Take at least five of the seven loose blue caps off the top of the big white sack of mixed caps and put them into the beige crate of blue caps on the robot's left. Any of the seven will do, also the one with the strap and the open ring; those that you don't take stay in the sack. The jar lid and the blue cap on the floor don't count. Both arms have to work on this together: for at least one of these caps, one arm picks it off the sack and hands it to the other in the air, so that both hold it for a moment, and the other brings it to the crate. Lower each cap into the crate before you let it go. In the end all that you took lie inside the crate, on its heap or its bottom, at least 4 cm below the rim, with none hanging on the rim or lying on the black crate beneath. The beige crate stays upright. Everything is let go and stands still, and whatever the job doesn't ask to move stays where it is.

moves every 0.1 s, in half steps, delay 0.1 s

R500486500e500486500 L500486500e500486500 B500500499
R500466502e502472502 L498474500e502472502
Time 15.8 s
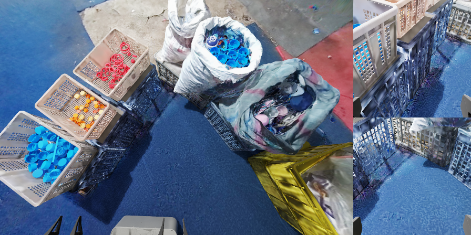C576 R488687174500541591600503499089e481668016 L367682177500538593600501500089e372668018 E500540

R500454502e502460502 L498462502e502460502
R500450502e502456502 L500456502e502456502
R500450502e502456502 L498454502e502456502
R500450502e502456502 L498456500e502456500
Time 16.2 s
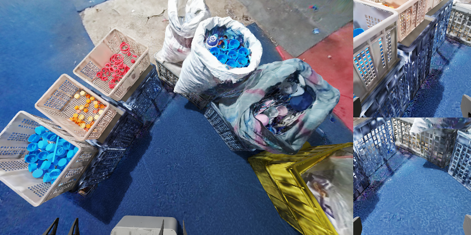C576 R488681174500541591600503499089e481663016 L367675177500538593600501500089e372663018 E500540

R500450502e502456502 L498456500e502454500
R498452502e500454502 L500456500e502454500
R500452500e500454500 L500456500e500454500
R500452500e500454500 L500456500e500454502
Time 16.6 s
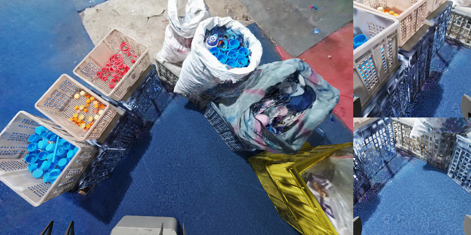C576 R488674174500541591600503499089e481657016 L367669177500538593600501500089e372657018 E500540

R500452500e500454500 L500456502e502456502
R500452502e500454500 L500456502e502456502
R500452502e502454500 L500456500e502456502
R498452500e502454500 L498456500e502454500
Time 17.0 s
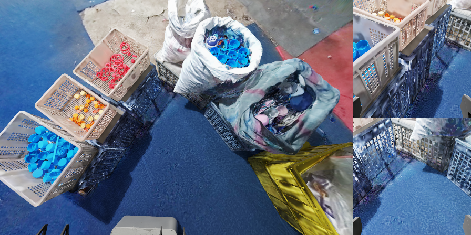C576 R488667174500541591600503499089e481650016 L367662177500538593600501500089e372649018 E500540

R498454500e500454500 L498456500e502456500
R500452500e500454500 L500454502e502456502
R500452500e500454500 L500454502e500456502
R500452500e500454500 L500456502e500454502
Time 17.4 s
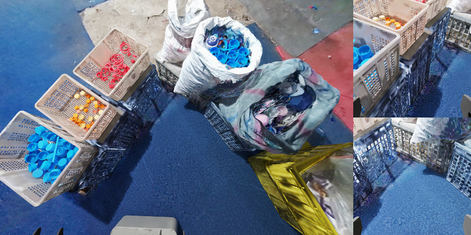C576 R488660174500541591600503499089e481642016 L367654177500538593600501500089e372642018 E500540

R500452502e500454500 L500456500e502454500
R500452502e500454500 L500454500e502454500
R500468500e500470500 L500470500e502470500
R500482500e500484500 L498484500e502484502
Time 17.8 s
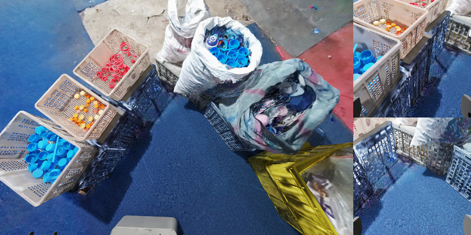C576 R488654174500541591600503499089e481637016 L367648177500537593600501500089e372636018 E500540

R500492500e500494500 L500494502e502494502
R500496500e502498500 Le502498502
Re502498500 Le500498502
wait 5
B504498501
B509496503
B514494505
B517492506
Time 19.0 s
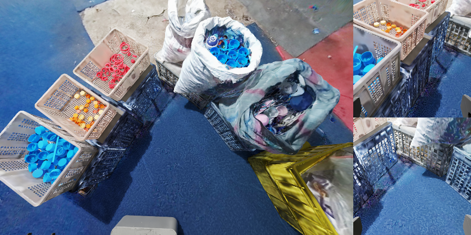C576 R488653175500541591600503499089e482635018 L367647178499538593600501500089e372635019 E500540

B518491506
B519491507
B519491507
B519491507
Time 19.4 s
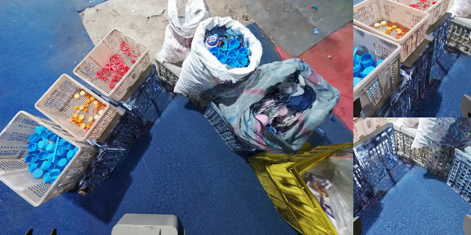C576 R489653181498541591600503501089e484635023 L367647182498538593600501502089e375635023 E500540

B519491506
B518491506
B518491506
B518491506
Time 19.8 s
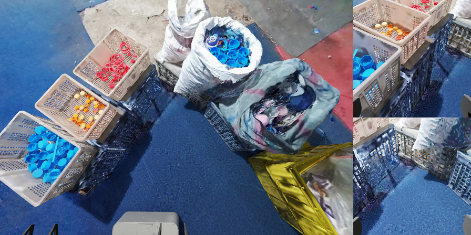C576 R489653186497541591600503502089e487635028 L368647185497538593600501503089e377635027 E500540

B519491507
B519491507
B519491507
B519491507
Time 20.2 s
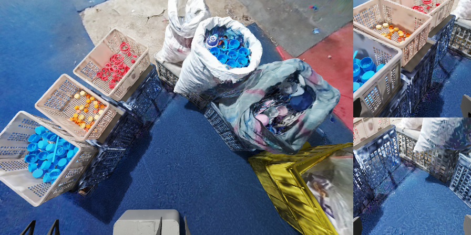C576 R489653191496541591600503503089e489635033 L368647189495538593600501505089e380635031 E500540

B518491506
B518491506
B518491506
B518492506
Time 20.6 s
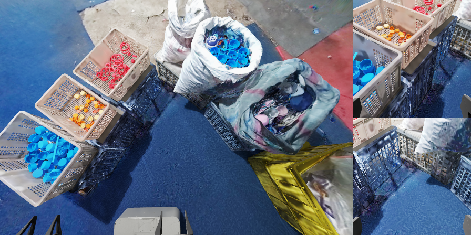C576 R490653196495541591600503505089e491635039 L368648193494538592600501506089e382635034 E500540

B519492507
B519491507
B519491507
B519491506
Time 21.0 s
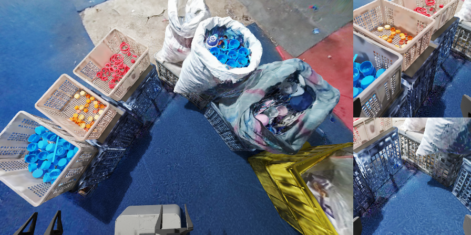C576 R490653201493541591600503506089e493635043 L368648196493538592600501507089e384635038 E500540

B518491506
B518491506
B518491506
B518491507
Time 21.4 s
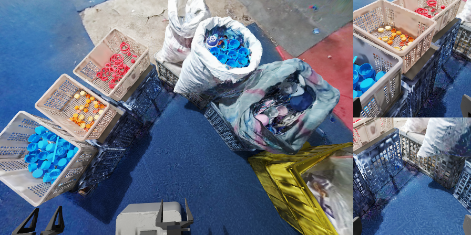C576 R490653207492541591600503507089e496635049 L369648200492538592600501509089e387635042 E500540

B519491507
B519491507
B519491506
B519491506
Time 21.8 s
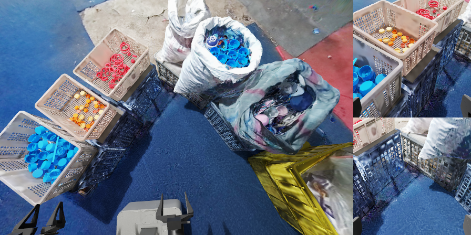C576 R490653212491541591600503509089e498635055 L369648204490538592599501510089e389635046 E500540

B518491506
B518491506
B518491507
B518491507
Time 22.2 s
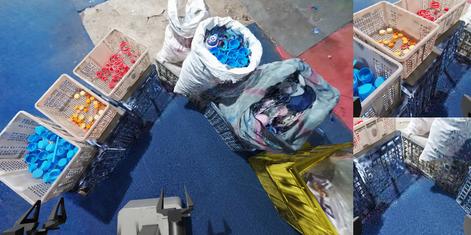C576 R490653218490541591599503510089e500635060 L369648207489538592599501511089e391635050 E500540

B519491506
B519491506
B519491506
B519491507
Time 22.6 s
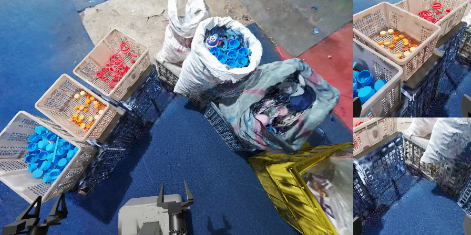C576 R490653222489541590599503511089e502635065 L369648211488538592599501513089e393635053 E500540

B518491507
B518491507
B518491506
B518491506
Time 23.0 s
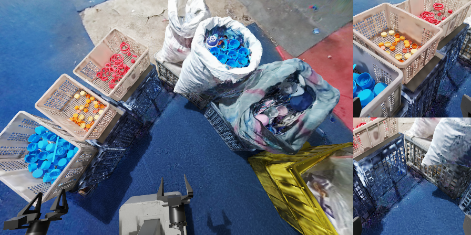C576 R489653228487541590599503513089e504635071 L369648214487538592599501514089e395635057 E500540

B518491506
B518491506
B518491507
B519491507
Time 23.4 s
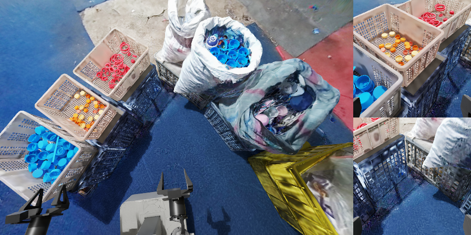C576 R489653233486541590599503514089e506635076 L369648218485538592599501515089e397635061 E500540

B519491507
B519491506
B518491506
B518491506
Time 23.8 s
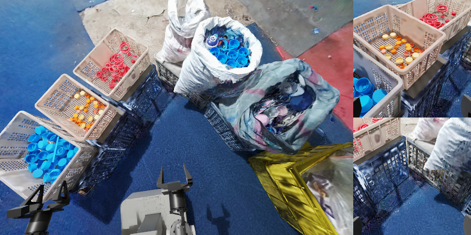C576 R489653239485541590599503516089e508635082 L368648222484538591599501517089e400635066 E500540

B518491507
B518491507
B518491506
B519491506
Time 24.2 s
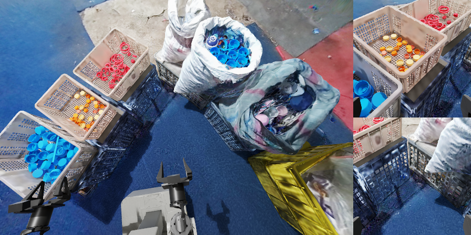C576 R488653244483541590599503517089e509635088 L368648225483538591598501518089e402635070 E500540

B519491506
B519491507
B518490507
B518490507
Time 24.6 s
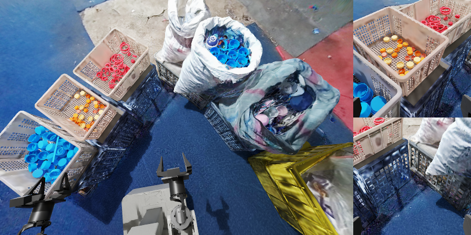C576 R488653250482541589598503518089e511635093 L368648229481538591598501520089e403635074 E500540

B518491507
B518491506
B518491506
B518491506
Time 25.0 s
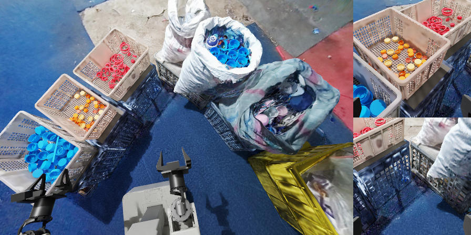C576 R487653254481541589598503520089e512635098 L368648232480538591598501521089e405635078 E500540

B518491506
B519491507
B519491507
B519491507
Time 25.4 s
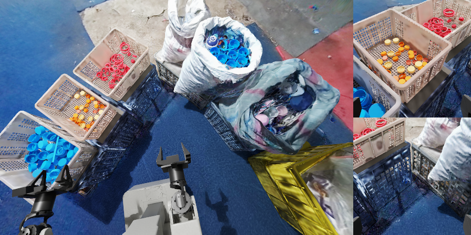C576 R486653259480541589598503521089e514635104 L367648236479538590598501522089e407635082 E500540

B518491506
B518491506
B518491506
B518491506
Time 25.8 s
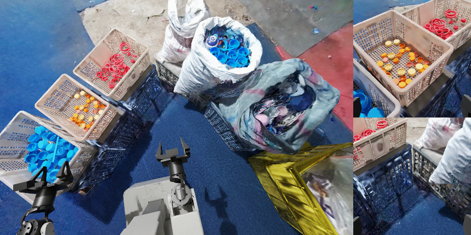C576 R486653265479541589597503522089e515635110 L367648240478538590597501523089e408635086 E500540

B518490507
B518490507
B518490507
B518491506
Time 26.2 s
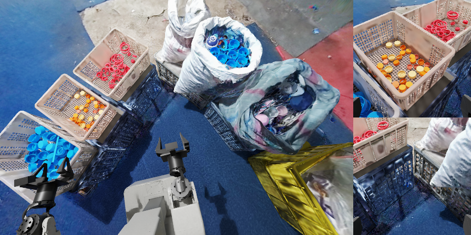C576 R485653270477541588597503524089e517635115 L366648243477538590597501525089e410635090 E500540

B518491506
B518491506
B518491506
B518491507
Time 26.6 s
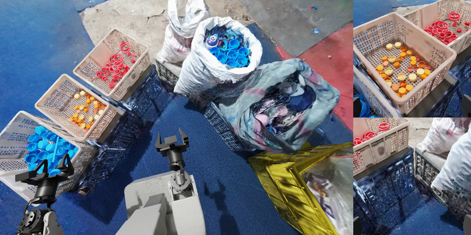C576 R484653275476541588597503525089e518635121 L366648247476538589597501526089e412635095 E500540

B519491507
B519491507
B519491506
B518491506
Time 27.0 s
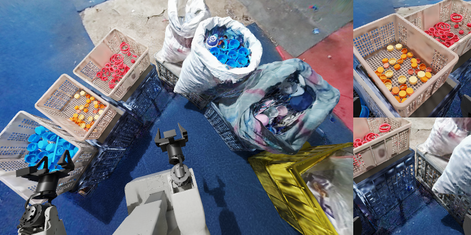C576 R483653281475541588596503526089e519635127 L365648251474538589596501528089e413635099 E500540

B518491506
B518491506
B518491507
B518490507
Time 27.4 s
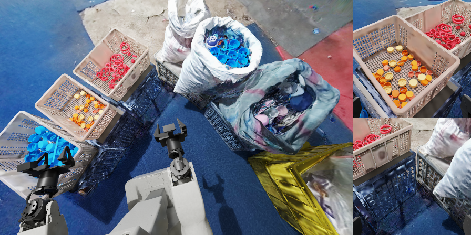C576 R482653286474541587596503527089e520635132 L365648254473538589596501529089e415635103 E500540

B518490507
B518490507
B518491506
B518491506
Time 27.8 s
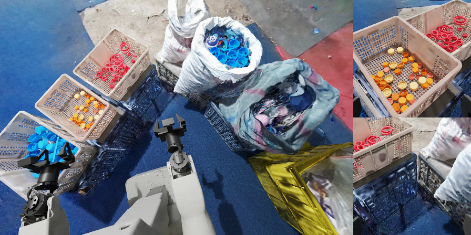C576 R481653291473541587596503529089e521635138 L364648258472538588595501530089e416635107 E500540

B518491506
B518491506
B518491507
B518491506
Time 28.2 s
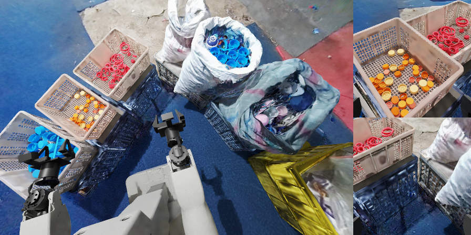C576 R480653296472541587595503530089e522635144 L363648261471538588595501531089e418635112 E500540

B518491507
B518491507
B518491506
B518490506
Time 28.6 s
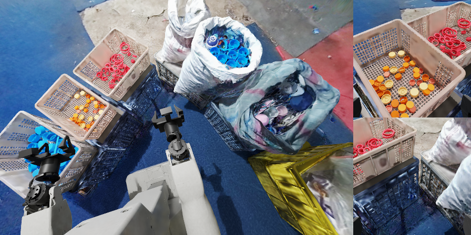C576 R478653301470541586595503532089e523635150 L363648265469538587594501533089e419635116 E500540

B518490506
B518490506
B518491507
B518491507
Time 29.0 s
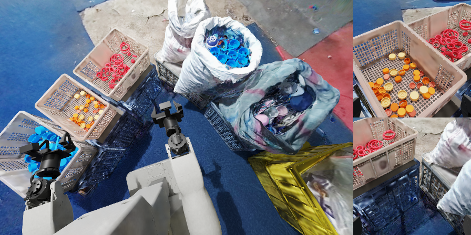C576 R477653306469541586594503533089e524635155 L362648268468538587594501534089e420635120 E500540

B518491507
B518491506
B518491506
B518491506
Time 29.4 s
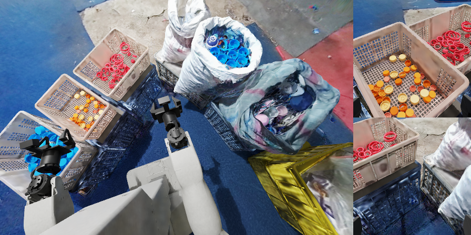C576 R476653311468541585594503534089e524635161 L361648272467538587594501535089e421635125 E500540

B518491507
B518491507
B513492505
B509494502
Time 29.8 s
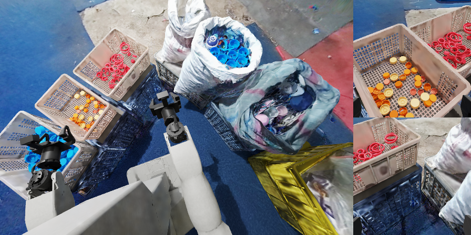C576 R474653317467541585593503535089e525635166 L360648276466538586593501537089e422635129 E500540

B504496501
hold
hold
hold
E474601
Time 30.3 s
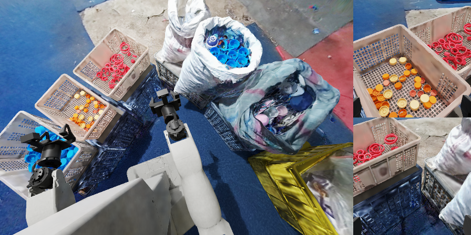C576 R474653317467541585593503535089e525635168 L360648276466538586593501537089e423635130 E498547

E474601
E486561
E500511
hold
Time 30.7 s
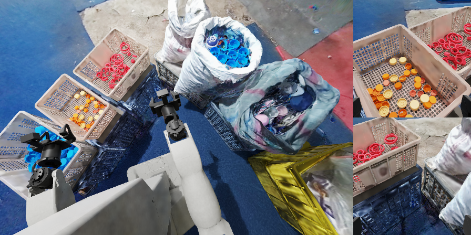C576 R474653317467541585593503535089e525635168 L360648276466538586593501537089e423635130 E495560

hold
R511494513501492498460 L505498503501504496489
R522490526503482497460 L510498509500510494489
R540486544506474493460 L519496515501518490494
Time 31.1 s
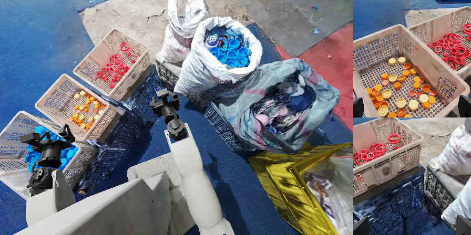C576 R475652319461541583591503541055e529636171 L362648277469538587594498534077e422635130 E495560

R541488542504478493466 L511494513500512494500
R536488543504476493481 L510492515500514492500
R526488536503478495494 L510494511500510494500e473502501
R532490542504476491500 L520494520501520490500
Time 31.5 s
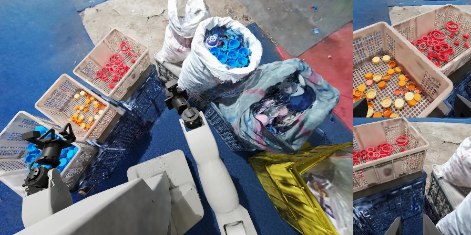C576 R482651326449540576583499556019e544635182 L366647280481539590597491524077e417636131 E495560

R540486546505476489500 L511496513500514494500
R544484551504472486500 L519494522501522488500
R543482549503474488500 L510494515500512492500
R546482552504474486500 L521494522501520488500
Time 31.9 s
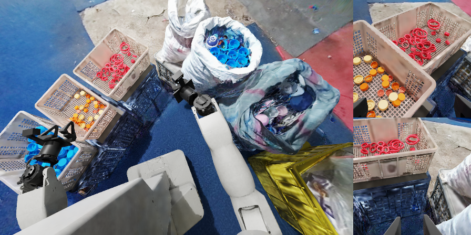C576 R489648334439543567571492570020e558632196 L369647283496540592598483512077e411637132 E495560

R545484549504478486500 L510494515500514494500
R546486552504476485500 L519494522501522488500
R543484549504476486500 L510496515500514494500
R550484553501476482500 L519494522499522487500
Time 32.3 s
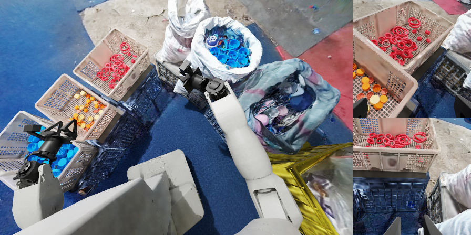C576 R498647343432548555555485582020e571625212 L374647286511540591597475499077e404638135 E495560

R547482548500480484500 L511496513500514492500
R552480553501478480500 L519492522501520488500
R546484545502482484500 L510496515500512494500
R555484552499480479500 L524496521499522487500
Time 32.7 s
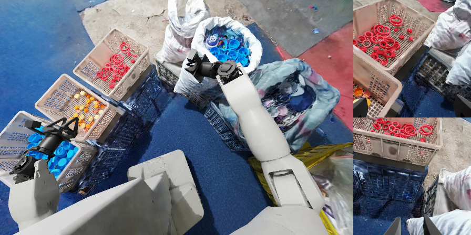C576 R506644351430555546542480588020e579617224 L377647289524538589594468489077e398639138 E495560

R548486544499484481500 L512494518500514492500e455498515
R558484553498480475500 L519490524501522488500e440498525
R550482544501486480500 L509494515502514494500
R566480557499484473500 L517496521501522488500
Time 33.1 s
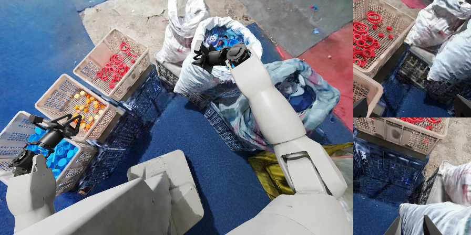C576 R516643360434567535526477594020e586607237 L381646292539535585589461476077e390640142 E495560

R549482540499488481500 L510496515500514492500
R560484549498488477500 L523494523499522487500
R551478542501492482500 L510494515500514494500
R562484545496492476500 L517494521501520488500e444492533
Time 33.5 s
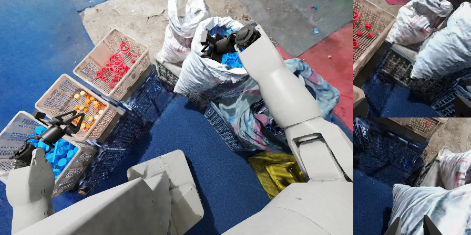C576 R525643366441575528516477596020e589599246 L385646295551531580582454466077e384640146 E495560

R554480537497494481500 L510494515500512492500e454492519
R559484543496494476500 L517496521501522490500
R554480539497494481500 L504494516502514494500
R563482542494496476500 L516490525501520488500
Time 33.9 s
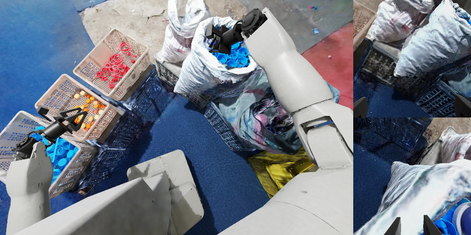C576 R536642372452586521506480598020e589592256 L390645299564526573572447455077e376639152 E495560

R559480536495500480500 L510488517502514492500
R564478540495500478500 L519496522501522488500
R558482532497500481500 L510494517502514494500e461490529
R569486535494502476500 L514492524501520490500e453486545
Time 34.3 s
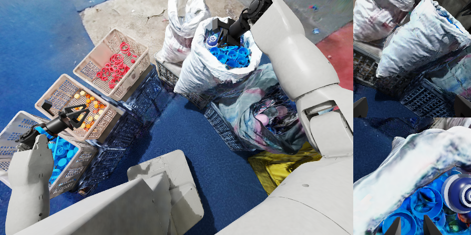C576 R546641377464592517503483598020e588588262 L394646301574521564562442448077e372639158 E495560

R557488526492504481500 L506490516502512494500
R582486536490508475500 L510494523501518488500
R603488540483512469500 L525488529503528482500
R624488549481518462500 L536492534502534478500e462486587
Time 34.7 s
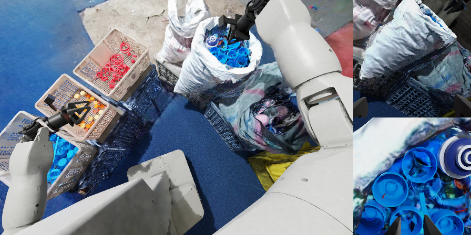C576 R560641381481598510504490599020e585585268 L399645303584512552547436439077e366637167 E495560

R619500550480524466500e445486576 L520484541502528484500e465484584
R618516548478528467500e430490583 L509482536504524486500
R591530539483522477500e438496568 L505486528503516490500
R567540530490516485500e449500553 L509492521502512492500
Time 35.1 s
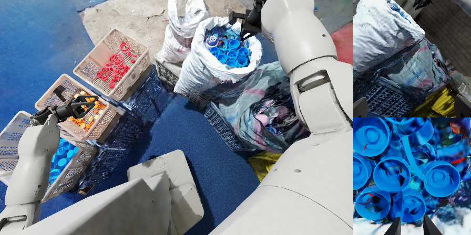C576 R578645387498600501515499599020e578584278 L402643310593502536528433431077e361636181 E495560

R534526519493508494500e466500534 L508494510501508496500
R506506510 L507498506
R494492507 L501496502
R499492504
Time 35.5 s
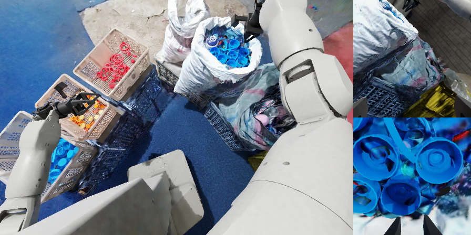C576 R580648389500600499516501599020e574585282 L403643310594500534525433430077e361635184 E495560

R502494501
R500496500
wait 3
R512510503
R526522505
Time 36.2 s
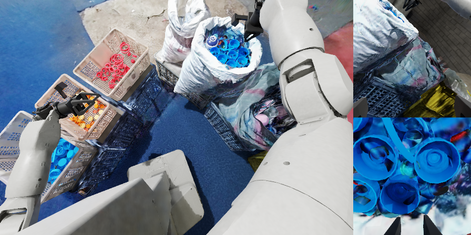C576 R580648389500600499516501599020e573585282 L403643310594501533525433430077e361635184 E495560

R528548505501502498500
R519566507
R501568502
R490558499
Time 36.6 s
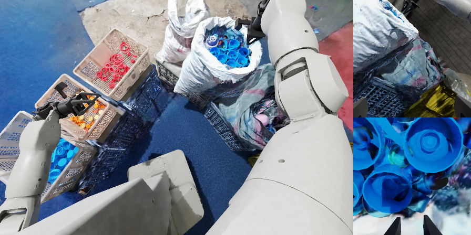C576 R587659390501600499518501598020e569586284 L403643310594501533525433430077e361635184 E495560

R491540502
R495530503
R499520502
R499512502
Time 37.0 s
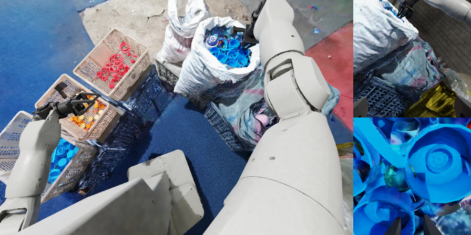C576 R585665390500600499517501598020e565589286 L403643310594501533525433430077e361635184 E495560

R499504502502500501480
R498502501502500501480
R498502499500500500492
hold
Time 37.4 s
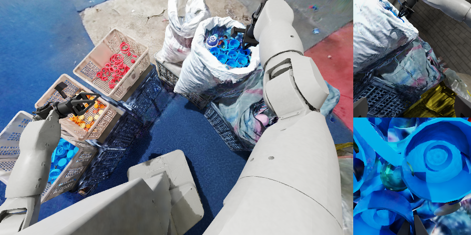C576 R586665390500600500517500598003e565589286 L403643310594501533525433430077e361635184 E495560

hold
hold
R498476499
R498452499
R494412498502496507497
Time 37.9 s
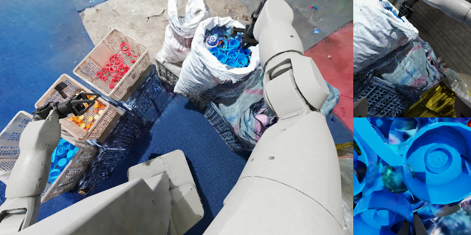C576 R583663390500600499517501599003e568588285 L403643310594501533525433430077e361635184 E495560

R502380499505494514497
R474376483506490522497
R440390468507486527497
R398444446504480530497
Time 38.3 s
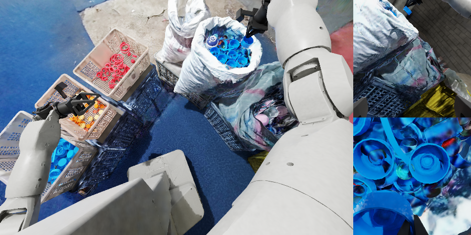C576 R577638389483598505511497599003e577583279 L403643310594501534525433430077e361635184 E495560

R381490435501480529497
R363518431500480531497e542502445
R354520428503480534497e537502448
R365512431504480530497
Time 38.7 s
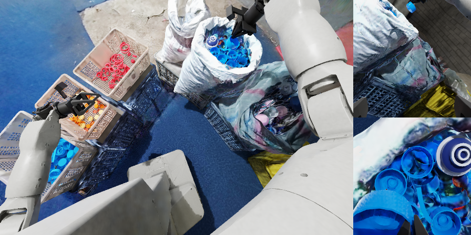C576 R547638377458591503497495600003e586584269 L403643310594501534525433430077e361635184 E495560

R377504440505484528497
R372508437504482530497
R368512436504482532497
R366516435502482532497
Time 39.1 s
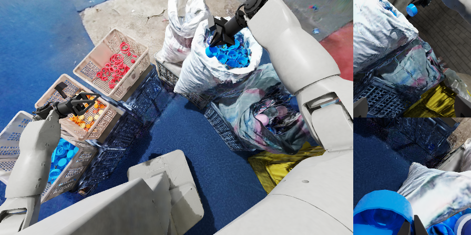C576 R526637368442581503489489599003e588587263 L403643310594501534525433430077e361635184 E495560

R364512437504482532497
R361508440506482533497
R363508439503482534497
R363504441503482534497
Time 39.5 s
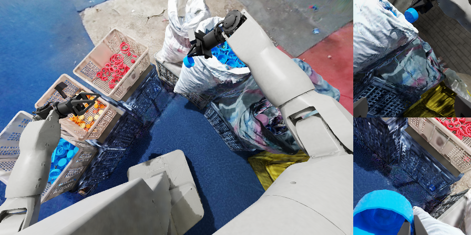C576 R497639355424564496479482596003e582599259 L403643310594501534525433430077e361635184 E495560

R362504443505482535497
R360502442505482535497
R361504440503482534497
R361500440505484535497e423576486
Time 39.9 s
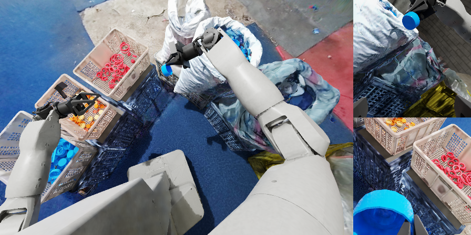C576 R471640344412546488473473592003e571612256 L403643310594501534525433430077e361635184 E495560

R360496444505484535497e417574486
R358496444507484537497
R358496444505482536497
R360498444505482535497
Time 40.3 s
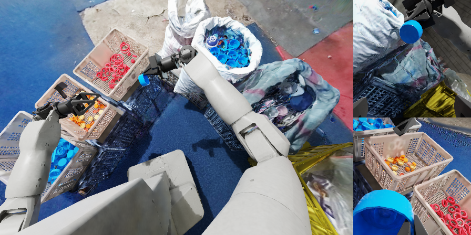C576 R447640333406527479470464588003e558623254 L403643310594501534525433430077e361635184 E495560

R362496449506484533497
R367492454506486533497
R373492456504486532497
R402494466504488524497
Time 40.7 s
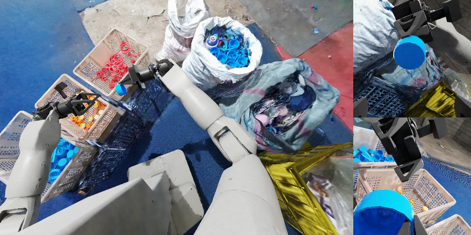C576 R422641323405507470470454583003e541632253 L403643310594501534525433430077e361635184 E495560

R428494477504492518497
R465494491502496509497
R492494506
R502496507
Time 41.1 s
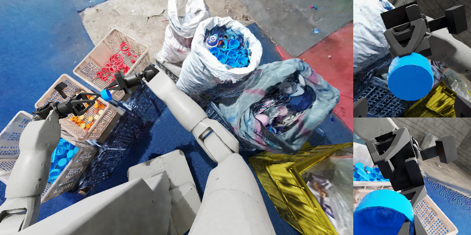C576 R412640319406500466470451582003e531635253 L403643310594501534525433430077e361635184 E495560

R503498505
hold
hold
hold
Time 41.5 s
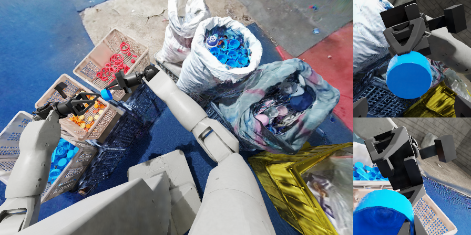C576 R412640319406500466470450582003e531635253 L403643310594501534525433430077e361635184 E495560

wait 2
L514498508
L532498513
L551500520
L558498522501500498500
L548496521
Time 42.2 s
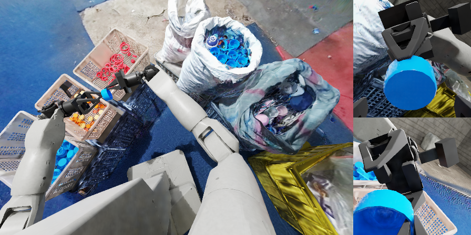C576 R412640319406500466470450582003e531635253 L411644313594500534525433430077e364636186 E495560

L537496516
L520498511500498500493
L511496507500498500493
L503498503500500500472e491494502
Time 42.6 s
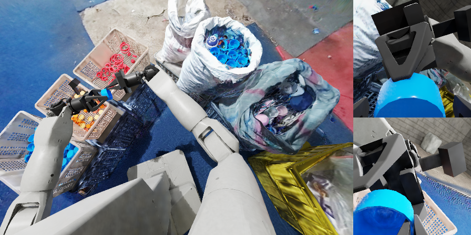C576 R412640319406500466470450582003e531635253 L416644315594500534525433430065e368638188 E495560

L500498500500500500477e487492501
L498496499499500502488
L496498499499500502494
L494498498499500502494
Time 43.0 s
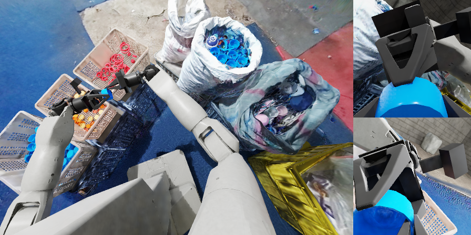C576 R413640319406500465470450581003e531635253 L417644316594500535526433430054e368638188 E495560

L496500501500500500494
L496498499500500500504
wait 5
R500498500500500500514
R500498500500500500512
R500498500500500500510
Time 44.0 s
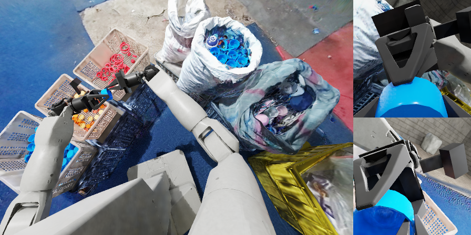C576 R412640319406500465470450581014e531635253 L417644315594500535526433430054e367637188 E495560

hold
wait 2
R523498508 L479498492
R545498516 L459498485
R589500532497508487507 L415502471497502512500
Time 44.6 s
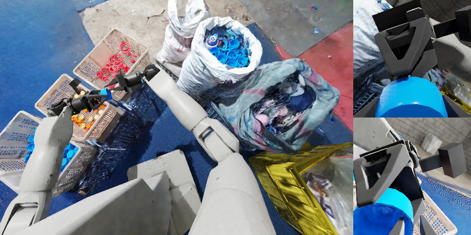C576 R417640322406501466470451582015e537633253 L413644314594500534525433430054e362635186 E495560

R621502545497514474507 L382504460495504526500
R643506544495518464500 L362510451495504536500
R643506544494518461500 L352506450495504540500
R591504524496510476500 L407502469496504524500
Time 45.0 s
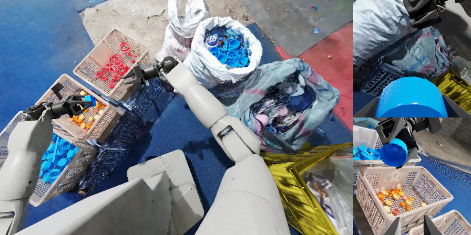C576 R439640331405518476470460587020e550627254 L391646306593518532536437431054e350629181 E495560

R593504523497512474500 L406508465495504526500e427446478
R610502529494516467500 L392516457494506531500
R642504536492518461500 L367524442494508540500e412422466
R662500552493520457500 L337524442494506544500e410414466
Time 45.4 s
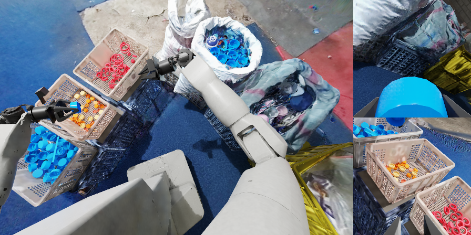C576 R459640336408536484472469591020e566618254 L375649298590536526543441432054e336618176 E495560

R657498548495520457500 L334522447494504544500
R646498541494518459500 L348522447493506542500
R644502536492518461500e565428499 L359524446492506537500
R645504539490518458500e555428502 L363524447492506537500
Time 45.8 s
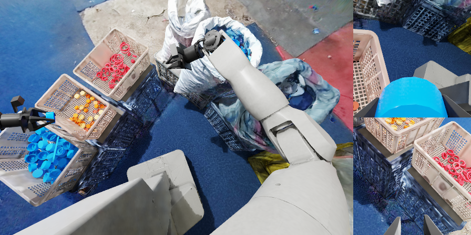C576 R489638347420560495478479595020e582603254 L344655287576561520556453432054e322604171 E495560

R644504541492518461500 L363522447494506538500
R648502544492518459500 L363520447494506538500
R650498544492520459500 L357520447494506538500
R647494545492520461500 L357520447494506538500
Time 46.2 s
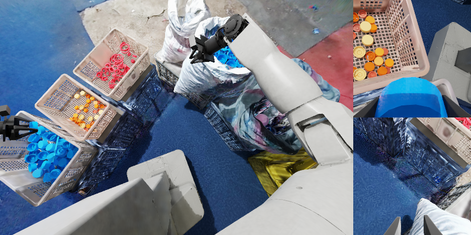C576 R516640355439579500487490599020e590590256 L318660277559579514563465431054e316594168 E495560

R645494545494520461500 L363520449495506536500
R644490549494520461500 L365520447495506536500
R645490547494520461500 L365528447494506538500
R644486551494520461500 L367536448494506538500
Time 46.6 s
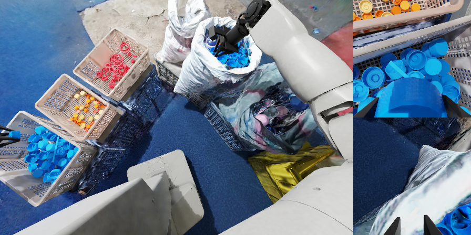C576 R549640365467594502500498600020e594579260 L289667265535594507567480428054e312588166 E495560

R641486552496520462500 L380560453495506536500
R641490554495520464500 L393580459493506535500
R626514548495520465500 L421608469493506535500
R612540544495520465500 L449626482495506534500
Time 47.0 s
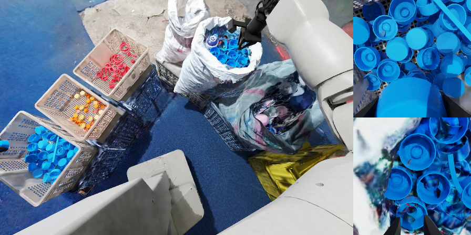C576 R573640373491600502511499599020e591578265 L266680256510599501568494427054e313589168 E495560

R561560527497512481500 L487634494497506520500
R515562512497504495500 L504634499497504510500
R496538501 L507604504
R498514499 L508574508
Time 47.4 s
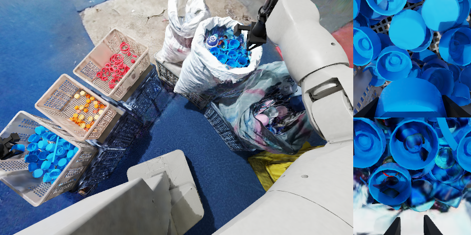C576 R581652376501600499517501599020e587582269 L264705254499600499566500425054e318599174 E495560

L508534510
R503492503 L501506511
R502496501 L497494503
L496496501
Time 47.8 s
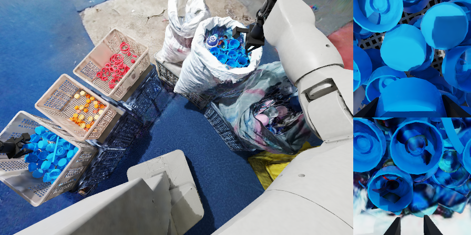C576 R581652376501600499516501599020e586583270 L266710256500600500566499425054e321603178 E495560

Le506504502
hold
L504502499
L507504496
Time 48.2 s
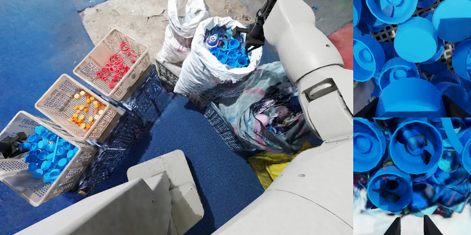C576 R581652376501600499516501599020e586583270 L263708256499600501566501425054e321603179 E495560

L504502499
hold
R500518500 L502516501
R500538500501502502500 L502534501
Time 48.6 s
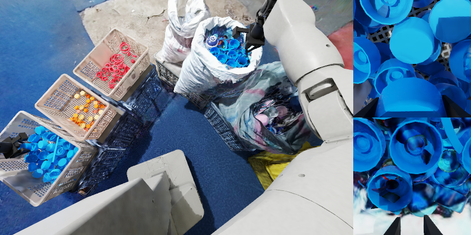C576 R582652377501600500516499599020e585584270 L263710255499600500566501425054e323605180 E495560

R499554498 L502542501499500498500
R496564493 L507542506
R494558490 L504530516
R494546492 L500524515500498500500
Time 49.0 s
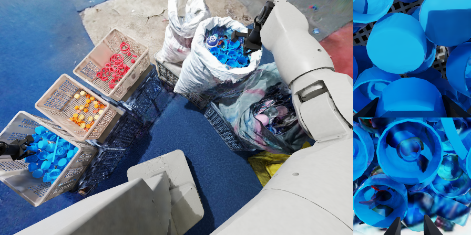C576 R582661377499600501517499599020e583587270 L264719253501600499566498425054e326608184 E495560

R497528495 L499510510
R501516498 L500502508
R502506499500500500479 L498496506502502501514
R501502498500500500479 L497494505502502501514
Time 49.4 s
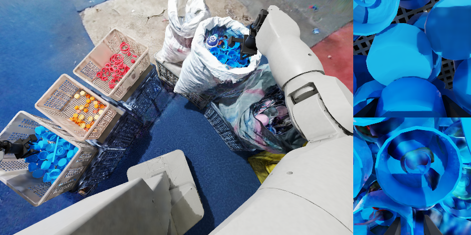C576 R581666376499600500517500599006e582589270 L265721254501600498566498425061e327609188 E495560

R501502498498500499491 L495492503499500502510
L497494503
L497494503
L498496501
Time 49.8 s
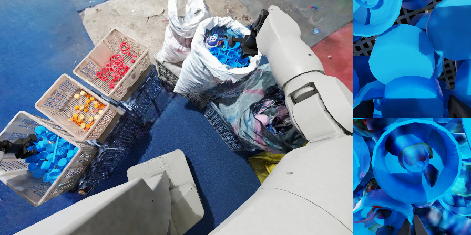C576 R582666376500600500517500599003e582589270 L264721255501600498566498425066e327609188 E495560

R496474499 L498474499
R498450499 L500452500
R494408498502496509497 L497410497500500500512
R496372499506492516497 L485380488499498502512
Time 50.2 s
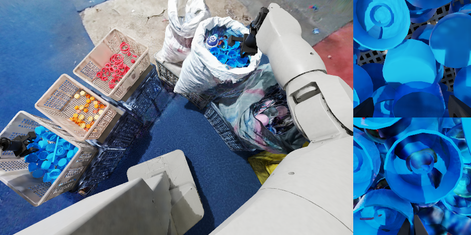C576 R579659376496600499516502599003e585585269 L267713259501600500565499424071e324605183 E495560

R466372487508486525497 L487362480500498494507
R431394471507484529497 L497356487502498486500
R391452452502480532497 L524362502504496476500
R369500440500478531497 L546370512506494469500
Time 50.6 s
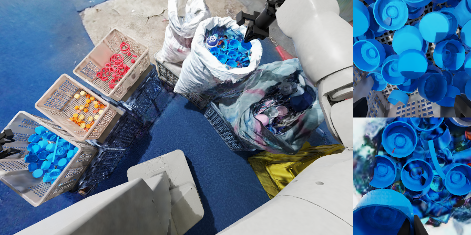C576 R567634374475597505507496600003e593577264 L268685258511599502567494426078e315594171 E495560

R359524438502480532497 L573392522505492464500
R359522438504482532497 L592412529505492464500
R360516442503480534497 L616438537506494462500e505506491
R362512444503480534497 L628458538504496462500e511520497
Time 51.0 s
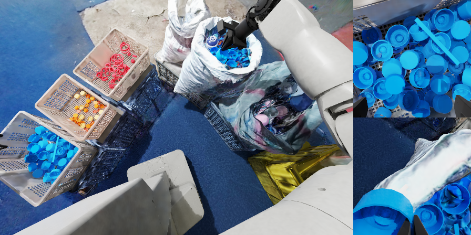C576 R539637363453588503494494600003e594581258 L284664265536593509568480429078e313589167 E495560

R357512447503482534497 L636476542504494462500
R353512446505482536497 L643482546505494460500
R354508449505482536497 L644482549505496458500
R355506447505480536497 L640480550506496460500
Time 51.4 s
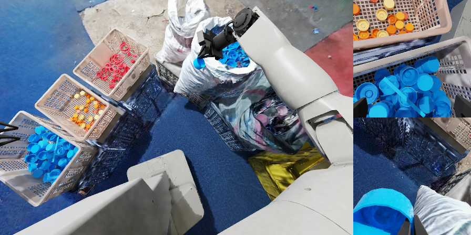C576 R511638354433574499484487598003e590591255 L310659275559580514564465431078e316594168 E495560

R354502449505480536497 L637478551506494460500
R354504451505482536497 L640478548505494460500
R351498454506482539497 L640480548505494460500e535546516
R351496454506482539497 L642478548506494460500e541550517
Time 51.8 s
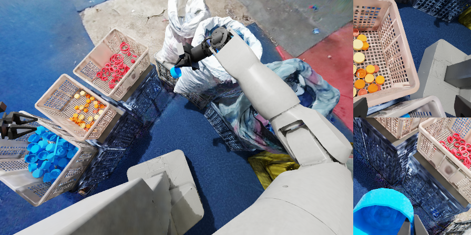C576 R481640343416554490474477594003e578607253 L339652287579557521554451432078e323605171 E495560

R351494454507482537497 L638476549506494460500
R351494452507482537497 L638476549506494460500
R353492454506482539497 L642478550505494458500
R354494457504482538497 L644476549505494458500
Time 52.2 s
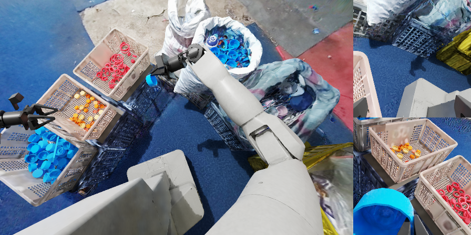C576 R456640334408534482470467589003e564619253 L361648296589537527545442432078e333615175 E495560

R354496457505484536497 L644478549507494458500
R354494457505484536497 L645480547507494458500
R360492458505484536497 L639488545505494460500
R365494462505484535497 L633492544504494462500
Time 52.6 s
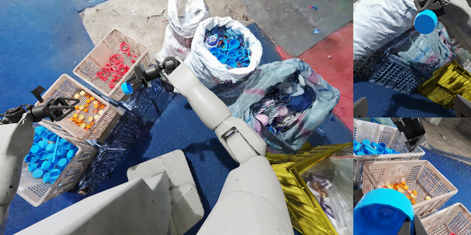C576 R429641325405512471469456584003e545630253 L387644306594511532532435431078e348628181 E495560

R394494472503488526497 L607494535503496474500
R421492479503490519497 L578498525501498488500
R463494490502496509497 L540498513
R490496506 L505498503
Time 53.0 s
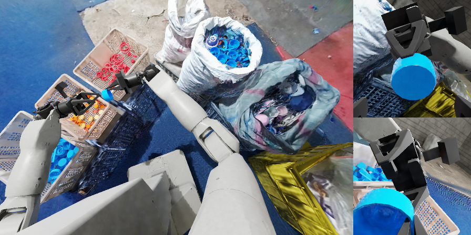C576 R412640318407499464469450581003e531635253 L404643311594499534524433430078e360635185 E495560

R503498505 L496498499
R503498505
hold
hold
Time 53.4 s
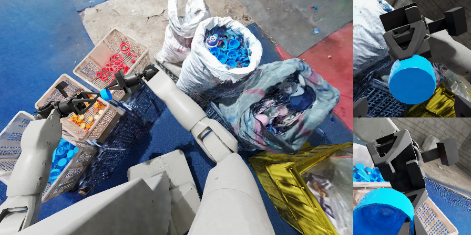C576 R412641319406500465470451581003e530635253 L404643311594500534525433430078e361635185 E495560

L512500503
L527500507
L544500512
L554500514
L555498513
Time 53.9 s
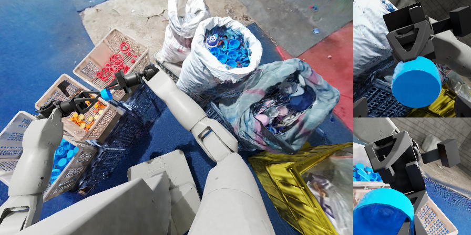C576 R412640319406500465470451581003e530635253 L408644313594501535526433431078e363636186 E495560

L543496511
L525496507500502500493
L513496506500500500493
L507496504500500500472
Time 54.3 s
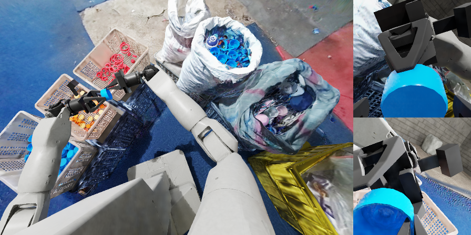C576 R412640319406500465470451581003e530635253 L414645314594500534526433431070e366637187 E495560

L506496502500500500477e495494503
L506496502500502500488e493494502
L503498503500500500495
L502498501500500500495
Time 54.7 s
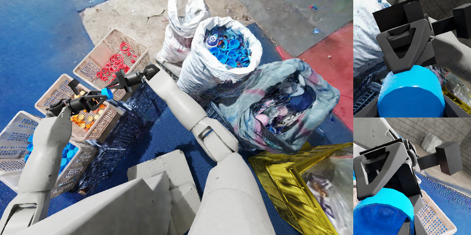C576 R413640320406500466470450582003e530635254 L415644315594500534525433431053e366637188 E495560

L502498499500500500495
L502500499500500500505
hold
R499500498500500500514
R499498498500500500512
R499498498499500502510
hold
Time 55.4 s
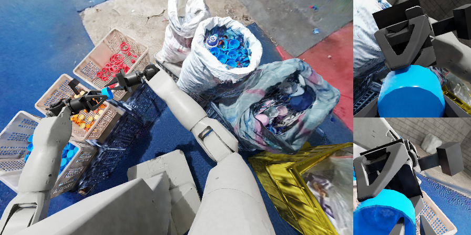C576 R412640320406500465470450581014e530635253 L415644315594500534525433431053e366637188 E495560

hold
hold
R524498511 L477496492
R545498516 L455496484
R585502531506500487506 L413502470498502514500
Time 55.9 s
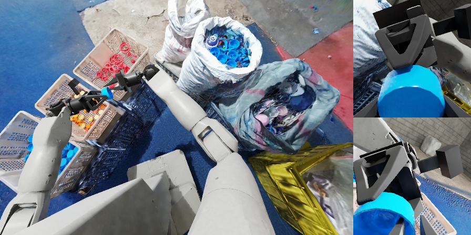C576 R416640321406499465470450581015e535633255 L411644313594500534525433430053e361635185 E495560

R615506543509500475506 L379506457495504528500
R636502551513500466500 L357510447494506540500
R641498554514502464500 L350512443493506542500
R642498548514500462500 L353512438493506544500e383418456
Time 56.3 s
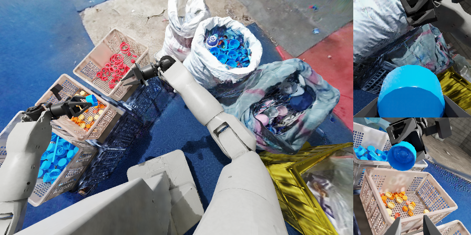C576 R441641330409522466459452578019e550625258 L388647304593522530537438431053e346626179 E495560

R640498548514500462500 L351518431492508545500e387410451
R640498548514500462500 L345526423491508549500e394404449
R640494550514500462500 L336532417490508551500e401402445
R640492550514500462500 L331532413490508553500e409400445
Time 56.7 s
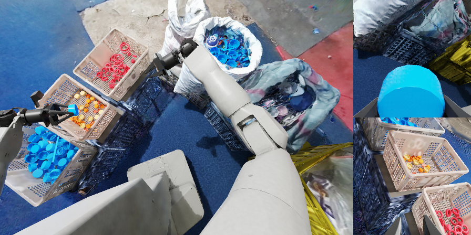C576 R468641339418547468447457573019e565613262 L365652292585546524549445432053e330613171 E495560

R642490550516502463500 L329532411490508553500e417400445
R642490550516502463500 L331530411490508551500e429402448
R642494548514500462500 L337528413491510549500e441408451
R642494550512500462500 L344528417491508547500e450416456
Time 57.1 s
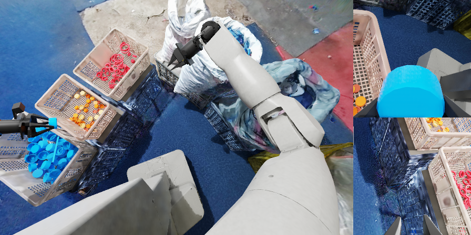C576 R491641347430567473438463569019e576602264 L340657279570569517559458431053e320600164 E495560

R641492552514502462500e554418516 L355528422492506545500
R639488552514502462500e550416513 L366526427491506541500
R650486552515500460500 L369532424491506541500
R652484557516500463500 L371538426492506539500
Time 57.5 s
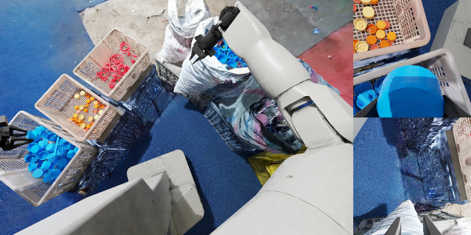C576 R522641358453586481429475566019e585588266 L311663263544589510566475429053e313586157 E495560

R643484555516502465500 L371546424491506541500
R640490548514502464500e525444507 L382568431491506541500
R638490547514500464500e521448508 L399584438492506539500
R640490550514500464500 L422608450492506537500
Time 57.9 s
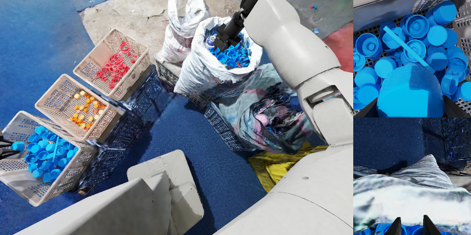C576 R545642365473596488424487564019e588581268 L289674252519598504568490427053e312583154 E495560

R641486554516502465500 L448628463492506537500
R622516547515502467500 L482636481494504523500
R606546537513502468500 L502636492495502509500
R559562518505502483500 L509604505e541574534
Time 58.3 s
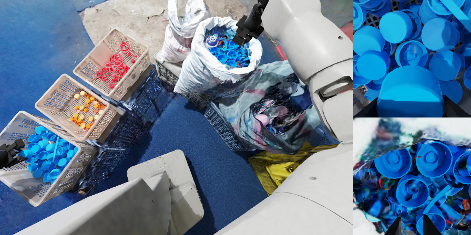C576 R572642376498600500423498564019e589578269 L281701244501600498566498425053e316592157 E495560

R518566503 L501572511e534556528
R496538501e492508506 L505532512
R498512499e499496504 L499508504
R503494503 L493494502
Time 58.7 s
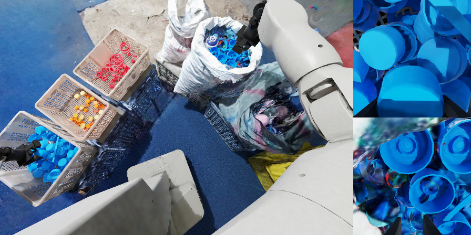C576 R573654374500600498422501563019e587581270 L283711246502600498566498425053e321601161 E495560

R506482508 L491494502
R505490503 L493494502
R504496501 L496494501
L498496501
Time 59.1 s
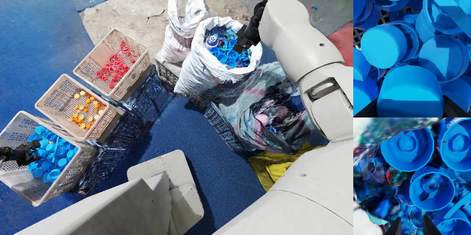C576 R574652376500600499423500564019e587581270 L283710246501600498566498425053e321601161 E495560

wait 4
R501518498501500498500 L501514498
R499538496 L500532500
R500554494 L502542501
R496564491 L515546504502502499500
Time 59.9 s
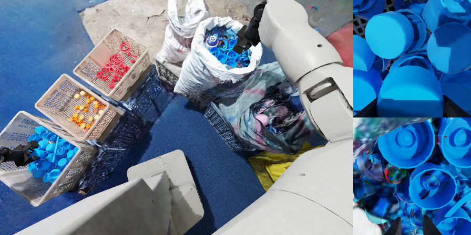C576 R574657377500600501423499564019e586583270 L279715245499600498567500426053e322603163 E495560

R496556491 L521542506
R498544493 L514536504
R499526498 L506520502
R501516498 L505506503
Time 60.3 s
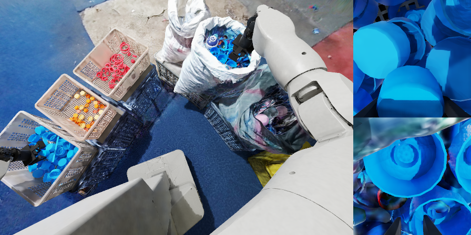C576 R574665375500600500423500564019e584586270 L280720245499600499566500425053e324606165 E495560

R499506498501498498480e503490503 L505500503500500500515
R501502498501498498480e504488501 L505500503500500500515
R504496499499500498492 L506500502500500500511
R502492501 L506500502
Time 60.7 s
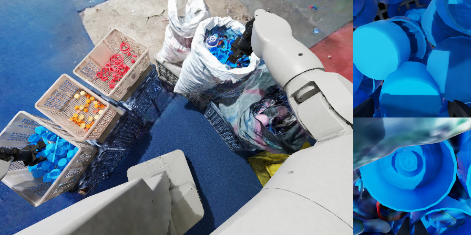C576 R574667375501600499423501563004e584586270 L281720245499600499566500425067e324607165 E495560

R498494501 L504500501
hold
hold
R500476500 L502476499
R500452500 L502452499
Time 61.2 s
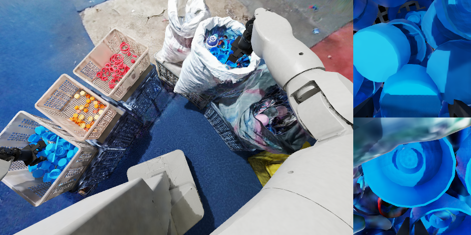C576 R574666375501600498423502564004e585584270 L282720246499600499566500425067e323605164 E495560

R496408501500500508496 L502410501501502498511
R496378499496500515496 L482378489499500502511
R468376487494500523496 L480356489499498496507
R434390476493500527496 L495350495502496486500
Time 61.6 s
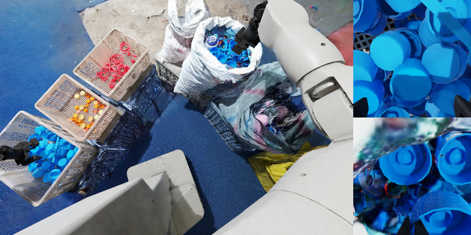C576 R568643373487599495424493565004e589577269 L284696248504600501567498425077e317594158 E495560

R393442457490498530496 L524358511505494472500
R376486444488498530496 L543368518505494464500
R369518434486498529496 L568390531505494460500
R369522434485498531496 L586406544506494460500
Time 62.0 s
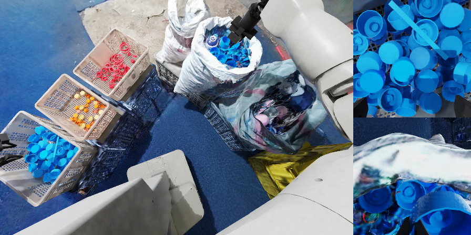C576 R544638364466593488427481565004e592575267 L293670254528596506568484429077e313585154 E495560

R369516440485498531496 L611432557507494458500e511524511
R369514440487498532496 L620448563507494458500e520546518
R365514441487498532496e491526494 L628466569507494456500
R366514437487498532496 L638476564506494454500
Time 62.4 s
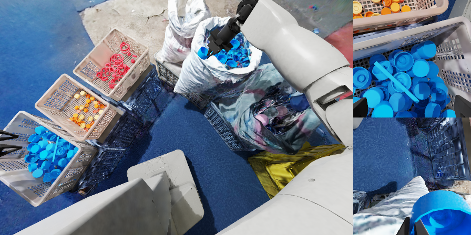C576 R522640354448584482431472567004e591579266 L313661264551585512566470431077e315590157 E495560

R367514440487500532496 L634472571507494456500
R365512439487498534496 L631464574509494457500
R365514439485498531496 L626460579511492457500
R363512441487498532496 L627462575509492457500
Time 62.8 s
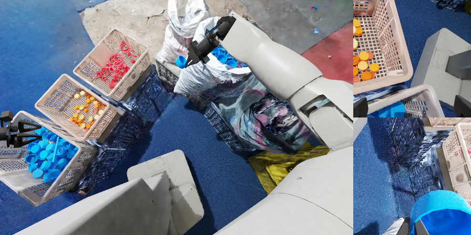C576 R496641344432569475438463569004e587587265 L338656278573566519558455432077e322603163 E495560

R361510438487500534496 L630466572507494456500
R362512436487498534496 L632464572507494456500
R362516434485498533496e442584485 L632464572509492457500
R360512436485498533496e432588482 L629464574509492457500
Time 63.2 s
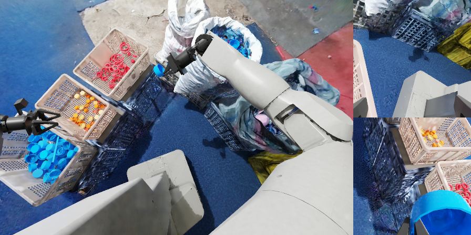C576 R467643332417547470448455573004e577601263 L366649293589538527545442432077e335618172 E495560

R358510435484500535496 L633468569508494455500
R359506438486500536496 L635470567508494455500
R361506438486498536496 L636478563508492455500
R362508436486498536496 L637482559508492455500
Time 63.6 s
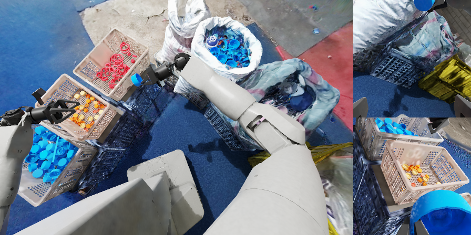C576 R444644322409527467458451576004e565615260 L386645304594515531533436431077e349628179 E495560

R367508442487500534496 L616488547504494468500e584542533
R374508444488500530496 L595498534503498482500e560526524
R402506455490500522496 L550498513502500494500
R428502468493500517496e434540476 L509494505
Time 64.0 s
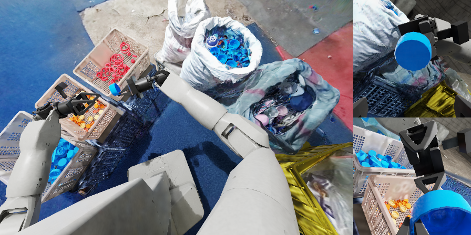C576 R420645311406505465468450580004e550626256 L406644311594500533524432430077e361635184 E495560

R465504484495500509496e463522482 L485496500
R490502497 L490500499
L494500498
L496500499
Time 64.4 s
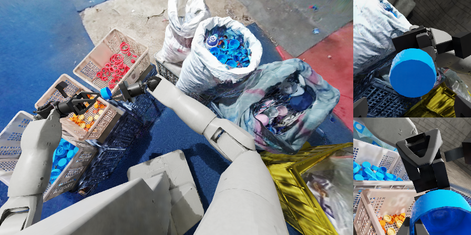C576 R415646310406501466470450581004e544630253 L404643311594500534525433430077e362636185 E495560

L496498499
hold
hold
hold
hold
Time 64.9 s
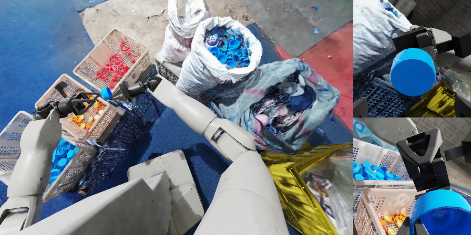C576 R416646310406501466470450581004e544630253 L403643311594501534526433430077e362636185 E495560

hold
L515498506
L532496511
L551496518
L563492521501502496500
L559490518
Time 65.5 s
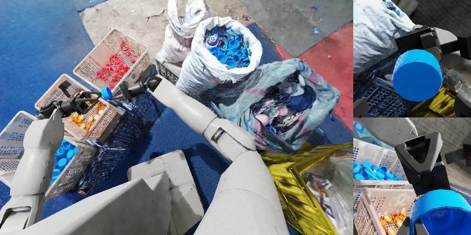C576 R416646309406501466470450581004e544630253 L409645313594501534526433431077e365637186 E495560

L545488518
L526492513500500500493
L516494509500500500493
L507494504500500500472e493494504
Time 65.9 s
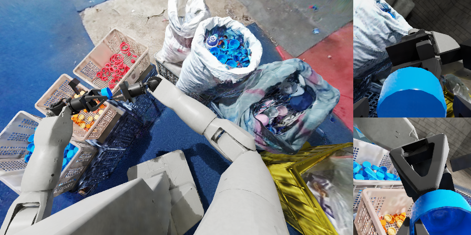C576 R416646309406501466470450581004e544630253 L416644315594500534525433430065e369638188 E495560

L503496503500500500478e491494504
L503494503500502500488
L499496502500500500494
L498496501500500500494
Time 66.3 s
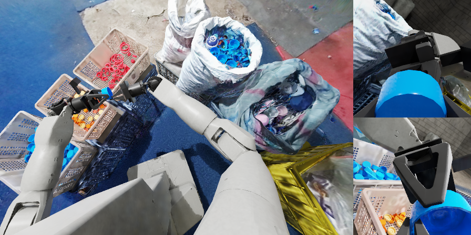C576 R416646310406500466470450581004e544630253 L417643316594499534525433430053e368638189 E495560

L500498500500500500494
L500498500500500500504
hold
R500498500500500500514
R500498500500500500511
R500498500500500500509
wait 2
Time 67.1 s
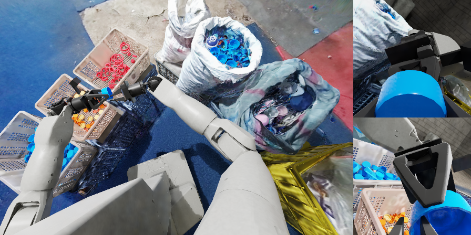C576 R416646310406500466470450581014e545630253 L417643316594500534525433430053e367637188 E495560

hold
R523498508 L479498492
R545498516 L459498485
R586500533500506485506e560474491 L417502472497502512500
R618502548498514470506e589458491 L388504462496502522500
R630500549495518464500 L368508450494504531500
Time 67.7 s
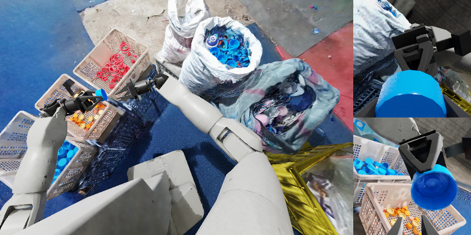C576 R429646316405508470470454583019e552626253 L405644311594506532528433431053e360634185 E495560

R588502528497512474500 L411502468496502522500
R585498529497512474500 L412502466496504524500e422452473
R554496516496510484500 L450502476498504514500
R580494525496512476500 L426508460496506522500e433452472
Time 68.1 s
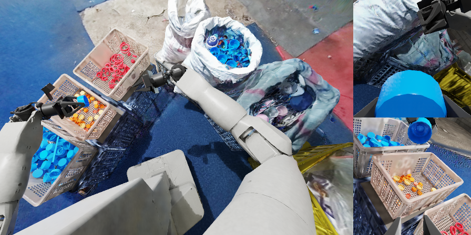C576 R446646321406524477468461587019e567618253 L389645305593520530535436431053e346627180 E495560

R565496528497510481500 L437506473498502516500
R588492536497512474500 L409510461496502524500
R561494527497510481500 L439504473498502516500
R585492531497514474500 L423512461496504522500
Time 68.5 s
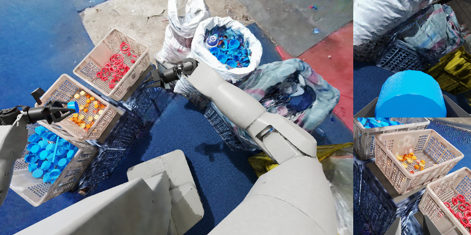C576 R462645329409539485471469591019e579607253 L373647297590534527543440432053e335618174 E495560

R614494545493518465500 L400518447497506528500
R639492552491522456500 L379524435495506536500
R653486564494522453500 L361522432494504538500
R649484563495522455500 L363524430495504536500
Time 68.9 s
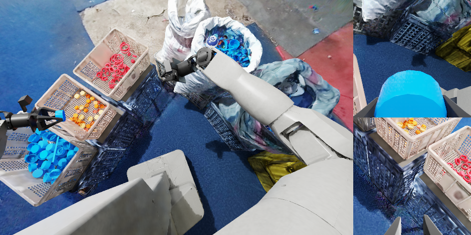C576 R486644339422562494478481596019e589593254 L352652286581554522552449432053e325607168 E495560

R646486560493522457500e544418507 L372526431493506535500
R644490557493522457500e533428507 L374526431493506535500
R640494556493522457500 L374528429493506535500
R639494552491520456500 L374524431493506533500
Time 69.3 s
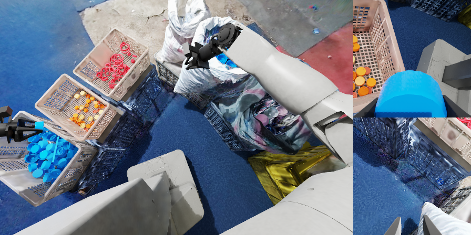C576 R510642348440580500487491599019e595580256 L330656275568571518560459431053e317596162 E495560

R639486560493522457500 L373526427491506533500
R637476568497522458500 L375526427493506533500
R637474568497522458500 L376526428493506535500
R638478566496522460500 L375526427493506535500
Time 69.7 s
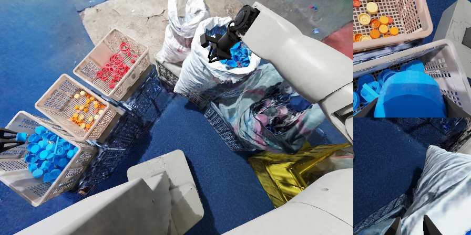C576 R538641359468595501499499600019e597573260 L306661262551585511564471429053e312585157 E495560

R634484565496522460500 L375526427493504533500
R619510559496522462500 L378536430493504533500
R603534555495522464500 L382548429491506535500
R555552535497514481500 L395572435491506533500
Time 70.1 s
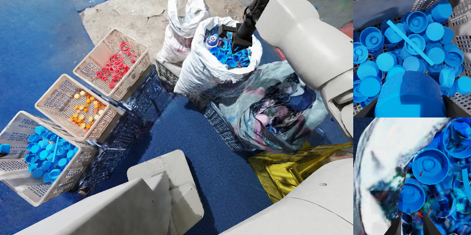C576 R566645370499600500516501599019e593575265 L277669247525597504567486428053e310580154 E495560

R514556518499504496500 L409586445494506531500
R497534505 L434612460494506531500
R499512502 L460628473494506530500
R499498504 L491636487495504517500
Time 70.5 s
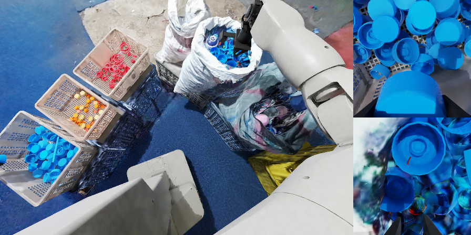C576 R566653370500600497516503599019e589579267 L262687237503600499567497426053e313585156 E495560

R503492505 L506630502500502506500
R503494505 L510598511
R503494505 L508572510e533556538
R501494502 L510536511e521534522
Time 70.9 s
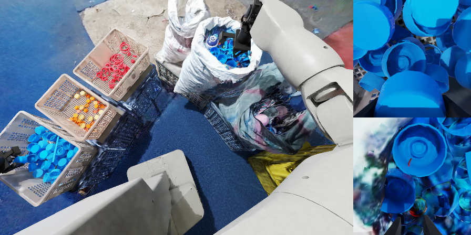C576 R566652370500600498516502599019e589580267 L264708237500600499566499424053e318597161 E495560

R499496502 L502510507
hold
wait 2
R500518500502502501500 L502516501
R500538500 L502534501
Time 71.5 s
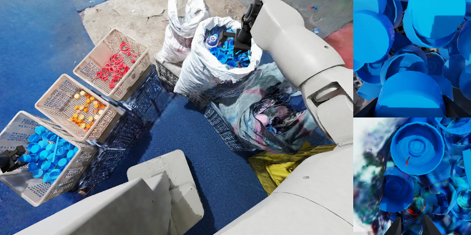C576 R567652372500600501517499599019e589581267 L262710237500600499566500425053e321602165 E495560

R501552496 L502542501
R498562491 L515546506
R494558490 L516544509
R496546493 L510536509
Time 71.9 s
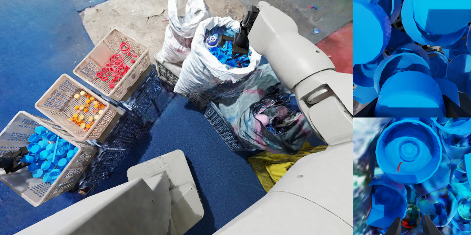C576 R567662372499600500517500599019e587584268 L263718237500600499566499425053e323605168 E495560

R497528495 L505520505
R501516496 L505506505
R501506498501500498480 L503500503500502500514
R501502498501500498480 L503500505500502500514
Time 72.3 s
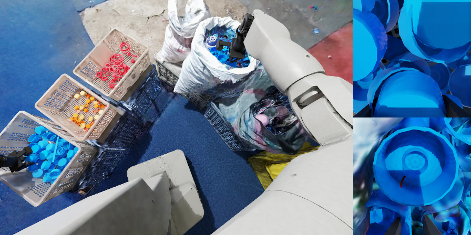C576 R566665371500600500517500599008e586586268 L263720237500600499566499425056e324606170 E495560

R499502496500500500492 L501500502500500500511
R501502496 L501498504
R501504496
hold
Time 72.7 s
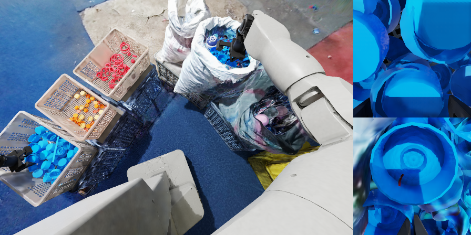C576 R567665371500600501517499599003e586586268 L263720238500600499566499425066e324606170 E495560

hold
R510484511 L500476500
R520470524 L500454500
R517424523500498506497 L502416501500500500512
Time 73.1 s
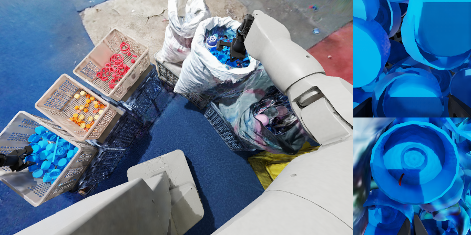C576 R568665372500600499517501599003e587584268 L266718241501600501565500424066e322604168 E495560

R505382520503496511497 L485384486497500503512
R476364504506488522497 L483364479497498497507
R454368494511484530497 L491356487501498490500
R411420468508482533497 L516360502503496480500
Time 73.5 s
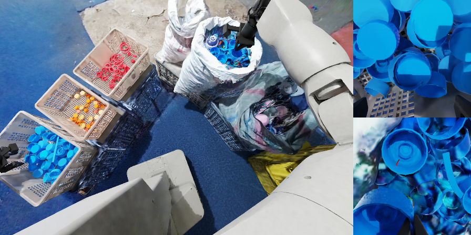C576 R563640375483599504511498599003e591577267 L266694241506600501567497425078e316592159 E495560

R387476449504480532497 L537368510503496472500
R365514439501478533497 L564390523502494468500
R361522438501478533497 L579404536502494468500e493476488
R366514445503480534497 L603432548505496466500
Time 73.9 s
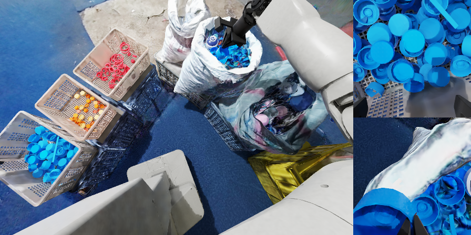C576 R539638365461592503498496600003e595575262 L276669247526596505568485428078e311582154 E495560

R365504449505482536497e491546481 L619456550505496464500
R365506449505482536497e482558481 L627474553504494464500
R359514446505480536497 L630480557504494462500
R358518441503480536497 L628480563506494462500
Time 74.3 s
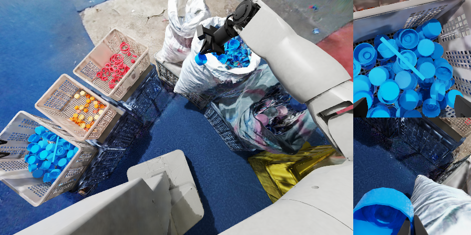C576 R514637357440580501487489599003e592584259 L299662257549587510566471431078e313586155 E495560

R357508445504480538497 L627476565506494462500
R360502450506480539497 L627472567507496465500
R360502452507482537497 L625470568507494465500
R358500452505482536497 L626470569508494463500
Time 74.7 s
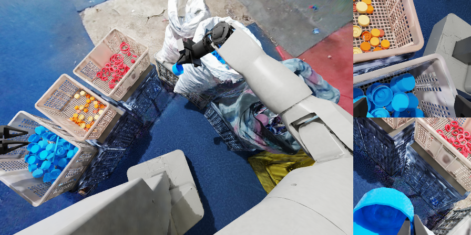C576 R484640345420560494477480595003e583599257 L326657272570569518560457432078e319598161 E495560

R354498449504480538497 L629472568506494462500
R355490455508482541497 L629472566506496462500e538556535
R356490457508482539497e410584495 L629470568508496463500e544556537
R359492456506482539497e402582496 L623468568507494465500
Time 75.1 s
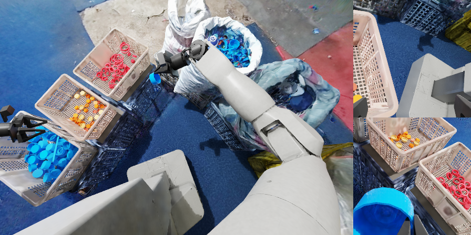C576 R461640337410541486472471591003e571612256 L347652283583551522551447432078e326608166 E495560

R353494454506480539497e393578498 L625470567505494464500
R347496453506480541497e386572501 L629470566506494462500
R349494453506480541497e382564501 L631470566508494463500
R398490471505488528497e417542503 L582480541504498476500
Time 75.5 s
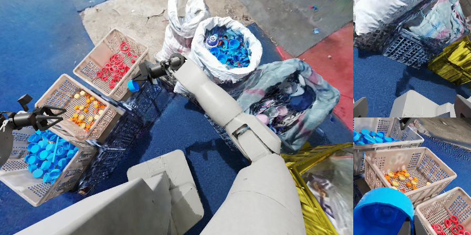C576 R433641326405517474470460586003e552626255 L373647297592526529539438431078e338621174 E495560

R403490474503488526497e417534503 L583484537504498476500
R398494471505486528497 L595484546503494472500
R406492479506488524497 L614480553505492464500
R418490474503490519497 L638490547506496462500
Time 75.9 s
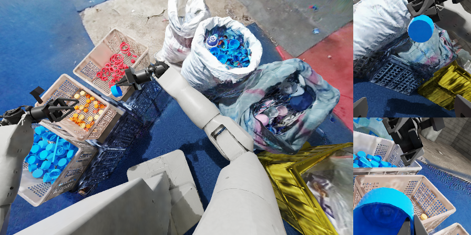C576 R417641322405504468470453583003e539631255 L386643306594511534533436431078e349629180 E495560

R458490487501494511497 L613498532502498476500
R488494505 L579502521501500490500
R503494511 L533500509
R502494507 L499498504
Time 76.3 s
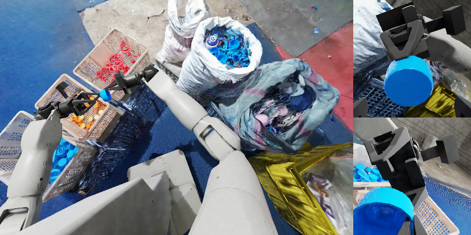C576 R412641319406500465470451582003e532634255 L405643311594499533524433430078e362635184 E495560

R501494504 L494500500
R501496504 L496500499
R501496502 L496498499
R499496502 L496498499
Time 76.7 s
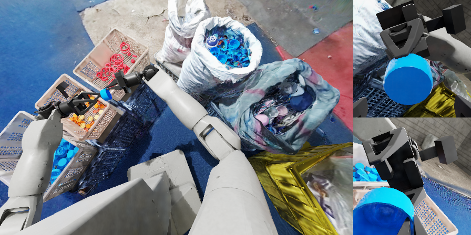C576 R412641319406500465470451582003e532633255 L405643311594499533524433430078e362636185 E495560

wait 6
L513498506
L526500511
L541498517499498498500
L551496520
L551496518
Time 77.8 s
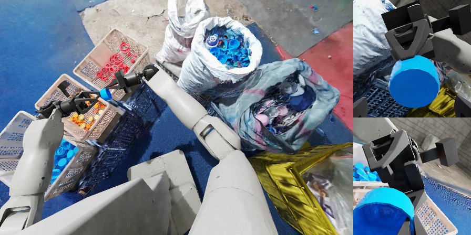C576 R412640320406500465470451582003e532633255 L409644313594500535526433431078e365636186 E495560

L544498514
L526496511500500500493
L514496508500500500493e496496507
L510496503500502500472e493494504
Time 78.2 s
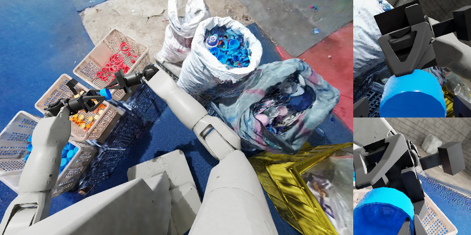C576 R412640320406500465470451582003e532633255 L414644315594500535526433431070e367637188 E495560

L506494502500502500477
L498498501500500500488
L496498501500498500494
L496498501500498500494
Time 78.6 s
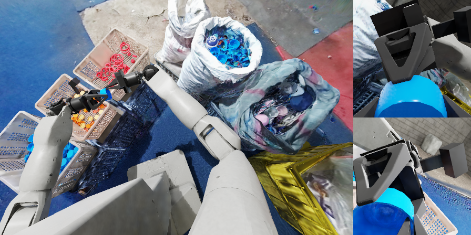C576 R412640320406500465470451582003e532633255 L416644315594500534525433430054e367637188 E495560

L498498499500500500494
L498498501500500500504
hold
R502500501500500500514
R502498501500500500512
R502498501500500500510
L504498499
L507496498
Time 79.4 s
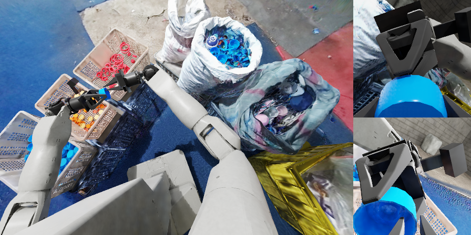C576 R412640320406500465470451582014e533633256 L414644316594500535526433431054e366637188 E495560

L504496499
R521498508 L482498491
R541498515 L459498483
R581500532506502487506 L419502468497502512500
R609506542509504475506 L387502459496502524500
R633504546512504464500 L366506445495504534500
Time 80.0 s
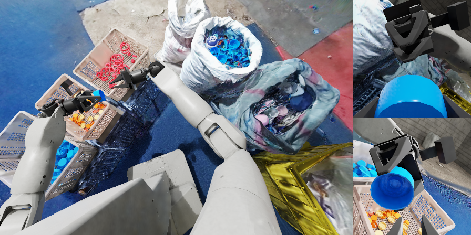C576 R428640326406510466466451580019e543628258 L400644310594509533531434431054e356632184 E495560

R638500549513502460500 L361510438494506538500
R639500545514500456500 L366516429492508539500e386422447
R640498548516502457500 L363518422491508541500e389414443
R638494547515502459500 L360522413492508545500e395408435
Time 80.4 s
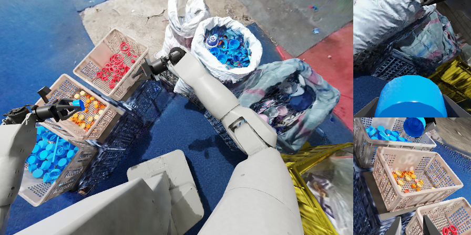C576 R451642333412535468454455577019e559618261 L381647300592528529540438433054e341622176 E495560

R638490547515502459500 L352526403493508548500e399404428
R637494547513502458500 L348530395491508549500e407398423
R637492547513502458500e560434508 L346534388491508549500e415396421
R638492547515502460500e556436507 L345538384489510551500e426394422
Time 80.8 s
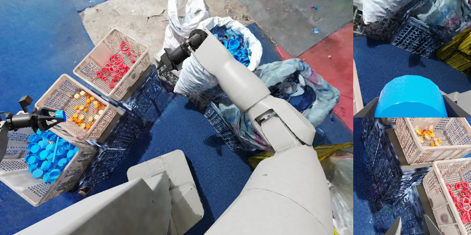C576 R481640344428564474442463573019e575603264 L356652284581554523553449432054e325607165 E495560

R636492549515504460500 L345538384489510549500e433394426
R637498545513502458500 L348532387491510549500e442394431
R639496545513502458500 L351530390491508547500e449398435
R638490549515504460500 L359532392490508545500e458402441
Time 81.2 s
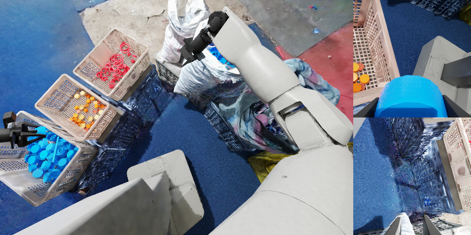C576 R504640351445581481435473571019e583593265 L333657268566573517561460431054e317593155 E495560

R638490547513504460500 L366532396489508543500
R639492545513502460500 L376530405489506541500
R637492547513502460500e529438508 L383528411492506537500
R637496547513502460500e523444506 L385536411492508537500
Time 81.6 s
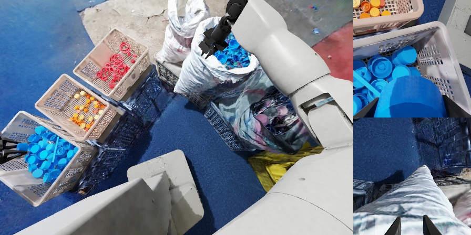C576 R531640360470595489430486569019e588583266 L309663250544589510567475430054e311577147 E495560

R640494550515502459500 L385546411490508537500
R621514549516504463500 L397568421490506537500
R601544539513502466500 L412588425490506537500
R557564517505500481500 L436610444493506535500
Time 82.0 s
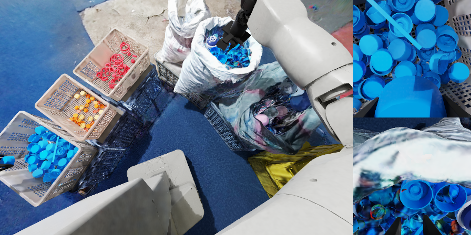C576 R557642370498600501428498570019e590578267 L285674235516599503568491427054e310572144 E495560

R516568502 L462628457494506531500
R494538498 L491636481497504520500
R496514499 L505632495498500508500
L510598511
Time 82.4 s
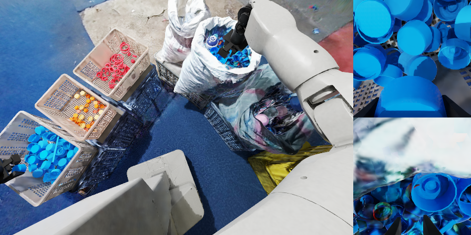C576 R558652369500600499428500569019e589581267 L280701226500600497566498425054e315584145 E495560

R501496502 L504568516e534568521
L503532511e520536511
L500508508
L499496504
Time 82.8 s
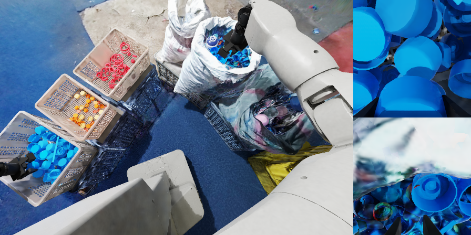C576 R558652369500600499428500569019e589581267 L280710228500600499567499426054e320595148 E495560

L499496504
L499496504
L501496504
hold
hold
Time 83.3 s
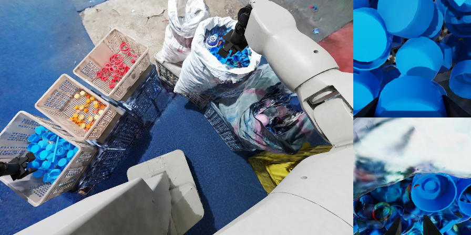C576 R558652369500600499428500569019e588582267 L280710229500600499567499426054e320595148 E495560

R500520500 L500516500
R500540500501502498500 L500532500
R499552498 L498540499499502502500
R491560494 L512546503
R494554492 L514542504
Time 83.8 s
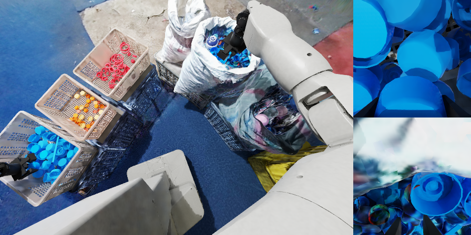C576 R559659370501600501429500570019e587584267 L279716228499600498566499425054e321598150 E495560

R497544495 L508534508
R497526497 L503518505
R499514498 L503506505
R496504499500500500480 L501500502500500500514
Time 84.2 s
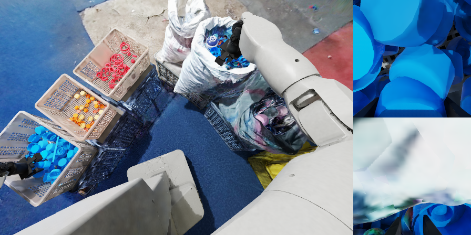C576 R559665370501600500429500570013e585587267 L279720228500600499566499425055e323602152 E495560

R498502499500500500480 L501500502500500500514
R499502498498500499492 L501498502500500500511
hold
hold
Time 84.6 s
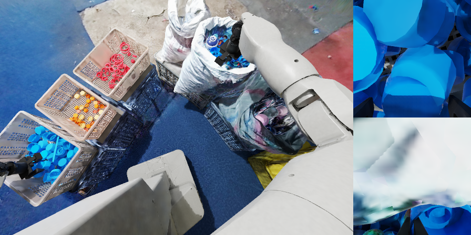C576 R559666370501600500429500570003e585587267 L279720228500600499566499425067e323602152 E495560

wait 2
R498476499 L502476501
R498452499 L500454500
R494412498497500510497 L502414501500502500511
R497378503498500516497 L485380488498500501511
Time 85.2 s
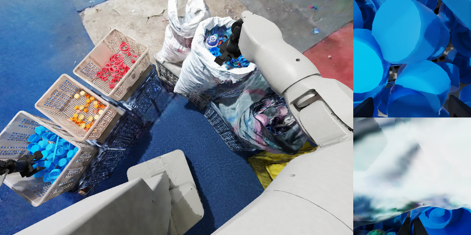C576 R557660368498600497429501570003e587585267 L283714232501600501565500424071e321597150 E495560

R471374492496500524497 L483358485499498496507
R436388477494498529497 L493352494501498488500
R395438458491496535497 L519360507502496476500
R378484445489496534497 L537368516502496468500
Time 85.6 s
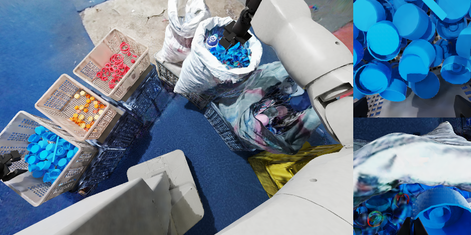C576 R546636366477597495430487570003e591578266 L284686233511599503567494426077e313580144 E495560

R371518434485498533497 L559388536503496466500
R366520435486498536497 L576404549505496466500
R365514439488498536497 L598430566506494462500
R369510442488498536497 L609446573506494460500e517556515
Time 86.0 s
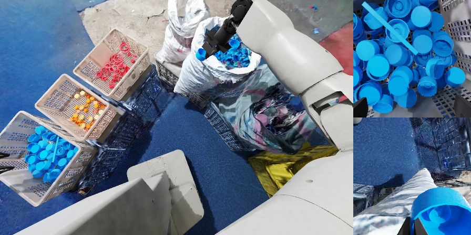C576 R517640352452586484434476571003e589584264 L300665243538592506566477429077e311576145 E495560

R369510442488496536497 L611460588508492461500e527582524
R365510441488496536497 L621470590509490459500
R363510441486498536497 L626474587508492461500
R363510441486498536497 L621470588508494461500
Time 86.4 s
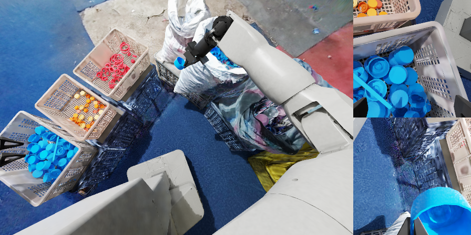C576 R495641343435573478439467572003e585592262 L319661257558580513564465431077e315587149 E495560

R365508441488498536497 L617464589508494461500
R365510439488498538497 L616464591509492459500
R365510439488498538497 L617466587509492459500
R363510439488498538497 L620468586509494459500
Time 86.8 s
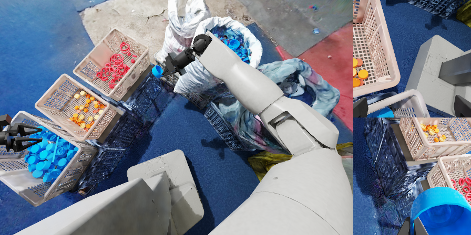C576 R469643333419552473448458575003e576605260 L342654274577561520556453432077e323602158 E495560

R361506438488496538497 L620470584506494460500
R363504439486496538497 L620468586506492460500
R363504441486498538497 L617466587509492459500
R366504443488500538497 L617466587509492459500
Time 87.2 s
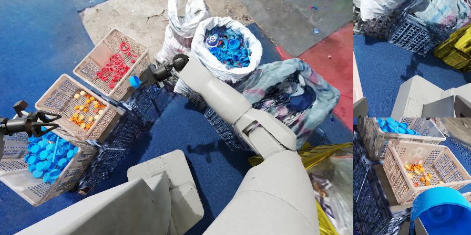C576 R440645320409525467459452578003e559621255 L367648291590534527543441432077e336618170 E495560

R372506445488498536497 L623470583507492458500
R378506447487498534497 L630470580508494456500
R405502462489500526497 L632478571507494458500e603564555
R429496473493500519497 L633484567507492458500e609558550
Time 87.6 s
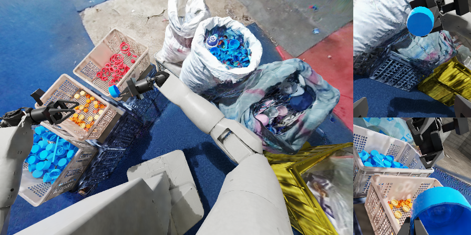C576 R420647310407505465467451580003e546630252 L385645303594513532533436431077e350629178 E495560

R467496491497500510497 L613488549504496470500e585542537
R493496504e484508491 L590494534502498484500e561526527
R503498505e494504492 L545496516
R501496504 L507496504
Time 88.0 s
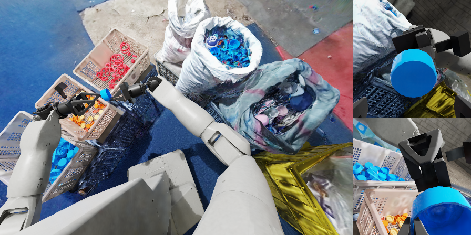C576 R416646311406500465470450581003e540633250 L405644311594500533524433430077e362636184 E495560

R499500496 L487494501
R499502496 L492498500
L494498498
L496498499
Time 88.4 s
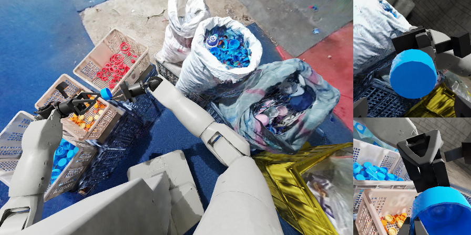C576 R416646309406500465469450581003e540634249 L404644311594500534525433430077e363636185 E495560

hold
hold
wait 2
L513498506
L530496510
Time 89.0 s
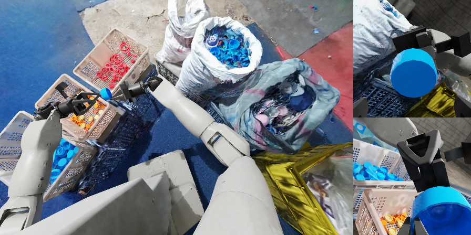C576 R416646309406500465469450581003e540634249 L403644311594500534526433430077e363636185 E495560

L547494517498502499500
L561490520
L557488519
L543488516
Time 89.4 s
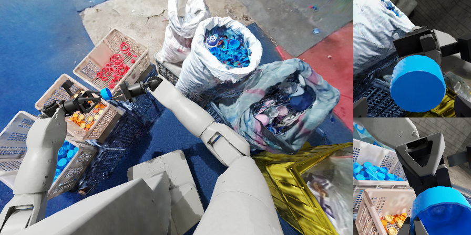C576 R416646309406500465469450581003e540634249 L412644314594501534526433431077e366637187 E495560

L527492509500502500493
L515494506500502500493e496494507
L507494504500500500472e491494504
L503494503500500500478
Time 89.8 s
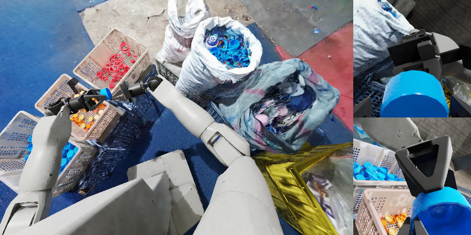C576 R416646309406500465469450581003e540634249 L416643315594500533525432430056e367637189 E495560

L498498499500500500488
L498500499500500500494
L498498499500500500494
L498498499500500500494
L498498499500500500504
hold
R500496500500500500514
R500498500500500500512
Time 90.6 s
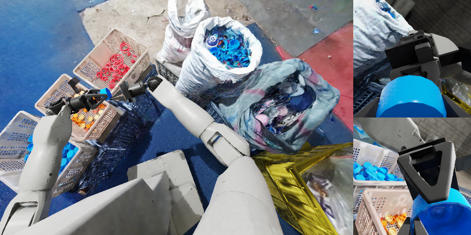C576 R416646309406500465469450581004e540634249 L416643315594500533525433430054e367637189 E495560

R500498500500500500510
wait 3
L481498493
L459498485
L415500469499502512500
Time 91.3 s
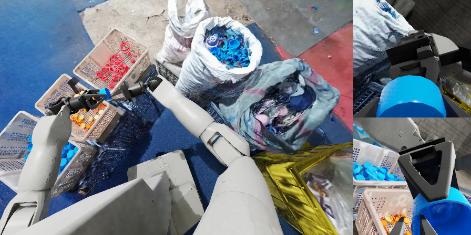C576 R416646309406500465469450581014e540634249 L413642315594500533525433430054e363635187 E495560

L383504456495504526500
Re494504492 L365512441492504537500
Re492504492 L360512434493506542500
R498498499500500500516 L368516419493508544500e384420438
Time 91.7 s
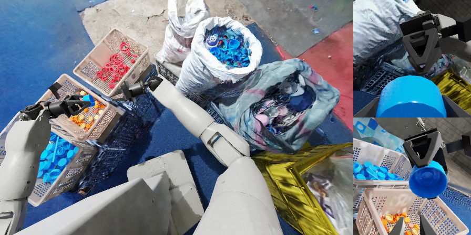C576 R417646310406500466470450581017e540634249 L388645304593521530537437431054e347627179 E495560

R497498497500500500516 L369522407492508545500e387410428
R498496499500500500509 L367530392490508547500e390402415
R500496500 L359536378490510551500e395394406
L354544364489510555500e401386397
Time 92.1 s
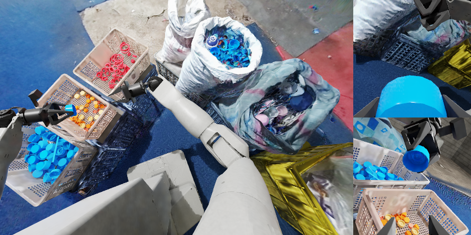C576 R416646309406500465470450581029e539634248 L370648291587543526548445432054e332614169 E495560

L350548355487510557500e408376393
L348546350486510558500e414368394
L342544348488512559500e420362396
L342544346488512559500e427354402
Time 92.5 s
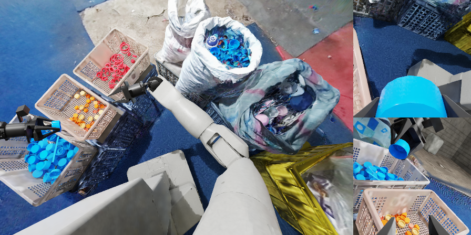C576 R416647309406500465470450581029e539634248 L351654273574564520557455431054e321599156 E495560

L379534379490510547500e447384426
L378536376488510546500e452380431
L383534380488508544500e456376439
L416526411492506531500e470406459
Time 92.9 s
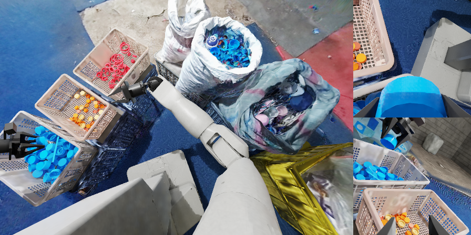C576 R416647309406501465470450581029e539634248 L332659255556582513564467431054e313582146 E495560

L426526414490506528500e473406468
L448518439492504521500
L445522434492506523500
Re492504492 L455520451495504517500
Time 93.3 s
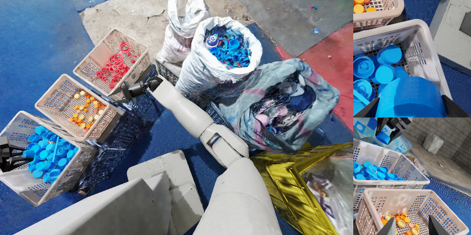C576 R416647309406501465469450581029e539635248 L320664244543590510567476430054e309567142 E495560

Re492504492 L444524438494506521500
L454518448495504517500
L438544430491504527500
L424566420491506535500
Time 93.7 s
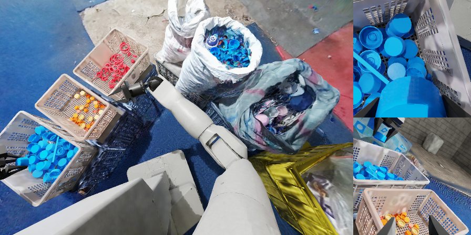C576 R416647309406501465469450581029e538635247 L311667235531595507567483428054e307559141 E495560

R501496504 L427596425490508539500
L467572446490504520500
L481588462495500519500
R499496502 L484594473497502520500
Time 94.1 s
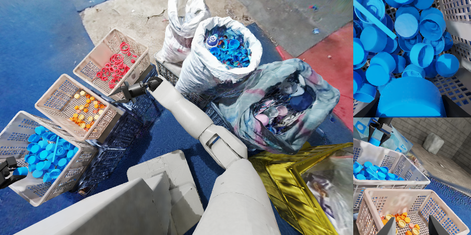C576 R416647309406501465469450581029e538635247 L300682224511599500566493425054e309563139 E495560

L485584486498500516500
L503588495500498508500
L501564502500500508500
L496576507
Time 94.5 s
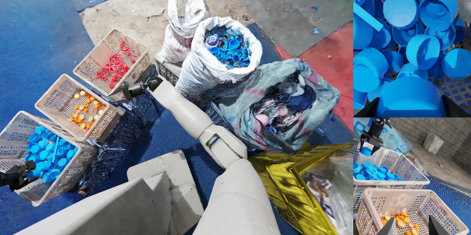C576 R416646309406500465469450581029e538635247 L297700219500600498565498424054e315579137 E495560

L500594508
L501588511
L517574507
L512550509
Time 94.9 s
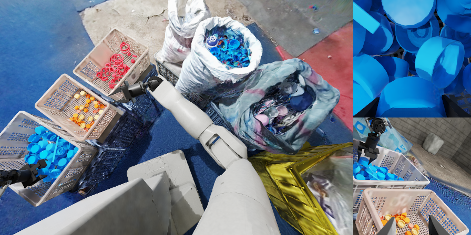C576 R416646309406500465470450581029e538635247 L298717219501600498566498425054e321593140 E495560

L500538508
L494518509
Re494502492 L500504508e510512501
Re494502492
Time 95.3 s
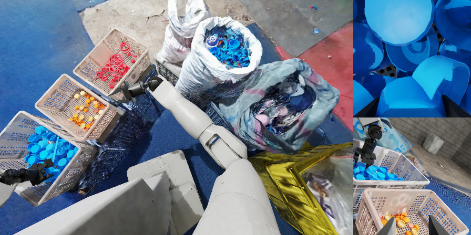C576 R416646310406500465470450581029e538635247 L295720221499600499566500425054e323597141 E495560

L504500501
R499502496 L510506494
L510506492
L505502497
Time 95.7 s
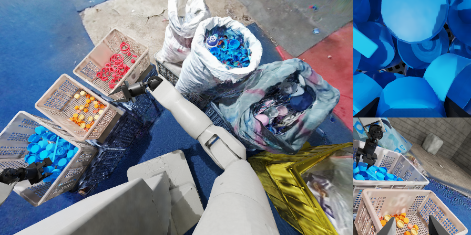C576 R416646310406500465470450581029e537636246 L296720221499600499566500425054e324598141 E495560

hold
hold
L502498501500500500514
L500498500500500500514
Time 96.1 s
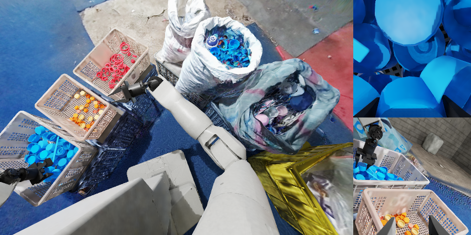C576 R416646310406500465470450581029e537636246 L296720221499600499566500425056e324598141 E495560

L500498500500500500511
hold
hold
hold
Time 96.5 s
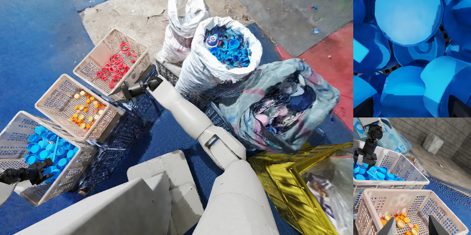C576 R416646309406500465470450581029e537636246 L296720221499600499566500425066e323597141 E495560

hold
L500478500
L500458500
L499424502500500500512
L481394503499500504512
L467376522499500504507
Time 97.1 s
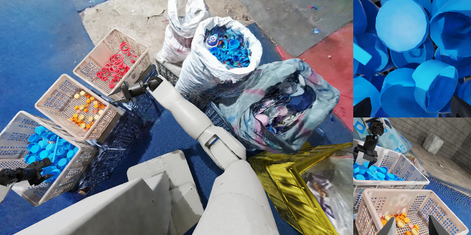C576 R416646309406500465470450581029e537636246 L299709222501600500567499425077e320590139 E495560

L463374540
L461384560
L457390577
L454396587
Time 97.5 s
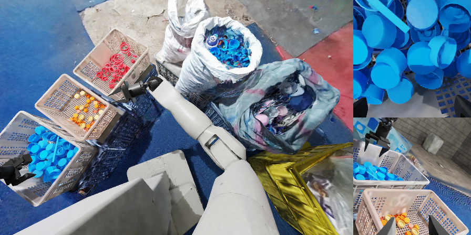C576 R416646309406500465470450581029e537636246 L292688230501600497566497425078e314579141 E495560

L454400587505500503500
L466422565
L473442549
L483468524
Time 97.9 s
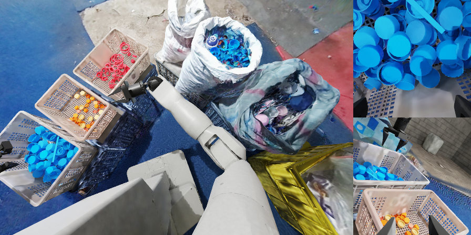C576 R416646309406500465470450581029e537636246 L285672245499600500566500425078e311578146 E495560

L494488509
hold
hold
hold
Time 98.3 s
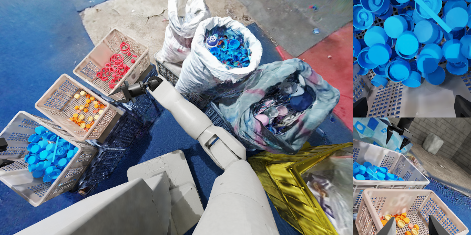C576 R416646309406500465470450581029e537636246 L285671245499600500566501425078e311578147 E495560

hold
hold
hold
hold
hold
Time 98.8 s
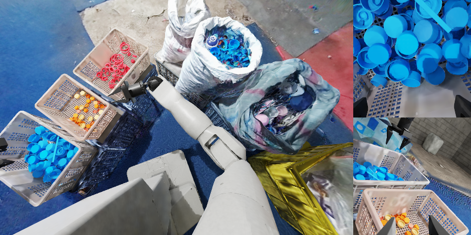C576 R416646309406500465470450581029e537636246 L285672245499600500566500425078e311578147 E495560

hold
hold
hold
hold
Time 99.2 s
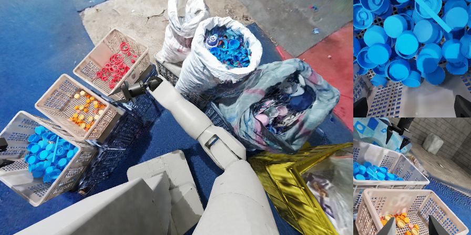C576 R416646309406500465470450581029e537636246 L285672245499600500566500425078e311578147 E495560

hold
hold
hold
hold
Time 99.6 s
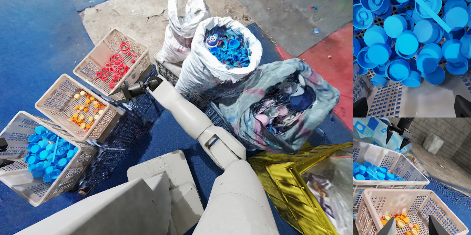C576 R416646309406500465470450581029e537636246 L285672245499600500566500425078e311578147 E495560

done
